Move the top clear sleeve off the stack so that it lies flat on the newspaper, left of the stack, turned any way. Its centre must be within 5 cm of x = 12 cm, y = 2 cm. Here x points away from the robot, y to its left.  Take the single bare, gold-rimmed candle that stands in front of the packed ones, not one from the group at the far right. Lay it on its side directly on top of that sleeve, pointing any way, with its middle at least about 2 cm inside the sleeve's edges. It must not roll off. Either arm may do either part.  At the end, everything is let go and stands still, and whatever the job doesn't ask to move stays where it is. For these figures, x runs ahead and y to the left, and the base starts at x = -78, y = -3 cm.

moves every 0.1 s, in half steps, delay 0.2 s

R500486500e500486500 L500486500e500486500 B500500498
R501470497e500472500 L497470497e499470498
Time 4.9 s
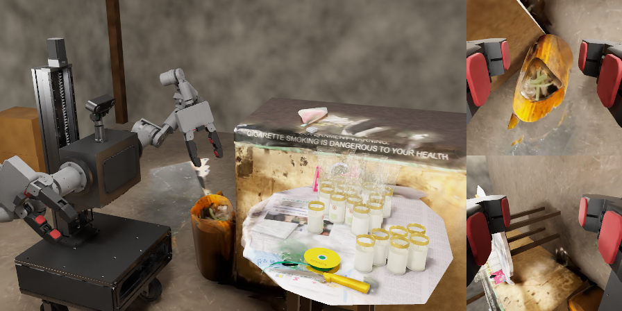C520 R355699620576561475444579523106e251688617 L468715832530595487414521453106e448656894 E500523

R501464497e500468500 L497464497e502462499
R501466497e500468500 L497464497e505458502
R501460497e500466500 L497462497e505456502
R501460497e500464500 L497464497e505458502
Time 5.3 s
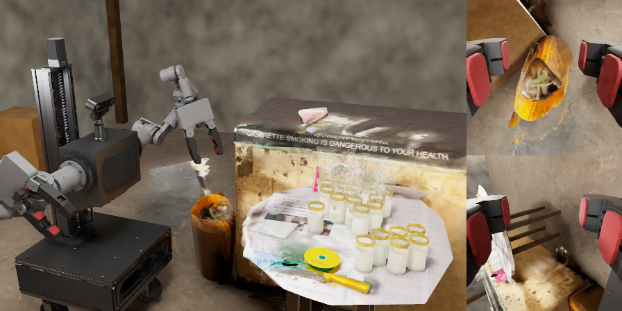C520 R355693620575561475443579523106e251682617 L468709832530594487414521453106e448652894 E500523

R501464497e502468499 L497464497e507458502
R501462497e502466499 L494462496e507454502
R500462496e500466500 L495464498e505456502
R501462497e500466500 L497462497e503458501
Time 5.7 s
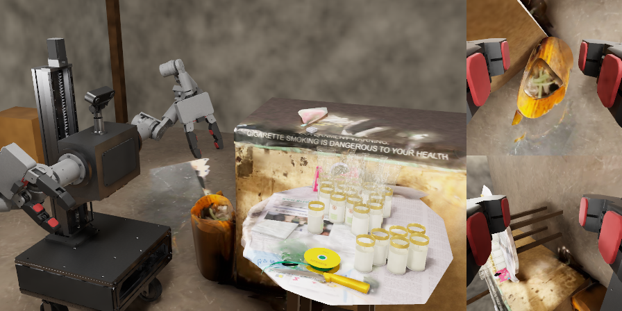C520 R355687620575561475443579523106e251676618 L468703832530594487414521453106e448645894 E500523

R501466497e500468500 L496464495e505458502
R501462497e500464500 L495462498e505456502
R499460498e500464500 L497464497e504458500
R501464497e500468500 L497466497e507460502
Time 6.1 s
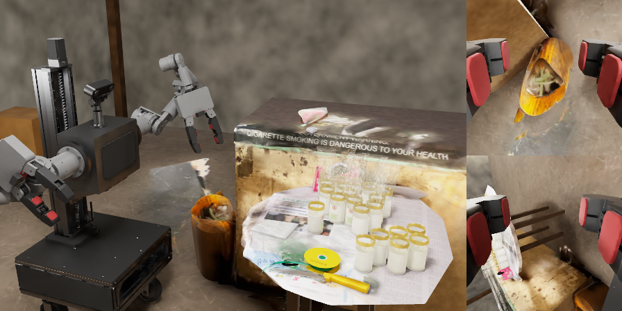C520 R355680621575561476443579523106e251668618 L468695832530595487414521453106e448637894 E500523

R501462497e502464499 L495462498e507456502
R501462497e502466499 L497462497e505456502
R501466497e500468500 L497466497e506458504
R501460497e500466500 L497462497e506454504
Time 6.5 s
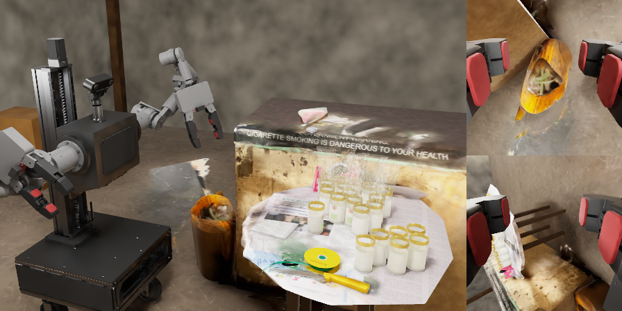C520 R355673621575561476443579523106e251661618 L468689832530595487414521453106e448631894 E500523

R501462497e500466500 L495462498e505456502
R501464497e500468500 L495466498e508458503
R501460497e500464500 L497462497e508454503
R500462496e502466499 L496462495e507456502
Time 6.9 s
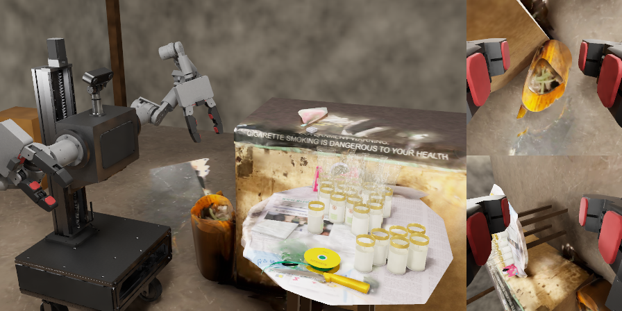C520 R355666621575561476443579523106e251655618 L468682832530594487414521453106e448625894 E500523

R501462497e502466499 L496462495e504458500
R499466498e500468500 L497466497e505458502
R501462497e500464500 L497464497e506456504
R501462497e500464500 L495462498e505458502
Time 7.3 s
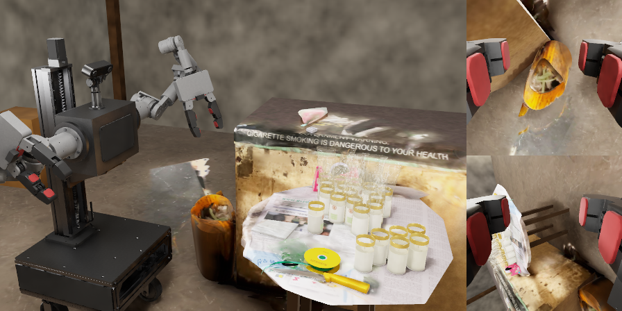C520 R355659621575561475443579523106e251648618 L468675832530595487414521453106e448617894 E500523

R501464497e500466500 L495466498e508458503
R501460497e500464500 L497462497e508456503
R501462497e500466500 L497462497e505458502
R501464497e502468499 L497464497e508456503
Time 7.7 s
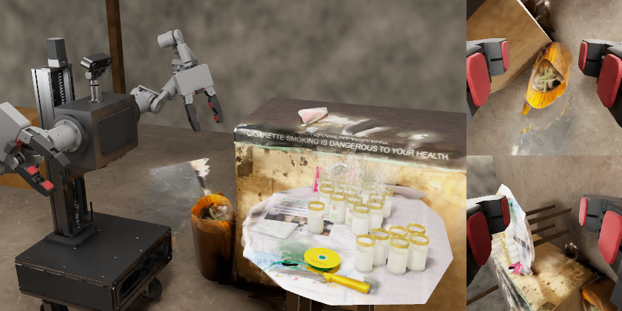C520 R355652621575561476443579523106e251640618 L468668832530595487414521453106e448609894 E500523

R501460497e502464499 L497462497e508454503
R501462497e500466500 L497464497e505456502
R501462497e500466500 L495464498e504458500
R500464496e500468500 L495466498e507458502
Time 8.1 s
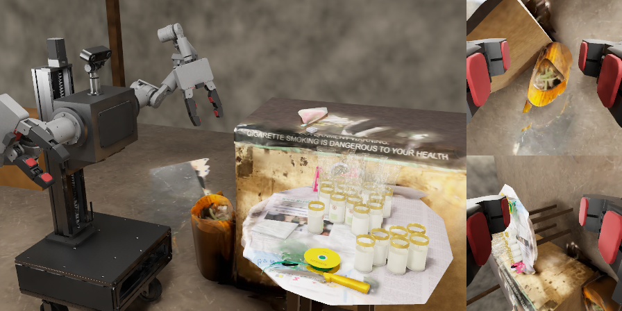C520 R355645620575561475443579523106e251634618 L468661832530595487414521453106e448603894 E500523

R500462496e500466500 L497462497e505454502
R501462497e500466500 L497462497e504456500
R499462498e502464499 L496462495e504458499
R499464498e502468499 L496466495e505458502
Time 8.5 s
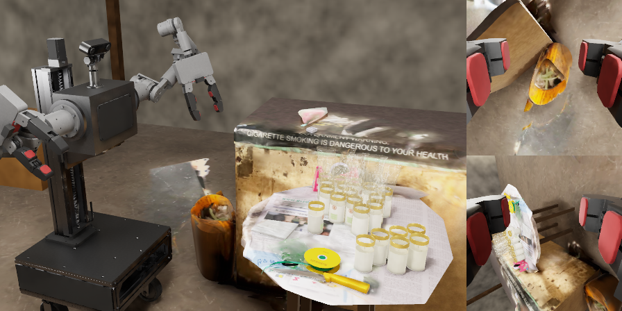C520 R355638620575561475443579524106e251627618 L468654832530595487414521453106e448596894 E500523

R501462497e500464500 L495462498e505456502
R501462497e500466500 L495462498e504458500
R501464497e500468500 L497466497e505460502
R501462497e500464500 L497464497e505456502
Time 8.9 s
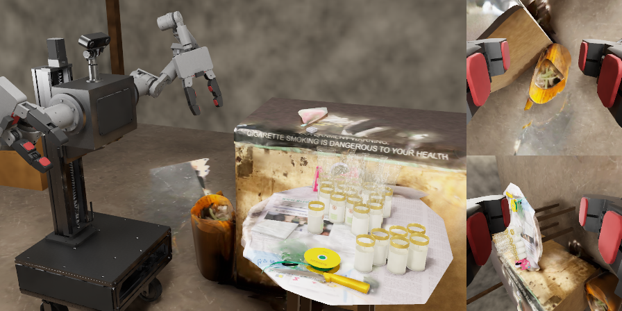C520 R355631621575561476443579523106e251619618 L468646832530595487414521453106e448588894 E500523

R500468496e502470499 L497468497e508458503
R501476497e500482500 L497478497e508470503
R501490497e500494500 L495490498e507484502
Re502500499 L495498498e505492502
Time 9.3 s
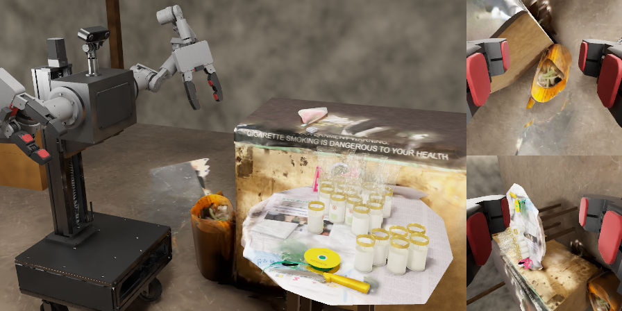C520 R355624620575561475444579523106e251614618 L468640832530594487414521454106e448583894 E500523

Re502500499 L497498497e505492502
R501498497e500500500 L497498497e505492502
L497498497
hold
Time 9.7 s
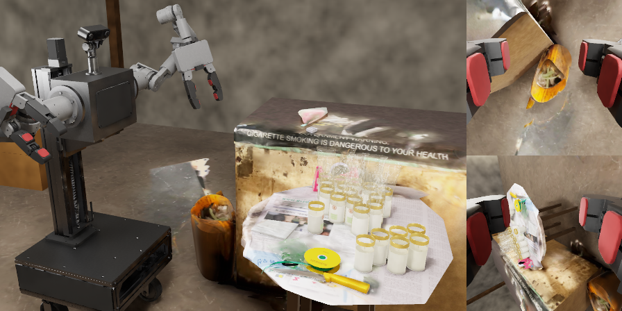C520 R355624620575561475444579523106e251613618 L468640832530594487414521453106e448582894 E500523

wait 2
B501503506
B503507512
B504511517
B505514519
B505515522
B506515522
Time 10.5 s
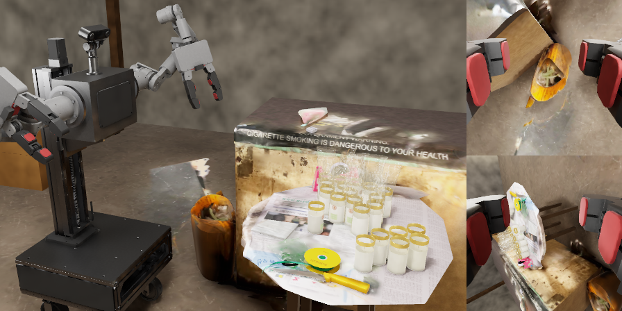C520 R358625622576561476443579522106e254613617 L467640835530595488415521452106e447582897 E500523

B506515523
B506515523
B506516523
B506516523
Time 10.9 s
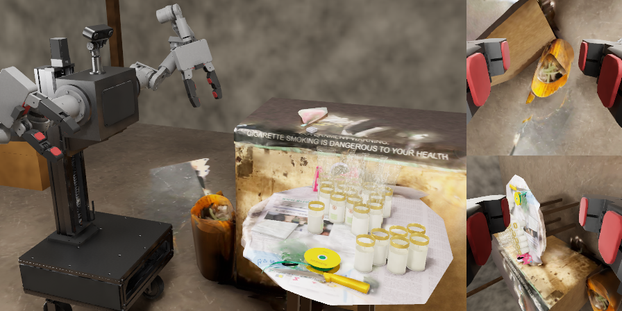C520 R366625626577561479442579520106e262613617 L467640843531595489417521449106e443582904 E500523

B506516523
B506516523
B506515522
B506515523
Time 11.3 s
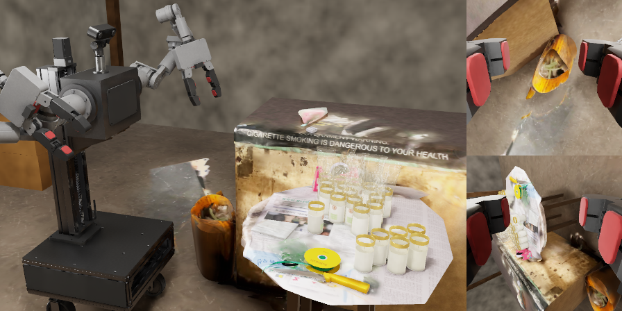C520 R373625630577561482442579518106e270613618 L466640851531595490419521446106e440582911 E500523

B506515522
B506515523
B506515523
B506515523
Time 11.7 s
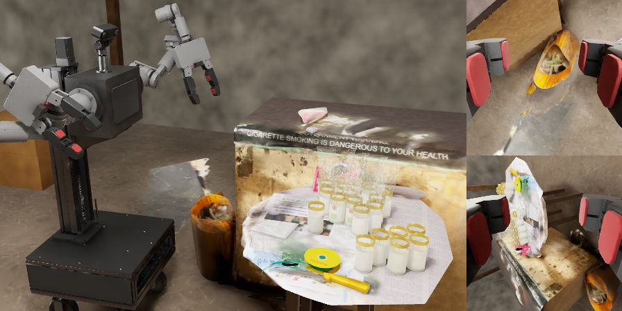C520 R380625634578561485441579516106e277613618 L465640858531595491421521443106e437582917 E500523

B506515523
B506516523
B506516523
B506516523
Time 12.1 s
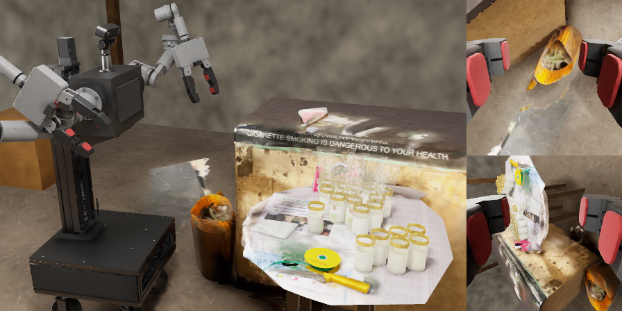C520 R388625640578561488440579513106e286613619 L463640867532595492423521439106e432582925 E500523

B506515523
B506515523
B506515523
B506515523
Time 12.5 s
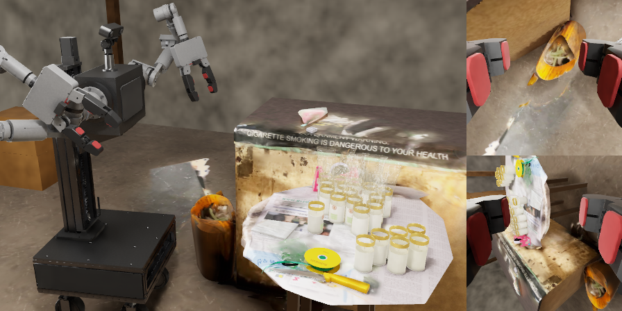C520 R394625644579561491440579511106e293613620 L461640874532595493425521437106e429582931 E500523

B506515523
B506515523
B506515523
B506515523
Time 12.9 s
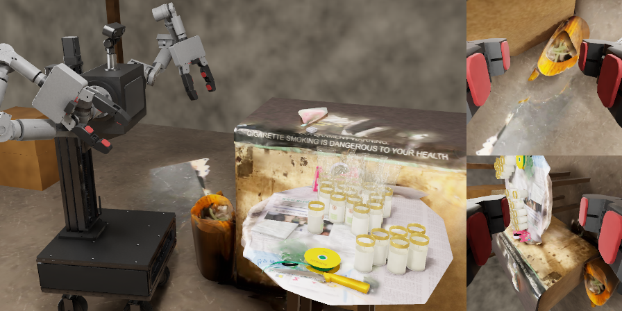C520 R402625650579561495440579508106e302613621 L458640883532595495428521434106e423582938 E500523

B506515522
B506515522
B506515523
B506515523
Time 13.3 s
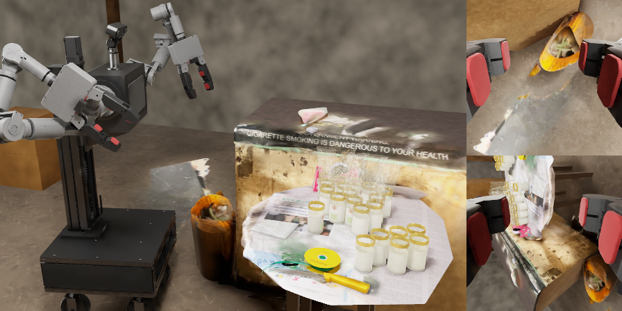C520 R408625656579561498439579506106e310613623 L455640891532595496431521431106e419582944 E500523

B507515523
B507515523
B507515523
B506515523
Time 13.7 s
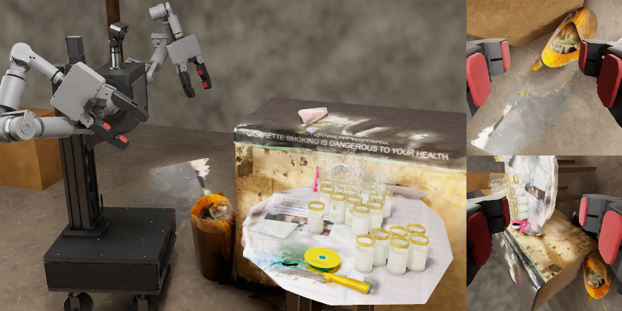C520 R415625662579561501439579504106e317613625 L453640898532595497434521428106e414582951 E500523

B506515523
B505511517
B504508511
B502505506
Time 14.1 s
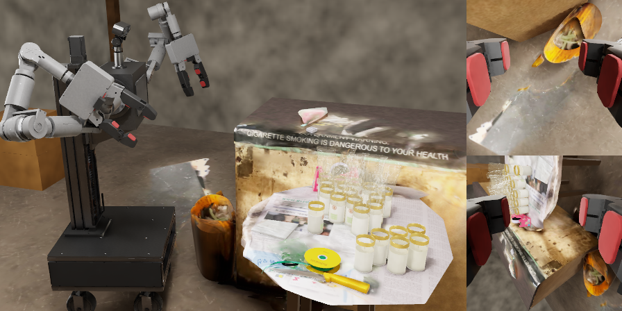C520 R420625667579561504439579501106e324613627 L450640905533595499436521426106e410582955 E500523

hold
hold
hold
hold
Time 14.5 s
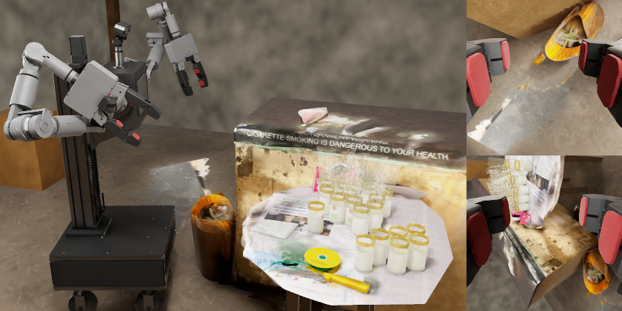C520 R422625669579561505439579500106e327613628 L449640908533595499437521425106e407582958 E498525

hold
E300587
E300587
E345542
E415508
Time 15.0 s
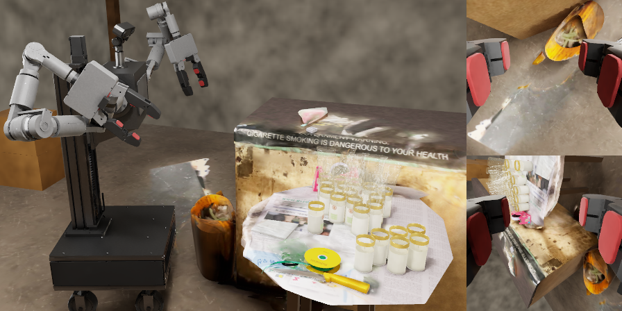C520 R422625669579561505439579500106e327613628 L449640908533595499437521425106e407582958 E487533

E478501
hold
hold
R527486486491502502500
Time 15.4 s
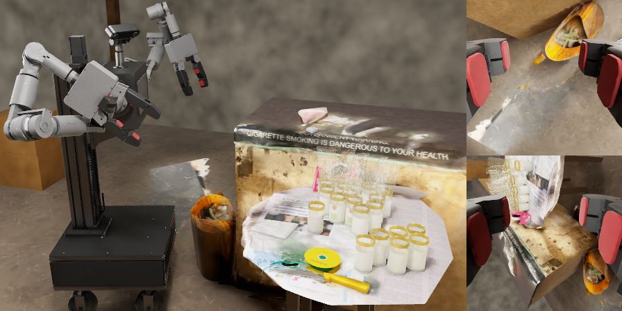C520 R422625669579561505439579500106e327612628 L449640908533595499437521425106e407582958 E460540

R551476471483504504500
R577466458477506506500
R594458450472506507500
R599460448470504511500
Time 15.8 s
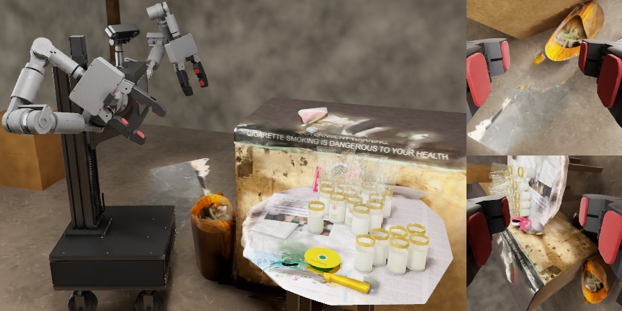C520 R430621665578562498438578495106e326604630 L449640908533595499437521425106e407582958 E460540

R601464447472504513500
R605478449472500513500
R609490450471496515500
R608506452473492517500e563404534
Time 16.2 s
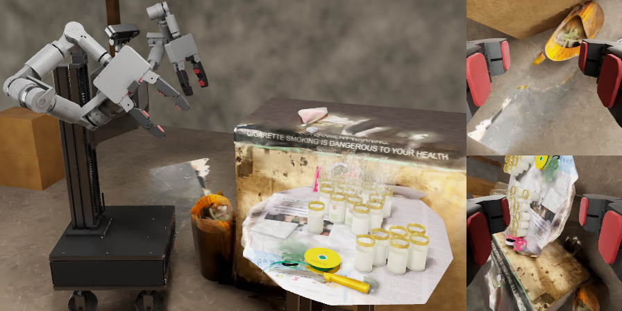C520 R451613654573566482432570481106e330580637 L449640907533595499437521425106e407582958 E460540

R608518456474490516500e569418529
R609524460474486513500
R608532462474484513500
R605542464477482513500
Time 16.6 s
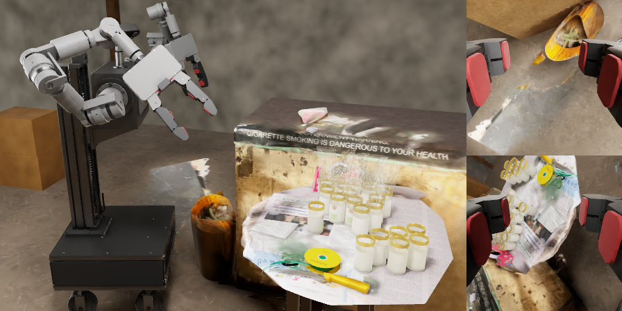C520 R474614644567569473427557463106e344561643 L449640907533595499437521425106e407582958 E460540

R603548468480482514500
R601558472479480515500
R600564474479478515500
R593574481480476514500
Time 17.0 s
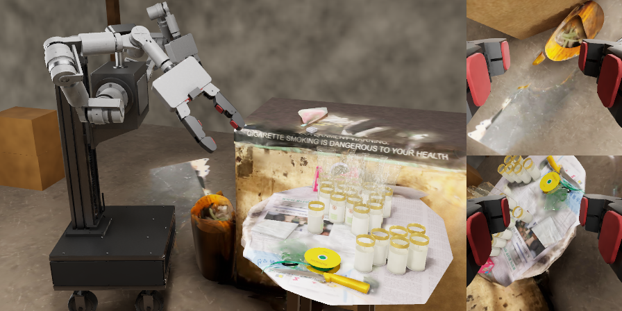C520 R500625636564571470429540443106e365552644 L449640908533595499437521425106e407582958 E460540

R588580491480476514500
R577588497480476514500
R567602503483474514500
R556602512485472510500
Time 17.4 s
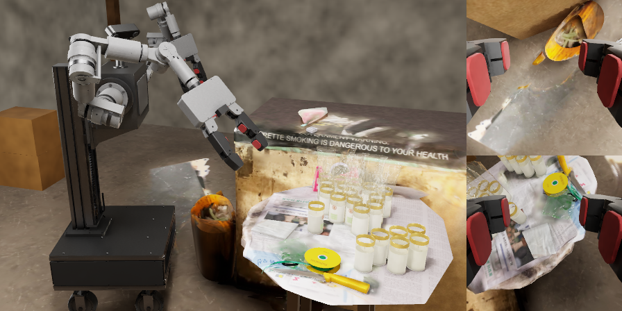C520 R518641634562573470437524426106e384551645 L449640908533595499437521425106e407582958 E460540

R545610520486474511500
R534614529488474510500
R525616531488474510500
R525608528489474509500
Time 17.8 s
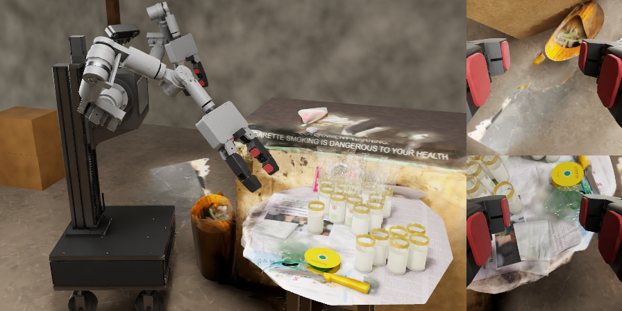C520 R529664637562574475452511413106e400554646 L449640908533595499437521425106e407582958 E460540

R526610533489474509500
R519586526492482506500
R511556517494488505500
R505526506497494503500
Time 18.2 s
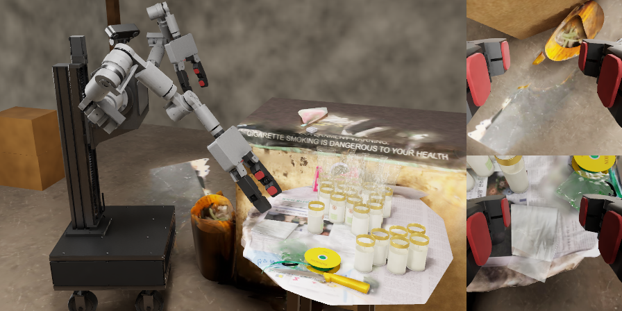C520 R534686643561577480467502406106e412559647 L449640908533595499437521425106e407582958 E460540

R501504502
hold
hold
hold
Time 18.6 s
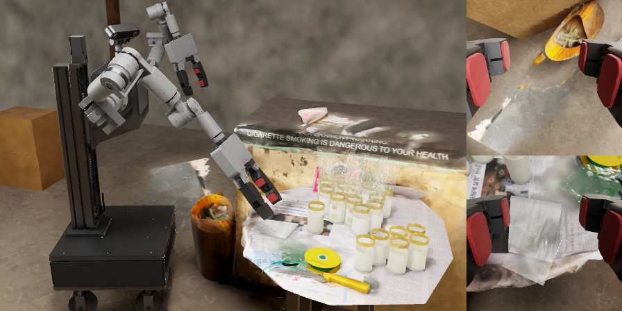C520 R535689644561577480469499405106e416562648 L449640908533595499437521425106e407582958 E460540

hold
R498502501499502498500
R497502505498504494500
R493506508497506490500
R492508509494506487500
R490510513492508483500
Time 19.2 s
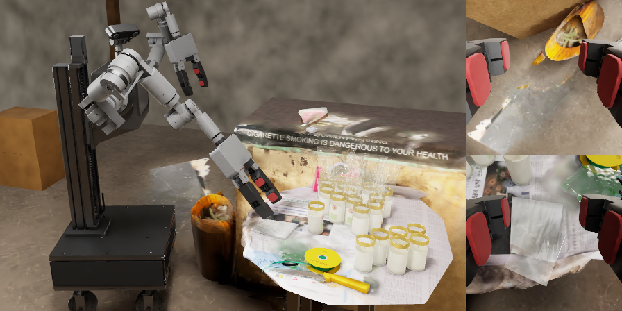C520 R534689645563574477466500406106e417564646 L449640908533595499437521425106e407582958 E460540

R490508513492512481500
R487510516491512479500
R487512518489512480500
R486512514489512480500
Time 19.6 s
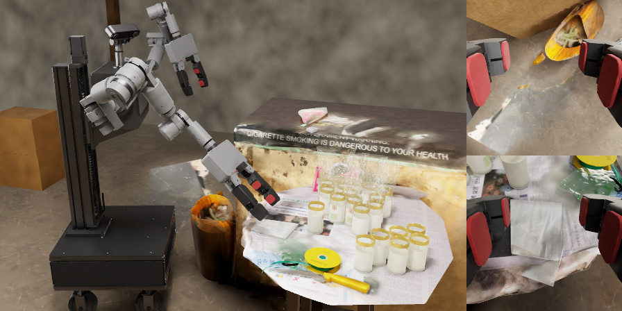C520 R532691647570565469459500409106e423570646 L449640908533595499437521425106e407582958 E460540

R483514517489512480500
R481512521489512480500e585564596
R478516523488514482500e582578608
R475514523487516477500
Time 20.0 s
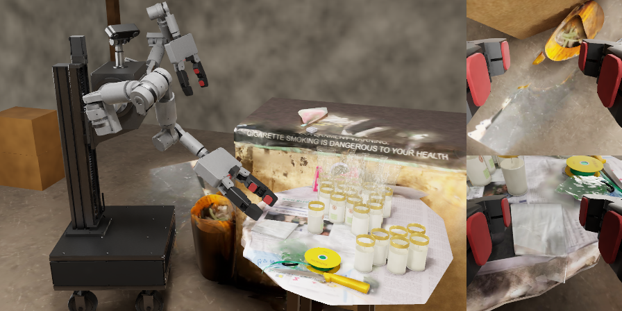C520 R528693652576549457450501413106e442585662 L449640908533595499437521425106e407582958 E460540

R468522531486516476500
R464520532481518474500
R460522533480520472500
R467520526485514481500
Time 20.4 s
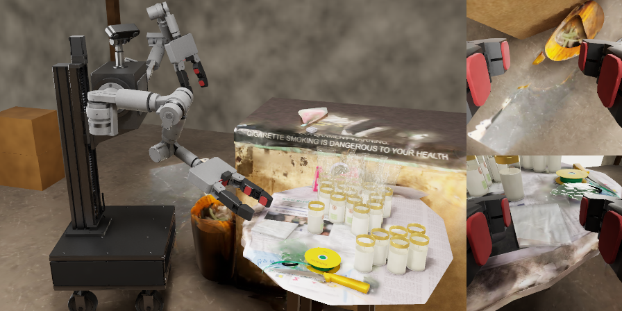C520 R522696657576528442439501420106e454607684 L449640908533595499437521425106e407582958 E460540

R478514518490510490500
R491504508496504495500
hold
hold
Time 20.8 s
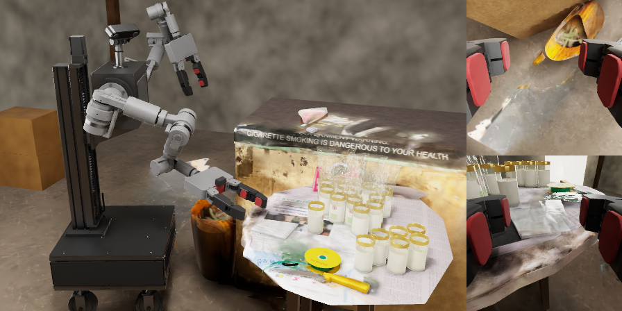C520 R518699662574516435434502425106e455626698 L448640908533595499437521425106e407582958 E460540

hold
hold
R496512498
R492524496498502501500
R490528498
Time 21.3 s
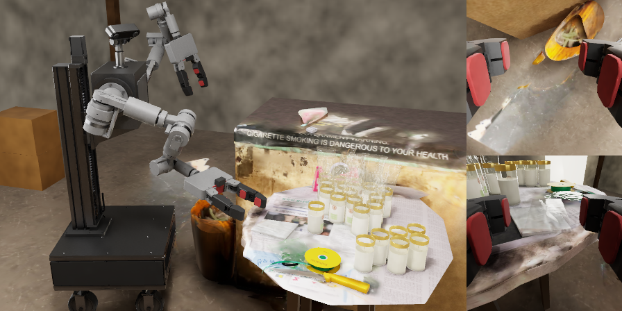C520 R518700661574516435434502425106e455627699 L448640908533595499437521425106e407582958 E460540

R493530501
R496526501
R497520500
R500512497
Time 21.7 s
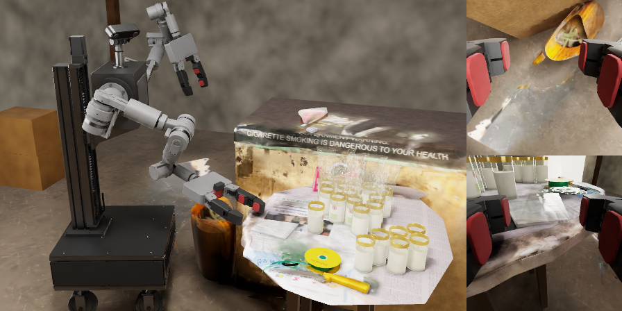C520 R516705661573516434433501426106e454632700 L448640908533595499437521425106e407582958 E460540

R506506495
R506504495
R505504496
hold
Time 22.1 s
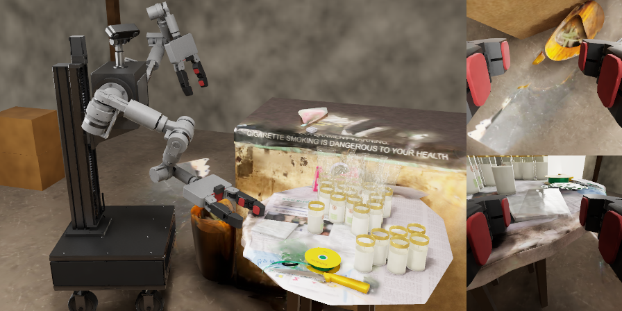C520 R517707660573516434433501426106e453633700 L448640908533595499437521425106e407582958 E460540

hold
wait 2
R500500500498500501495
R500500500498500501495
R500500500500500500495
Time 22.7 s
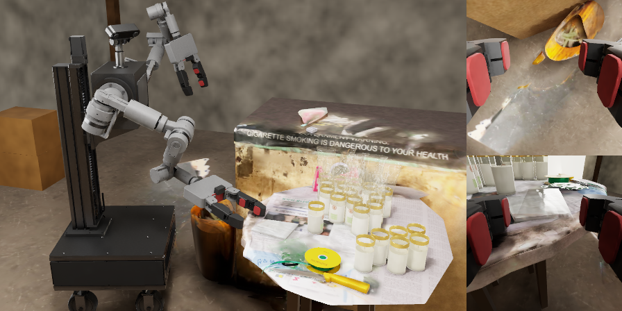C520 R517707660573516434433501426103e453633700 L448640908533595499437521425106e407582958 E460540

R500500500500500500495
R500498500500500500495
R500500500500502500495
R500500500500500500495
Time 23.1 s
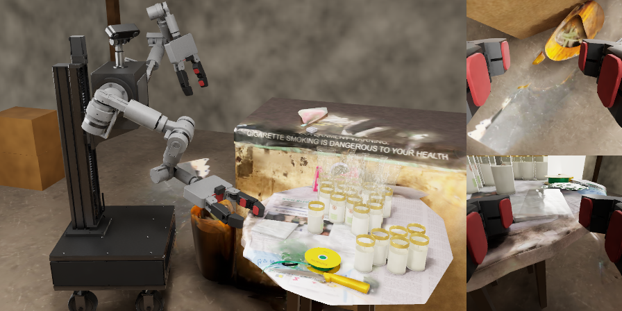C520 R517707660573516434433501426063e453633700 L448640908533595499437521425106e407582958 E460540

R500498500500500500495
R500500500500500500495
R500500500500500500495
R500500500500500500495
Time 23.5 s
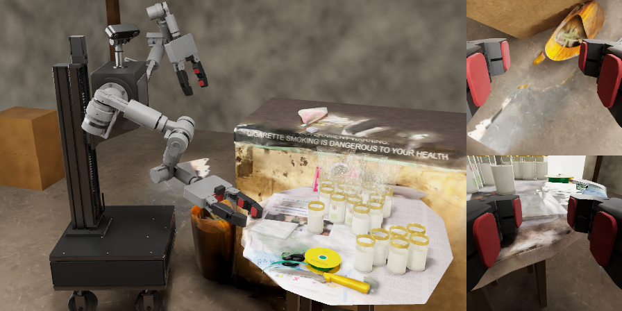C520 R517707660573516434433501426024e453633700 L448640908533595499437521425106e407582958 E460540

R500500500500500500495
R500500500500500500495
R500500500500500500495
R500500500500500500495
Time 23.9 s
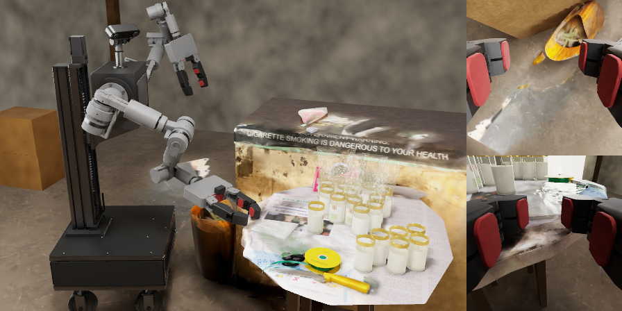C520 R517707660573516434433501426012e453633700 L448640908532595499437521425106e407582958 E460540

R500500500500500500495
R500500500500500500496
R500498500500500500495
hold
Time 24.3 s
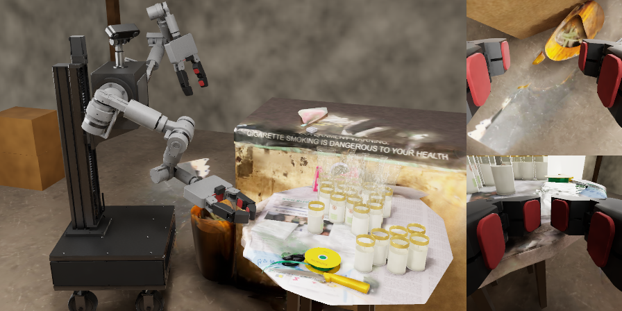C520 R517707660573516434433501426003e453633700 L448640908532595499437521425106e407582958 E460540

hold
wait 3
R498482501504500505500
R498464501508500509500
R500444497514498514540
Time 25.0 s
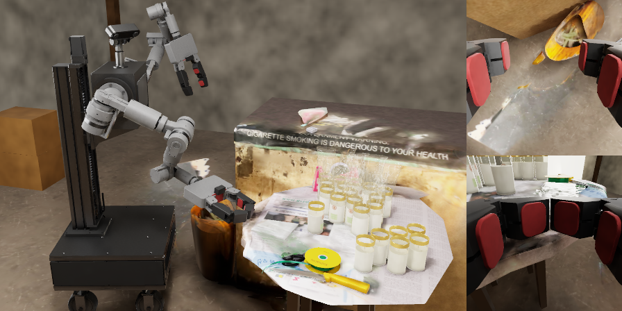C520 R517707660573517434433500426002e454631699 L448640908532595499437521425106e407582958 E460540

R503432495518496519540
R516440485519488521540
R526450479520482522540
R529466479519480523540
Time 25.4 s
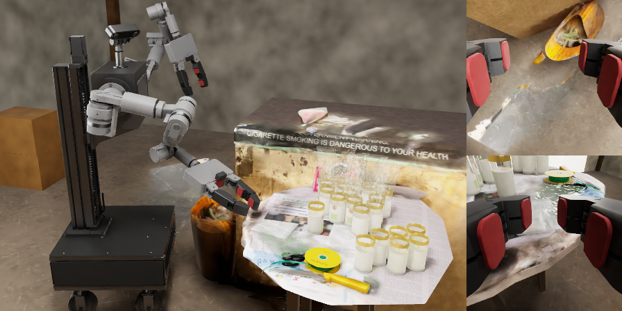C520 R519695659573535441437500422036e453604684 L448640908532595499437521425106e407582958 E460540

R528476475516482520532e414378377
R528484477515482519534e407404390
R524488476512482518509
R529484479511482517500
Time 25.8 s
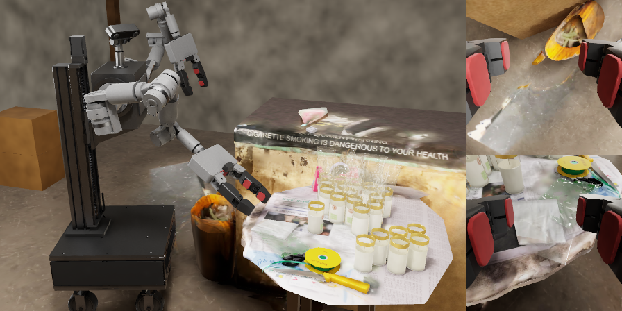C520 R524691653572554456448500415106e439580660 L448640908532595499437521425106e407582958 E460540

R527488479512484518500
R525490480511484520500
R523492481509484518500
R523490484508486517500
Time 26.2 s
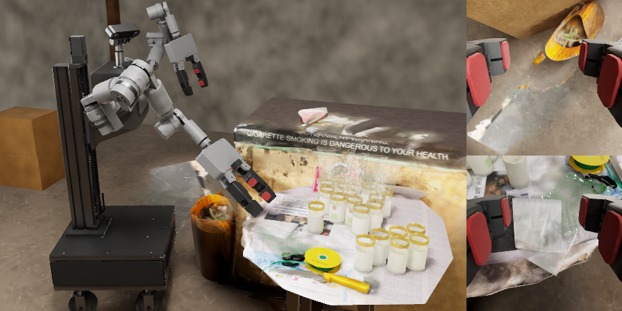C520 R529690648567567469459499409106e422569645 L448640908533595499437521425106e407582958 E460540

R520492487507488515500e473468511
R514494492506492511500
R505500496505494506500
hold
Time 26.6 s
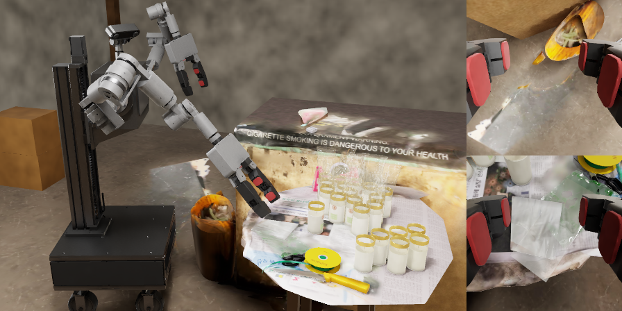C520 R534687644562575479468500405106e414565642 L449640908532595499437521425106e407582958 E460540

hold
hold
hold
R500504497499512496500
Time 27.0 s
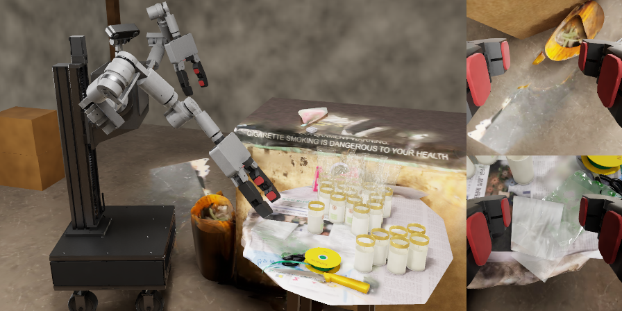C520 R534688645562576481470501405106e414564643 L449640908532595499437521425106e407582958 E460540

R502508496498522494500
R501518494495536491500
R502522490494548487500
R504522489489550486500
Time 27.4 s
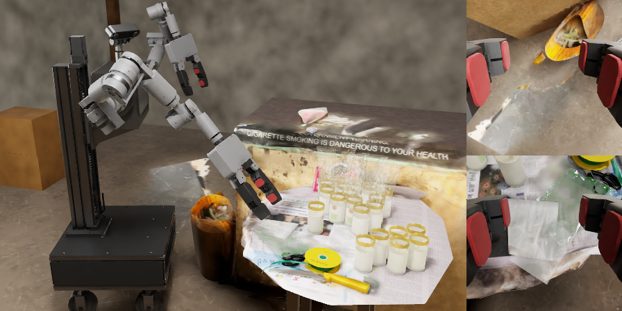C520 R533689642561573469453501412106e422566650 L449640908532595499437521425106e407582958 E460540

R502526493488550489500
R499522496491536492500
R496518498495524497500
R497510500499512498500
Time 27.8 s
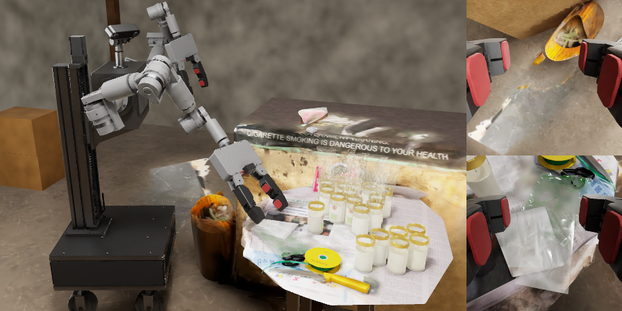C520 R534694642553565445427502432106e439572668 L449640908532595499437521425106e407582958 E460540

R498504501
hold
hold
hold
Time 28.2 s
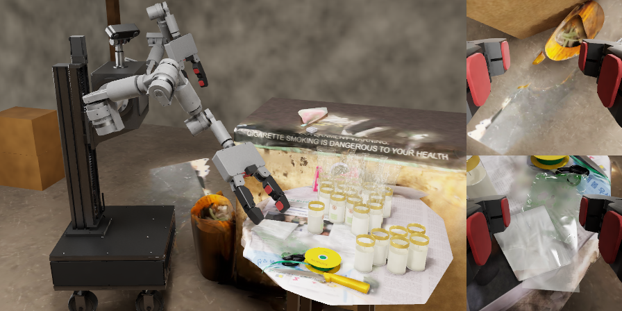C520 R535695642551564442423502436106e444575675 L448640908533595499438521425106e407582958 E460540

R498508501498500501460
R497516503497498503460
R498522501498498504460
R500522500501500502460
R500526500500500500481
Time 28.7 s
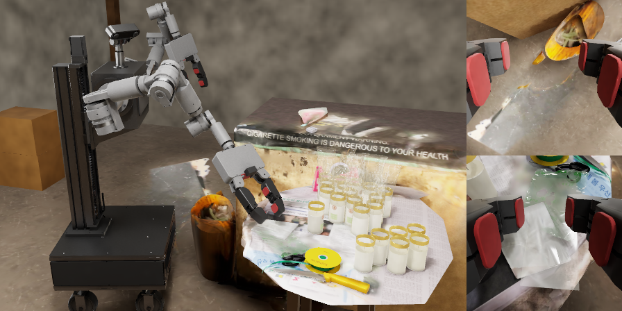C520 R534697642550564441424500435022e445577675 L448640908532595499437521425106e407582958 E460540

R500530500500500500481
R500532500
R500534500
R500530500
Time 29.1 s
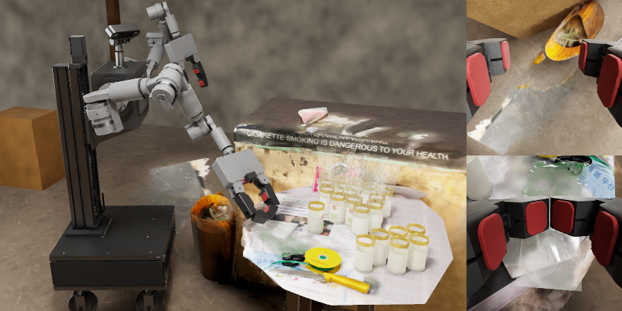C520 R534703642550564441423500436002e446580676 L448640908532595499437521425106e407582958 E460540

R500528500
R500522500
R498518501
R494510512
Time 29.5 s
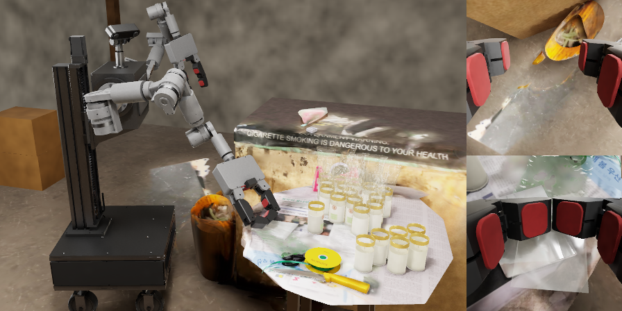C520 R534709642550564441423501436002e448584677 L448640908532595499437521425106e407582958 E460540

R489504524
R483502537
R478500543
R482500532
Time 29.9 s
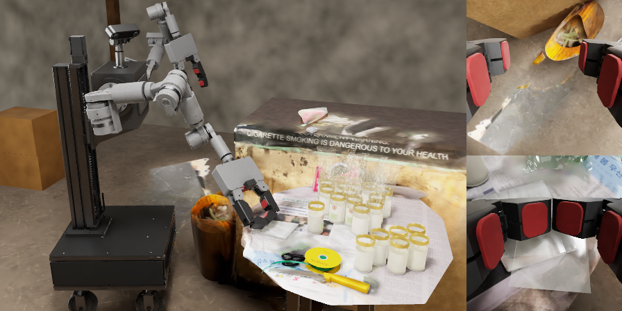C520 R533710644550563441424500435002e449585679 L448640908532595499437521425106e407582958 E460540

R488500520
R495500509
hold
R500480500
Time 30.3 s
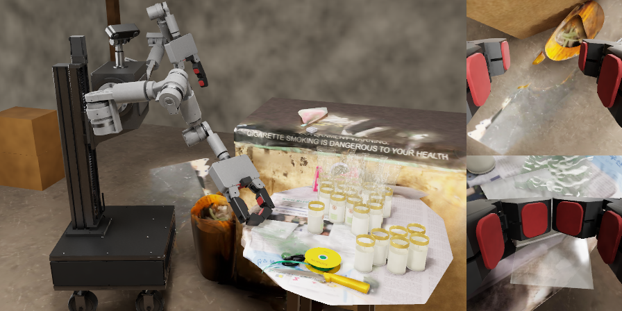C520 R530710650550563441424500435002e450584683 L448640908532595499437521425106e407582958 E460540

R498462501
R500448500500500500540
R502438499499500498540
R500442500500500500540
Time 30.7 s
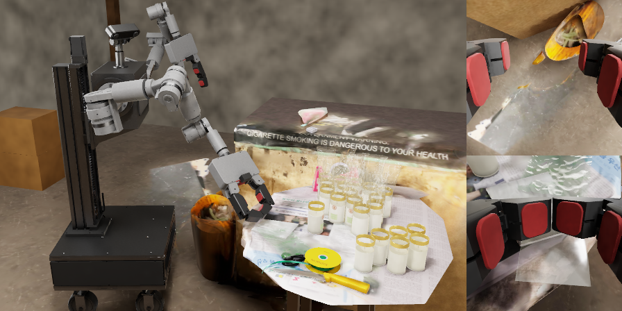C520 R529704652550564442424500435003e448580682 L448640908532595499437521425106e407582958 E460540

R500450500500500500540
R500464497500502500540
R500476500500500500532
R500488500500500500536
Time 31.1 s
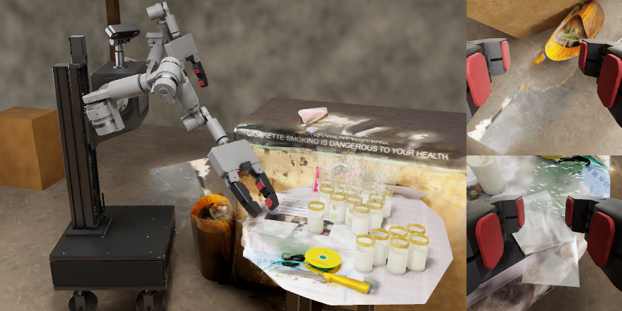C520 R529694652550564441424500435083e444574681 L448640908532595499437521425106e407582958 E460540

R502492499500500500509
hold
hold
hold
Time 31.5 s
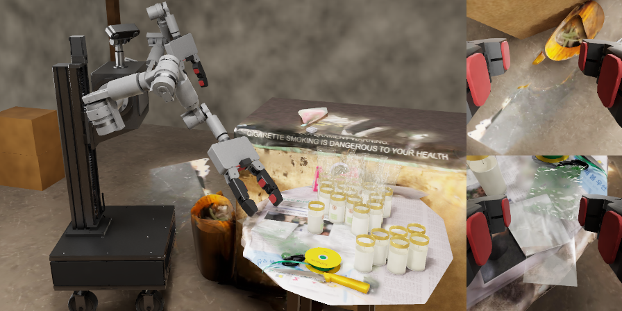C520 R529692651550564441424500435106e443572681 L448640908532595499437521425106e407582958 E460540

hold
R493506508491502492500
R485512517482502484500
R480518526472502479500
R474522534467504475500
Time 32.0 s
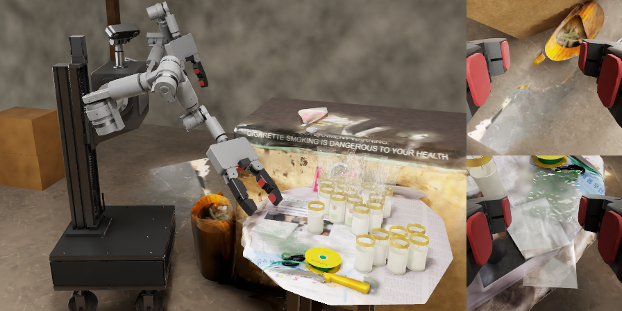C520 R528692652552559438422501437106e445576686 L449640908532595499437521425106e407582958 E460540

R469520535466504474500
R459530538467504475500
R457524540467504475500
R456522538470504478500
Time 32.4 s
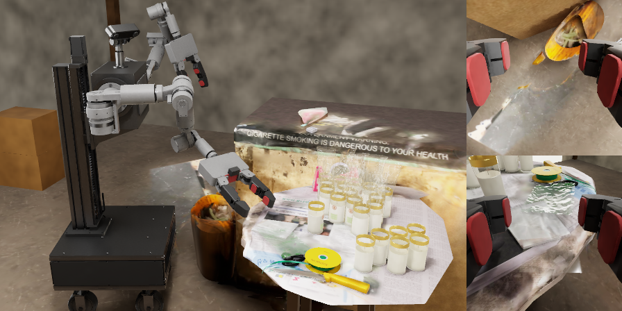C520 R522696658558532425421501439106e451599710 L449640908532595499437521425106e407582958 E460540

R463524527480502488500e479624525
R477514516488500492500e487582497
R489506506493500495500
hold
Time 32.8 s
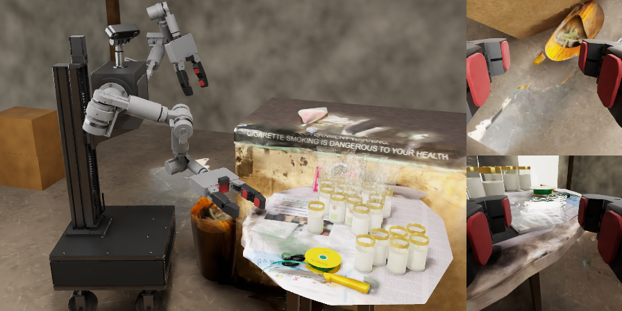C520 R515700665559510420420501440106e448628723 L449640908532595499437521425106e407582958 E460540

hold
hold
hold
R502510499503500500500
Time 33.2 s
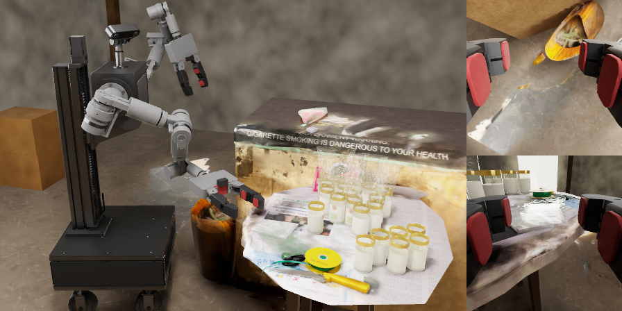C520 R514701665559507420420501441106e447634723 L449640908532595499437521425106e407582958 E460540

R503522497503498500500
R502528499
R501530502e499534480
R500524500e501530476
R500518497
R500512500
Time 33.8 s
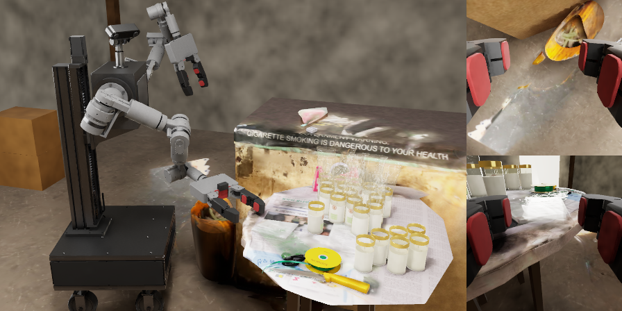C520 R515706666560508421420501440106e446637721 L449640908532595499437521425106e407582958 E460540

R500506500
R500504500
R500504500e505510483
Re505508483
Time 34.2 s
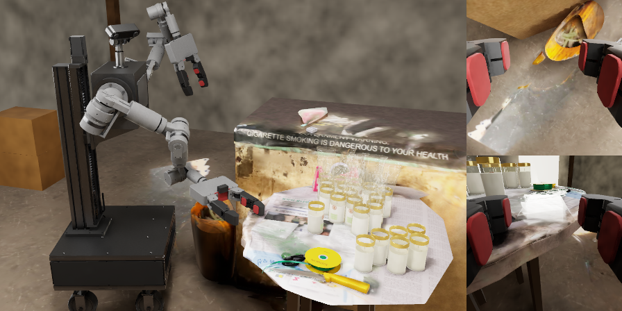C520 R515708665560508420420502440106e446640720 L449640908532595499437521425106e407582958 E460540

hold
hold
hold
R500500500500498500495
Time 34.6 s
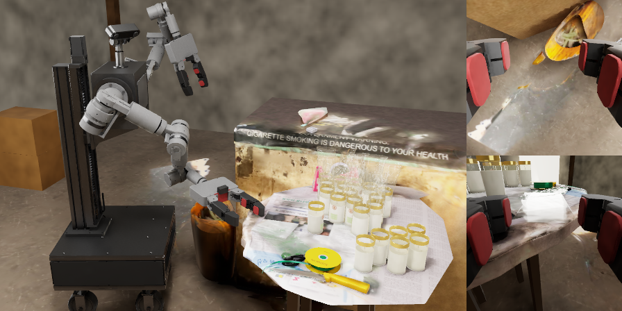C520 R515709665560508421420501440106e446642718 L449640908532595499437521425106e407582958 E460540

R500500500500498500495
R500498500502500499495
R500500500502500499495
R500500500500500500495
R501500502500500500495
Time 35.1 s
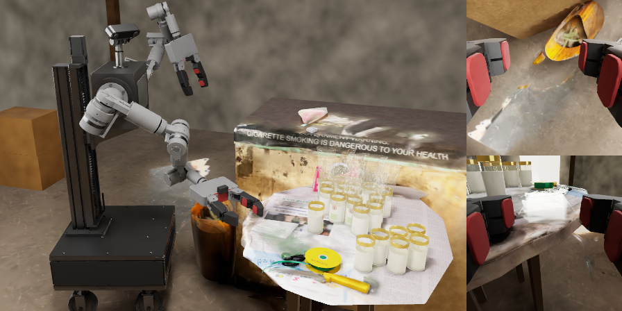C520 R515708665561508421421502439094e446642718 L449640908532595499437521425106e407582958 E460540

R500500500500500500495
R500500500500500500495
R500500500500500500495
R500500500500500500495
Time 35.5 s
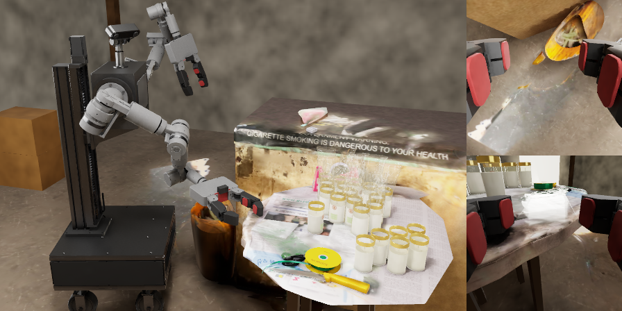C520 R515708665560508421420502439079e446642718 L449640908532595499437521425106e407582958 E460540

R500498500500500500495
R500500500500500500495
R500500500500500500495
R500500500500500500509
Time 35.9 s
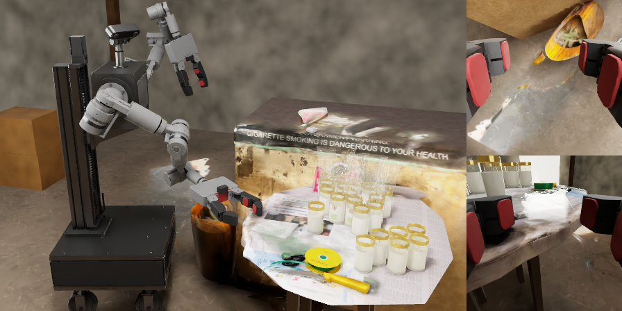C520 R515708665561508421420502439076e446641718 L449640908532595499437521425106e407582958 E460540

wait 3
R493492511500498500500
R485486520500496500500
R491486520500482500500
R498486520500468500500
R504484517499462498500e516494456
R507486518499458498500e512502452
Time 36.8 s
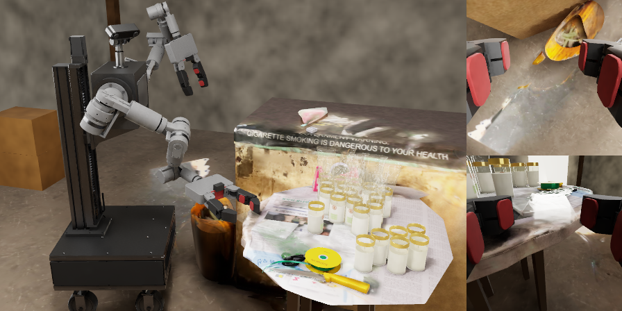C520 R513706670570509429429502430076e448639716 L448640908532595499437521425106e407582958 E460540

R507488515500456500500
R507488515500456500500
R507490515497454500500
R508490514497456500500
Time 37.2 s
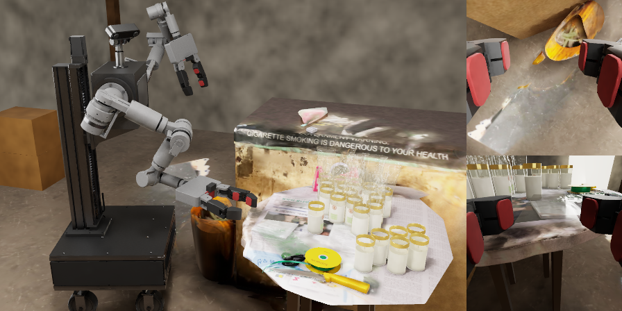C520 R514704673587508452452502412075e450639708 L448640908532595499437521425106e407582958 E460540

R510492515500456500500
R511492514500456500500
R517496515498454501500
R518496513498456501500
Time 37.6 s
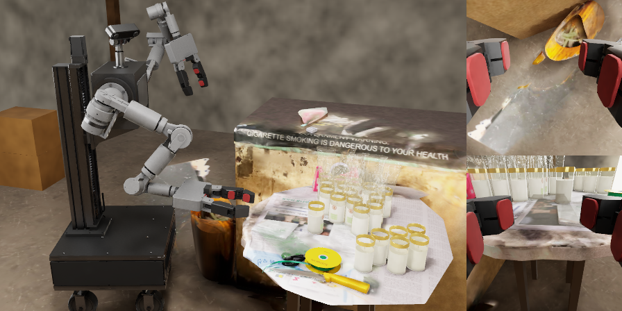C520 R516702676598507483483501401075e450641700 L448640908532595499437521425106e407582958 E460540

R523498512498456501500
R526500513498454501500
R532502511498456501500
R536508510498456504500e490510449
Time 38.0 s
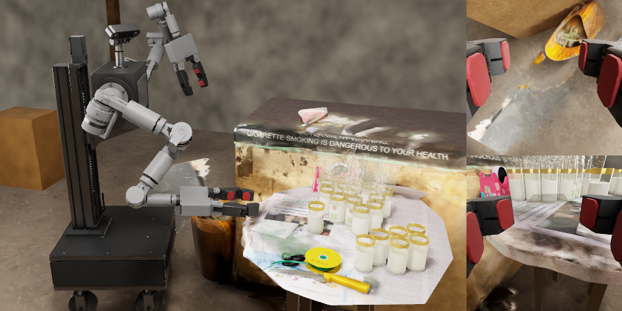C520 R522701680597507521521500402075e448644688 L448640908532595499437521425106e407582958 E460540

R538510505498462504495
R538510505497466503495
R535508505497470503495
R530510502495474504509
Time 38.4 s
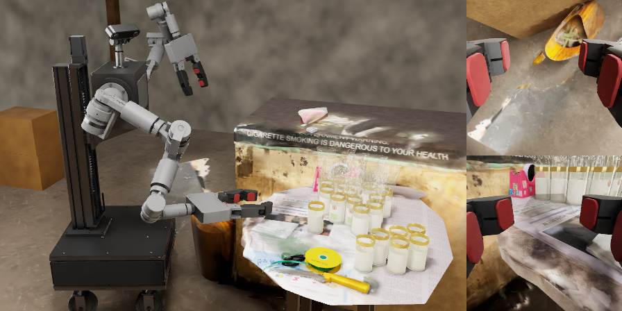C520 R530702683587509549549500413075e446645677 L448640908532595499437521425106e407582958 E460540

R524516501497478505500
R520520499495484507500
R509520498495492507500
R502516499497498505500
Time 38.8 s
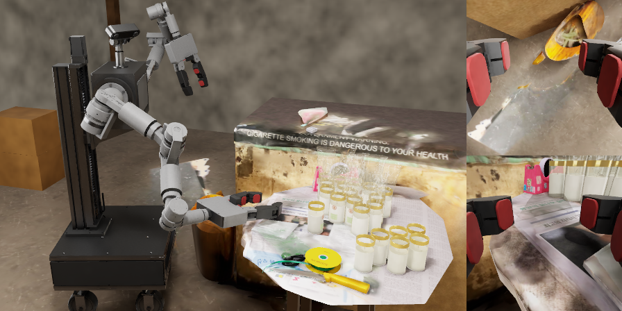C520 R535704684578513561562499421075e443646668 L448640908532595499437521425106e407582958 E460540

R500508500
hold
hold
hold
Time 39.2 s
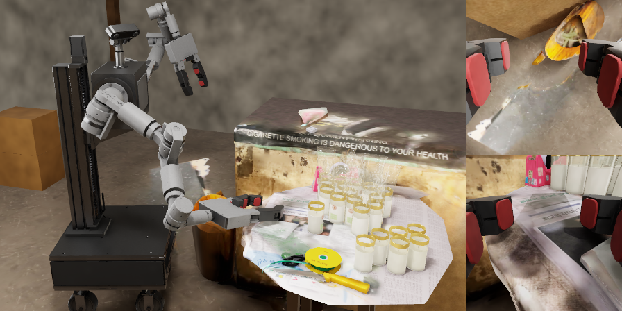C520 R536707683576517563563500423075e442646667 L448640908532595499437521425106e407582958 E460540

R500504500
R500508500
R500506500500500500540
R500502500500500500540
R500500500500500500523
hold
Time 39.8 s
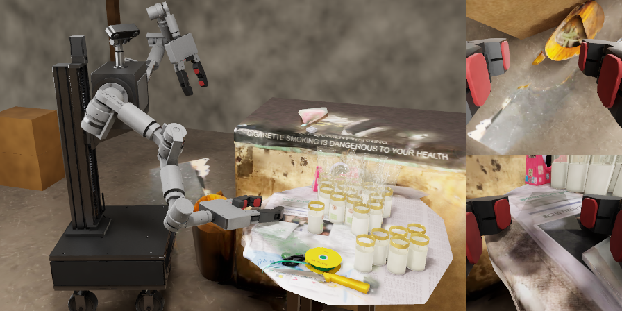C520 R536708684576517563564500423106e442647666 L448640908532595499437521425106e407582958 E460540

hold
hold
hold
hold
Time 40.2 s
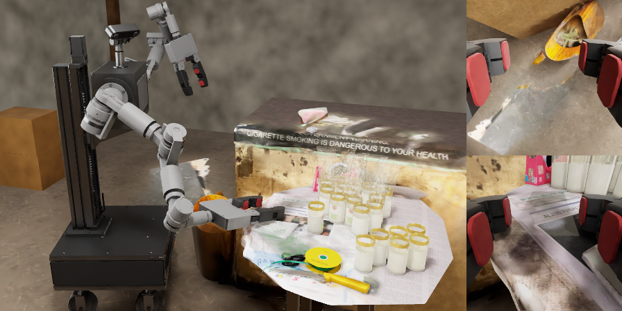C520 R536708684576517563564500423106e442646667 L448640908532595499437521425106e407582958 E460540

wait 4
R496488495498502501500
R491478492497506503500
R490462485497508505500
R491452479495510507500
R516454453490516516500
R543456426486520521500
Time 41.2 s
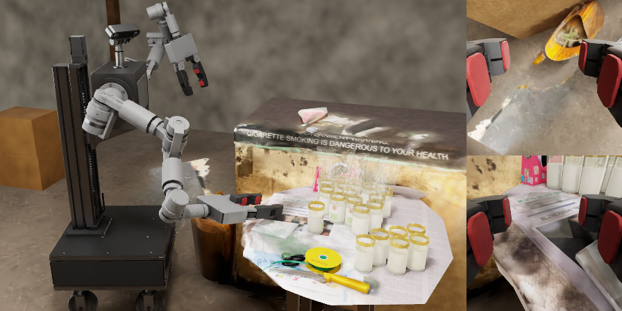C520 R534702679579522557558499419106e447638672 L448640908532595499437521425106e407582958 E460540

R554466423486520524500
R561468420486520524500
R561478417487520526500
R564478420487520526500
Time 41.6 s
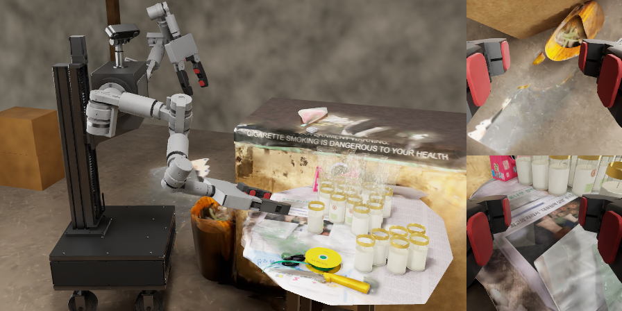C520 R542695665581539544547500412106e451623678 L449640908532595499437521425106e407582958 E460540

R561480417489520527500
R561482420490518526500
R544488444494512518500
R525492461496508511500
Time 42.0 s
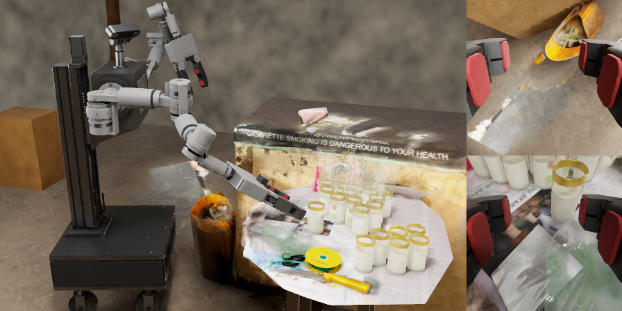C520 R558691646575560527532501405106e452612681 L449640908532595499437521425106e407582958 E460540

R510496484497504505500
R502500493
hold
hold
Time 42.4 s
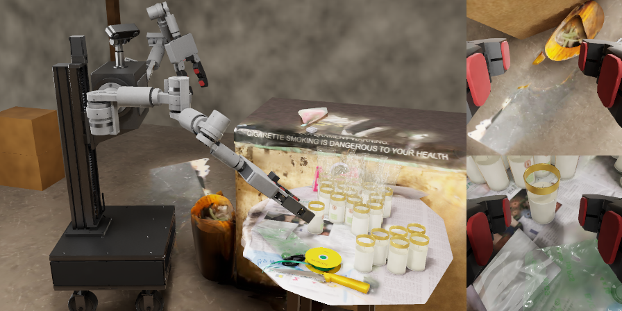C520 R561690642573564522529500404106e452610679 L449640908532595499437521425106e407582958 E460540

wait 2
R516512507502502499500
R535524515
R544532513502502499500
R547534513
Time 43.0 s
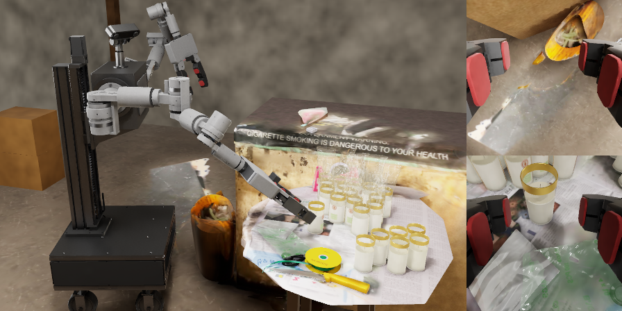C520 R564692641574564521527500404106e452611679 L449640908532595499437521425106e407582958 E460540

R543536512
R539532507
R528524506
R517516502
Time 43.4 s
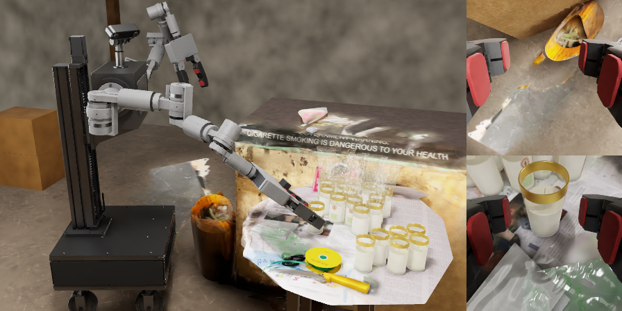C520 R574700646574563522528501404106e452616677 L449640908532595499437521425106e407582958 E460540

R507506499500502500460
R503500500500502500460
R502500499500502500460
R500500500502500499460
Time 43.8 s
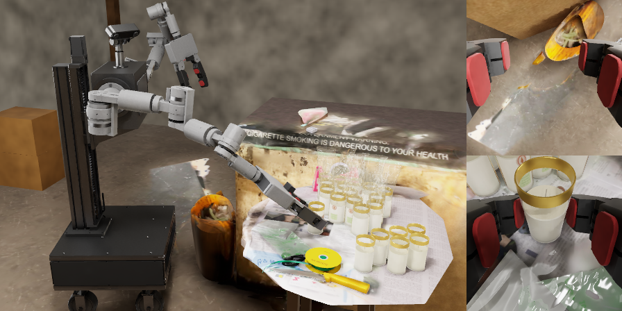C520 R576702646574564522527501404067e451618675 L449640908532595499437521425106e407582958 E460540

R500500500500500500460
R500498500500500500476
R501498502500500500483
R500500500500500500483
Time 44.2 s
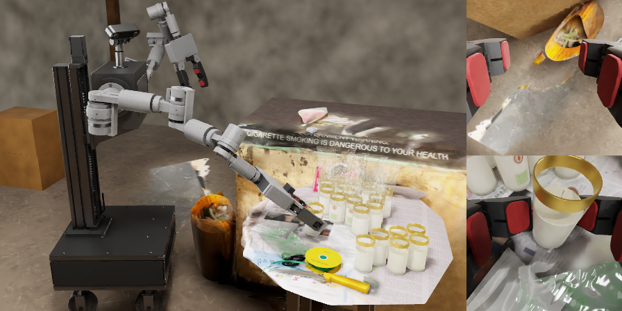C520 R575703645574564521526501404030e451618675 L449640908532595499437521425106e407582958 E460540

R500500500500500500483
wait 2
R503500500
hold
R506500501
R510500502
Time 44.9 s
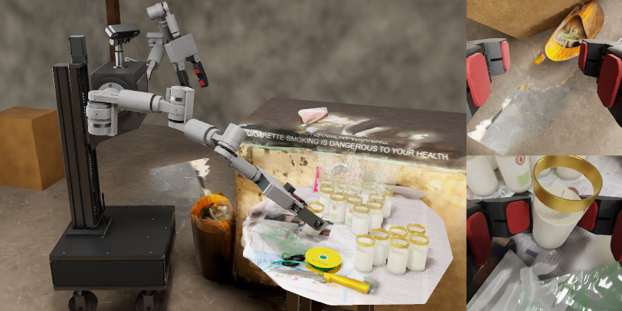C520 R576702646574564521527501404030e451618675 L449640908532595499437521425106e407582958 E460540

R510500502
R510500502
R508500501
R506500501
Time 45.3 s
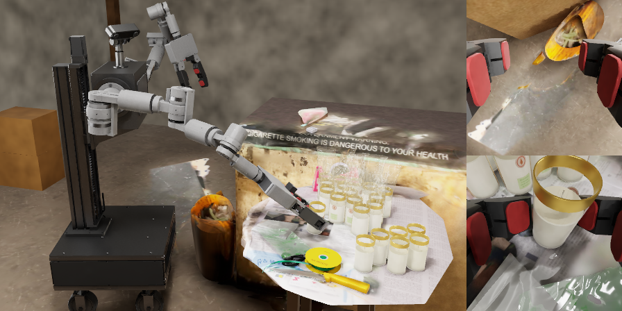C520 R578703647574564521527501404030e451618674 L449640908532595499437521425106e407582958 E460540

hold
hold
hold
hold
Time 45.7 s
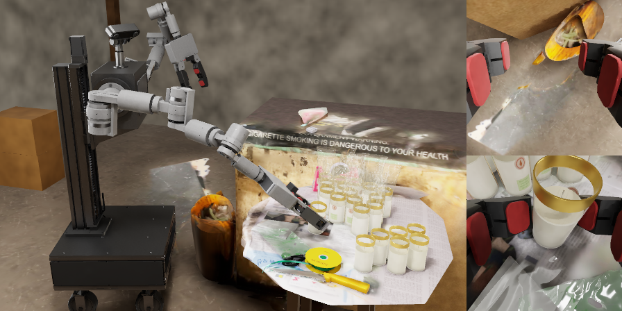C520 R578703647574564521527501404030e451617674 L449640908532595499437521425106e407582958 E460540

R488472502
R475444505500498500490
R469448525472470494490
R470464542444444488490
R474480544439438485490
R478488549439436485490
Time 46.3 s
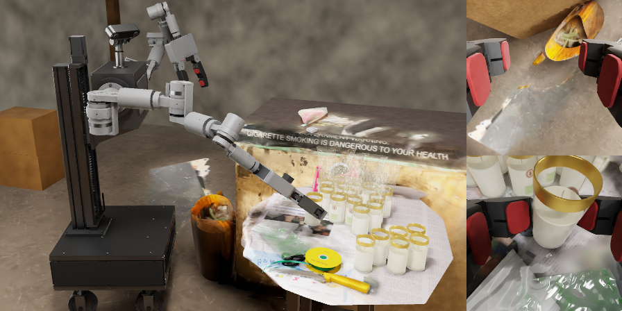C520 R572693650572565523545480413030e452613680 L449640908532595499437521425106e408582958 E460540

R479494548441436484490
R481498544441436484490
R482500545441436481490
R481500546442434480490
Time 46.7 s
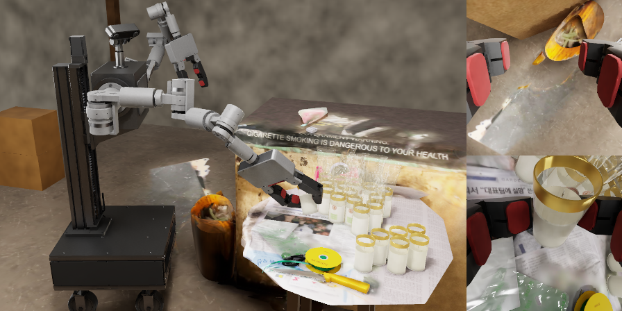C520 R568692660568568527572443461030e453613687 L449640908532595499437521425106e408582958 E460540

R482500545444434481490
R482502545444434481490
R482502545444434478490
R482504545445434480490
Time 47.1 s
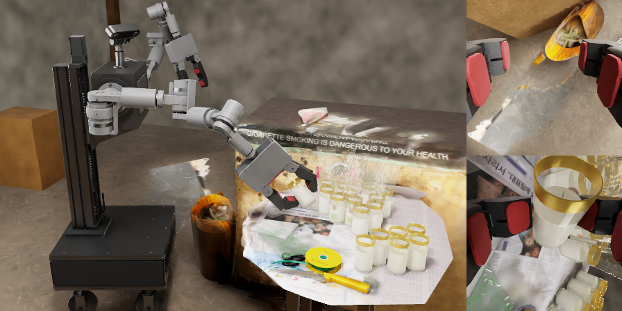C520 R564692668565570530568429517030e453615691 L449640908532595499437521425106e407582958 E460540

R482504545447432479490e499504521
R484502544448432478490
R484502544447430476490
R482504545447430476490
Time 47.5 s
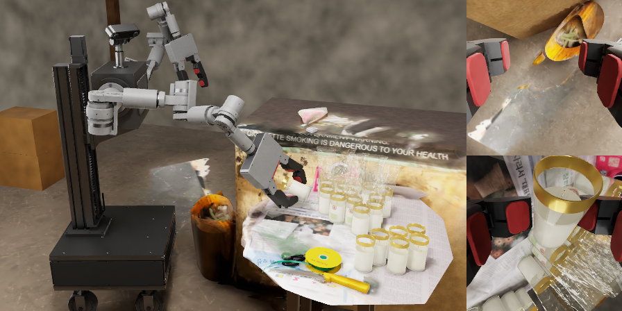C520 R560692678561572533533440573030e453618696 L449640908532595499437521425106e407582958 E460540

R481506546450430476490
R482506545451430475490
R484510547451432475490
R483516549454434475490
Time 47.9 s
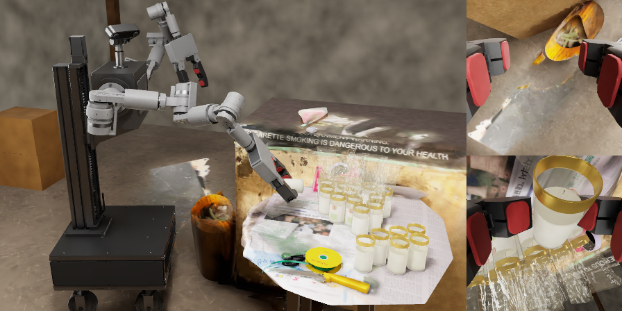C520 R556694688556575536471477593030e452622701 L449640908532595499437521425106e407582958 E460540

R490530539476462486490
R497540528495490497490
R499526514
R500506503
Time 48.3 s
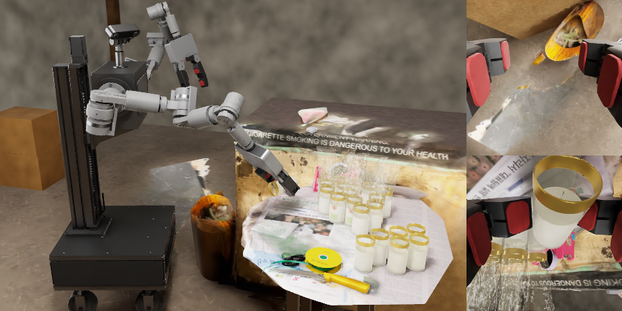C520 R554699695553576537443500582030e451626705 L449640908532595499437521425106e407582958 E460540

hold
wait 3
R507516497
R517530492501502502490
R520532489
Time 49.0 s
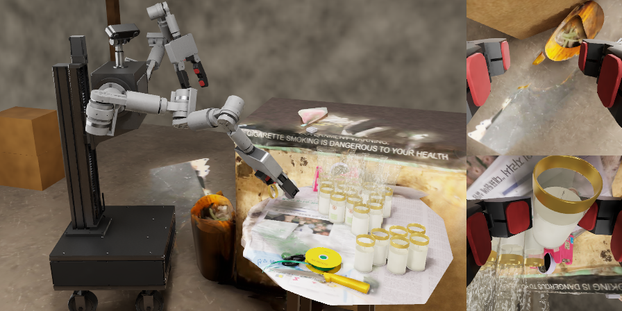C520 R555701696554576537443500582030e451628706 L449640908532595499437521425106e407582958 E460540

R517534492
R512528496
R505526496
R502518499
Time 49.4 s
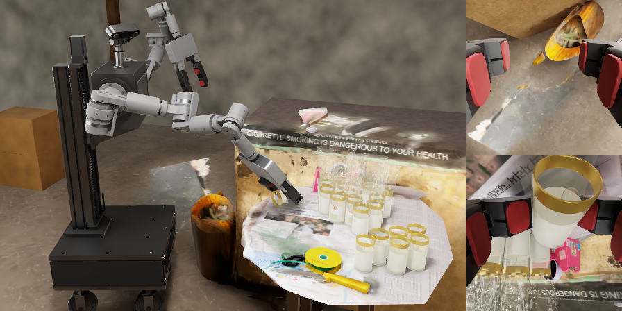C520 R557707695553576537444499583030e451630703 L449640908532595499437521425106e407582958 E460540

R500512500
R500504500
hold
hold
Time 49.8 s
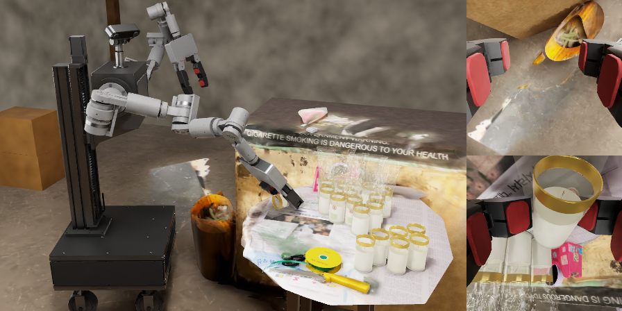C520 R558710694553576537444499583030e451632702 L449640908532595499437521425106e407582958 E460540

hold
R495498504500500500514
R492494506500498500513
R489492506500498500528
R488492507500500500528
R487492506500500500515
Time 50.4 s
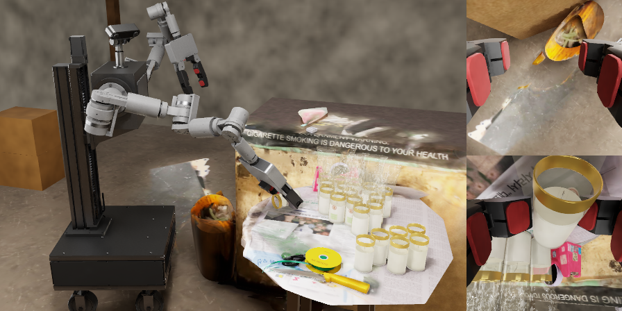C520 R557709695553576538444499583048e451632703 L449640908532595499437521425106e407582958 E460540

R483492508500500500516
R490492503500500500523
R496494501500500500519
R495494497500500500522
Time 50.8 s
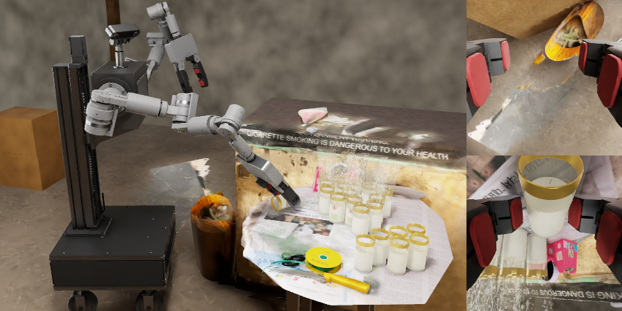C520 R555707696554575537444499583068e450631706 L449640908532595499437521425106e407582958 E460540

R492492496498500501525
R479470486500500500519
R465448476500500500516
R459436474
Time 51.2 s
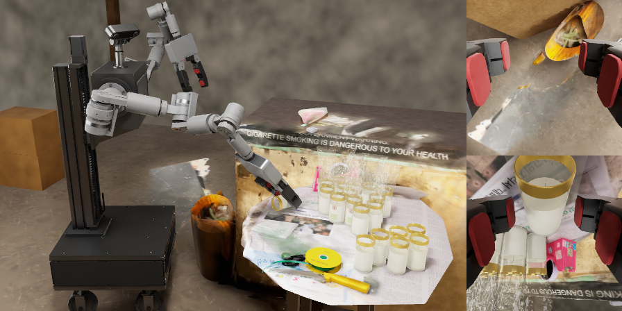C520 R552704696554576538444499583103e451629706 L449640908532595499437521425106e407582958 E460540

R455430470
R467446475
R477466485
R488484492
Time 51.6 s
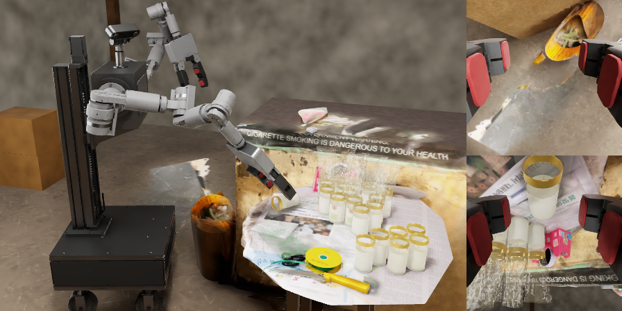C520 R545690689554575537444499583106e452625706 L449640908532595499437521425106e407582958 E460540

R497496500
hold
hold
hold
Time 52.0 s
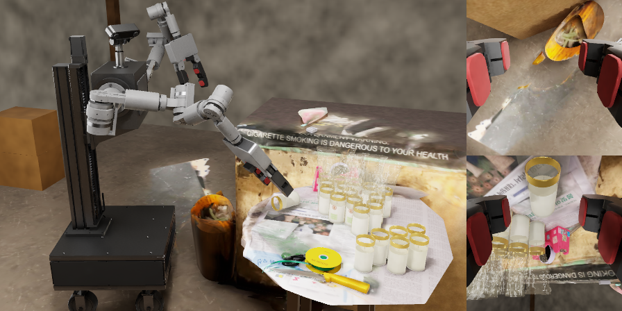C520 R543689689554576538444499583106e452623705 L449640908532595499437521425106e407582958 E460540

hold
hold
hold
hold
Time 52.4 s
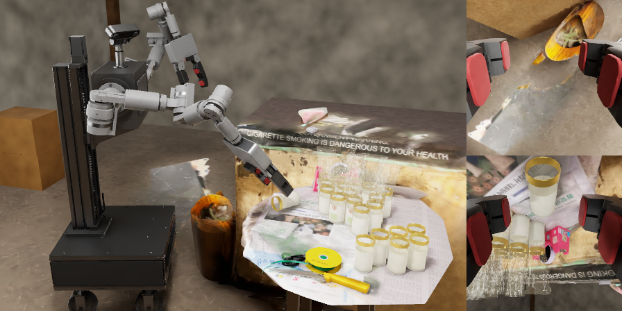C520 R543689689554576538444499583106e452623705 L449640908532595499437521425106e407582958 E460540

hold
hold
hold
hold
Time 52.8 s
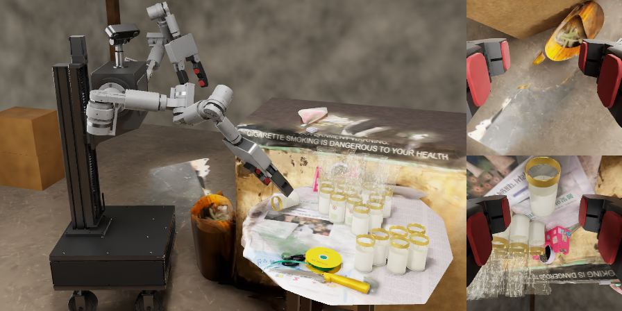C520 R543689689554576537444499583106e452623705 L449640908532595499437521425106e407582958 E460540

hold
hold
hold
hold
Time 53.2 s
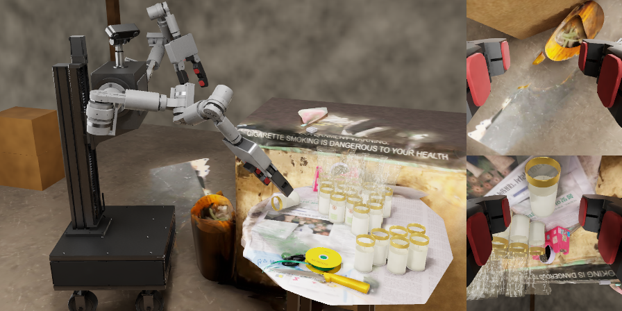C520 R543689689554576537444499583106e452623705 L449640908532595499437521425106e407582958 E460540

done
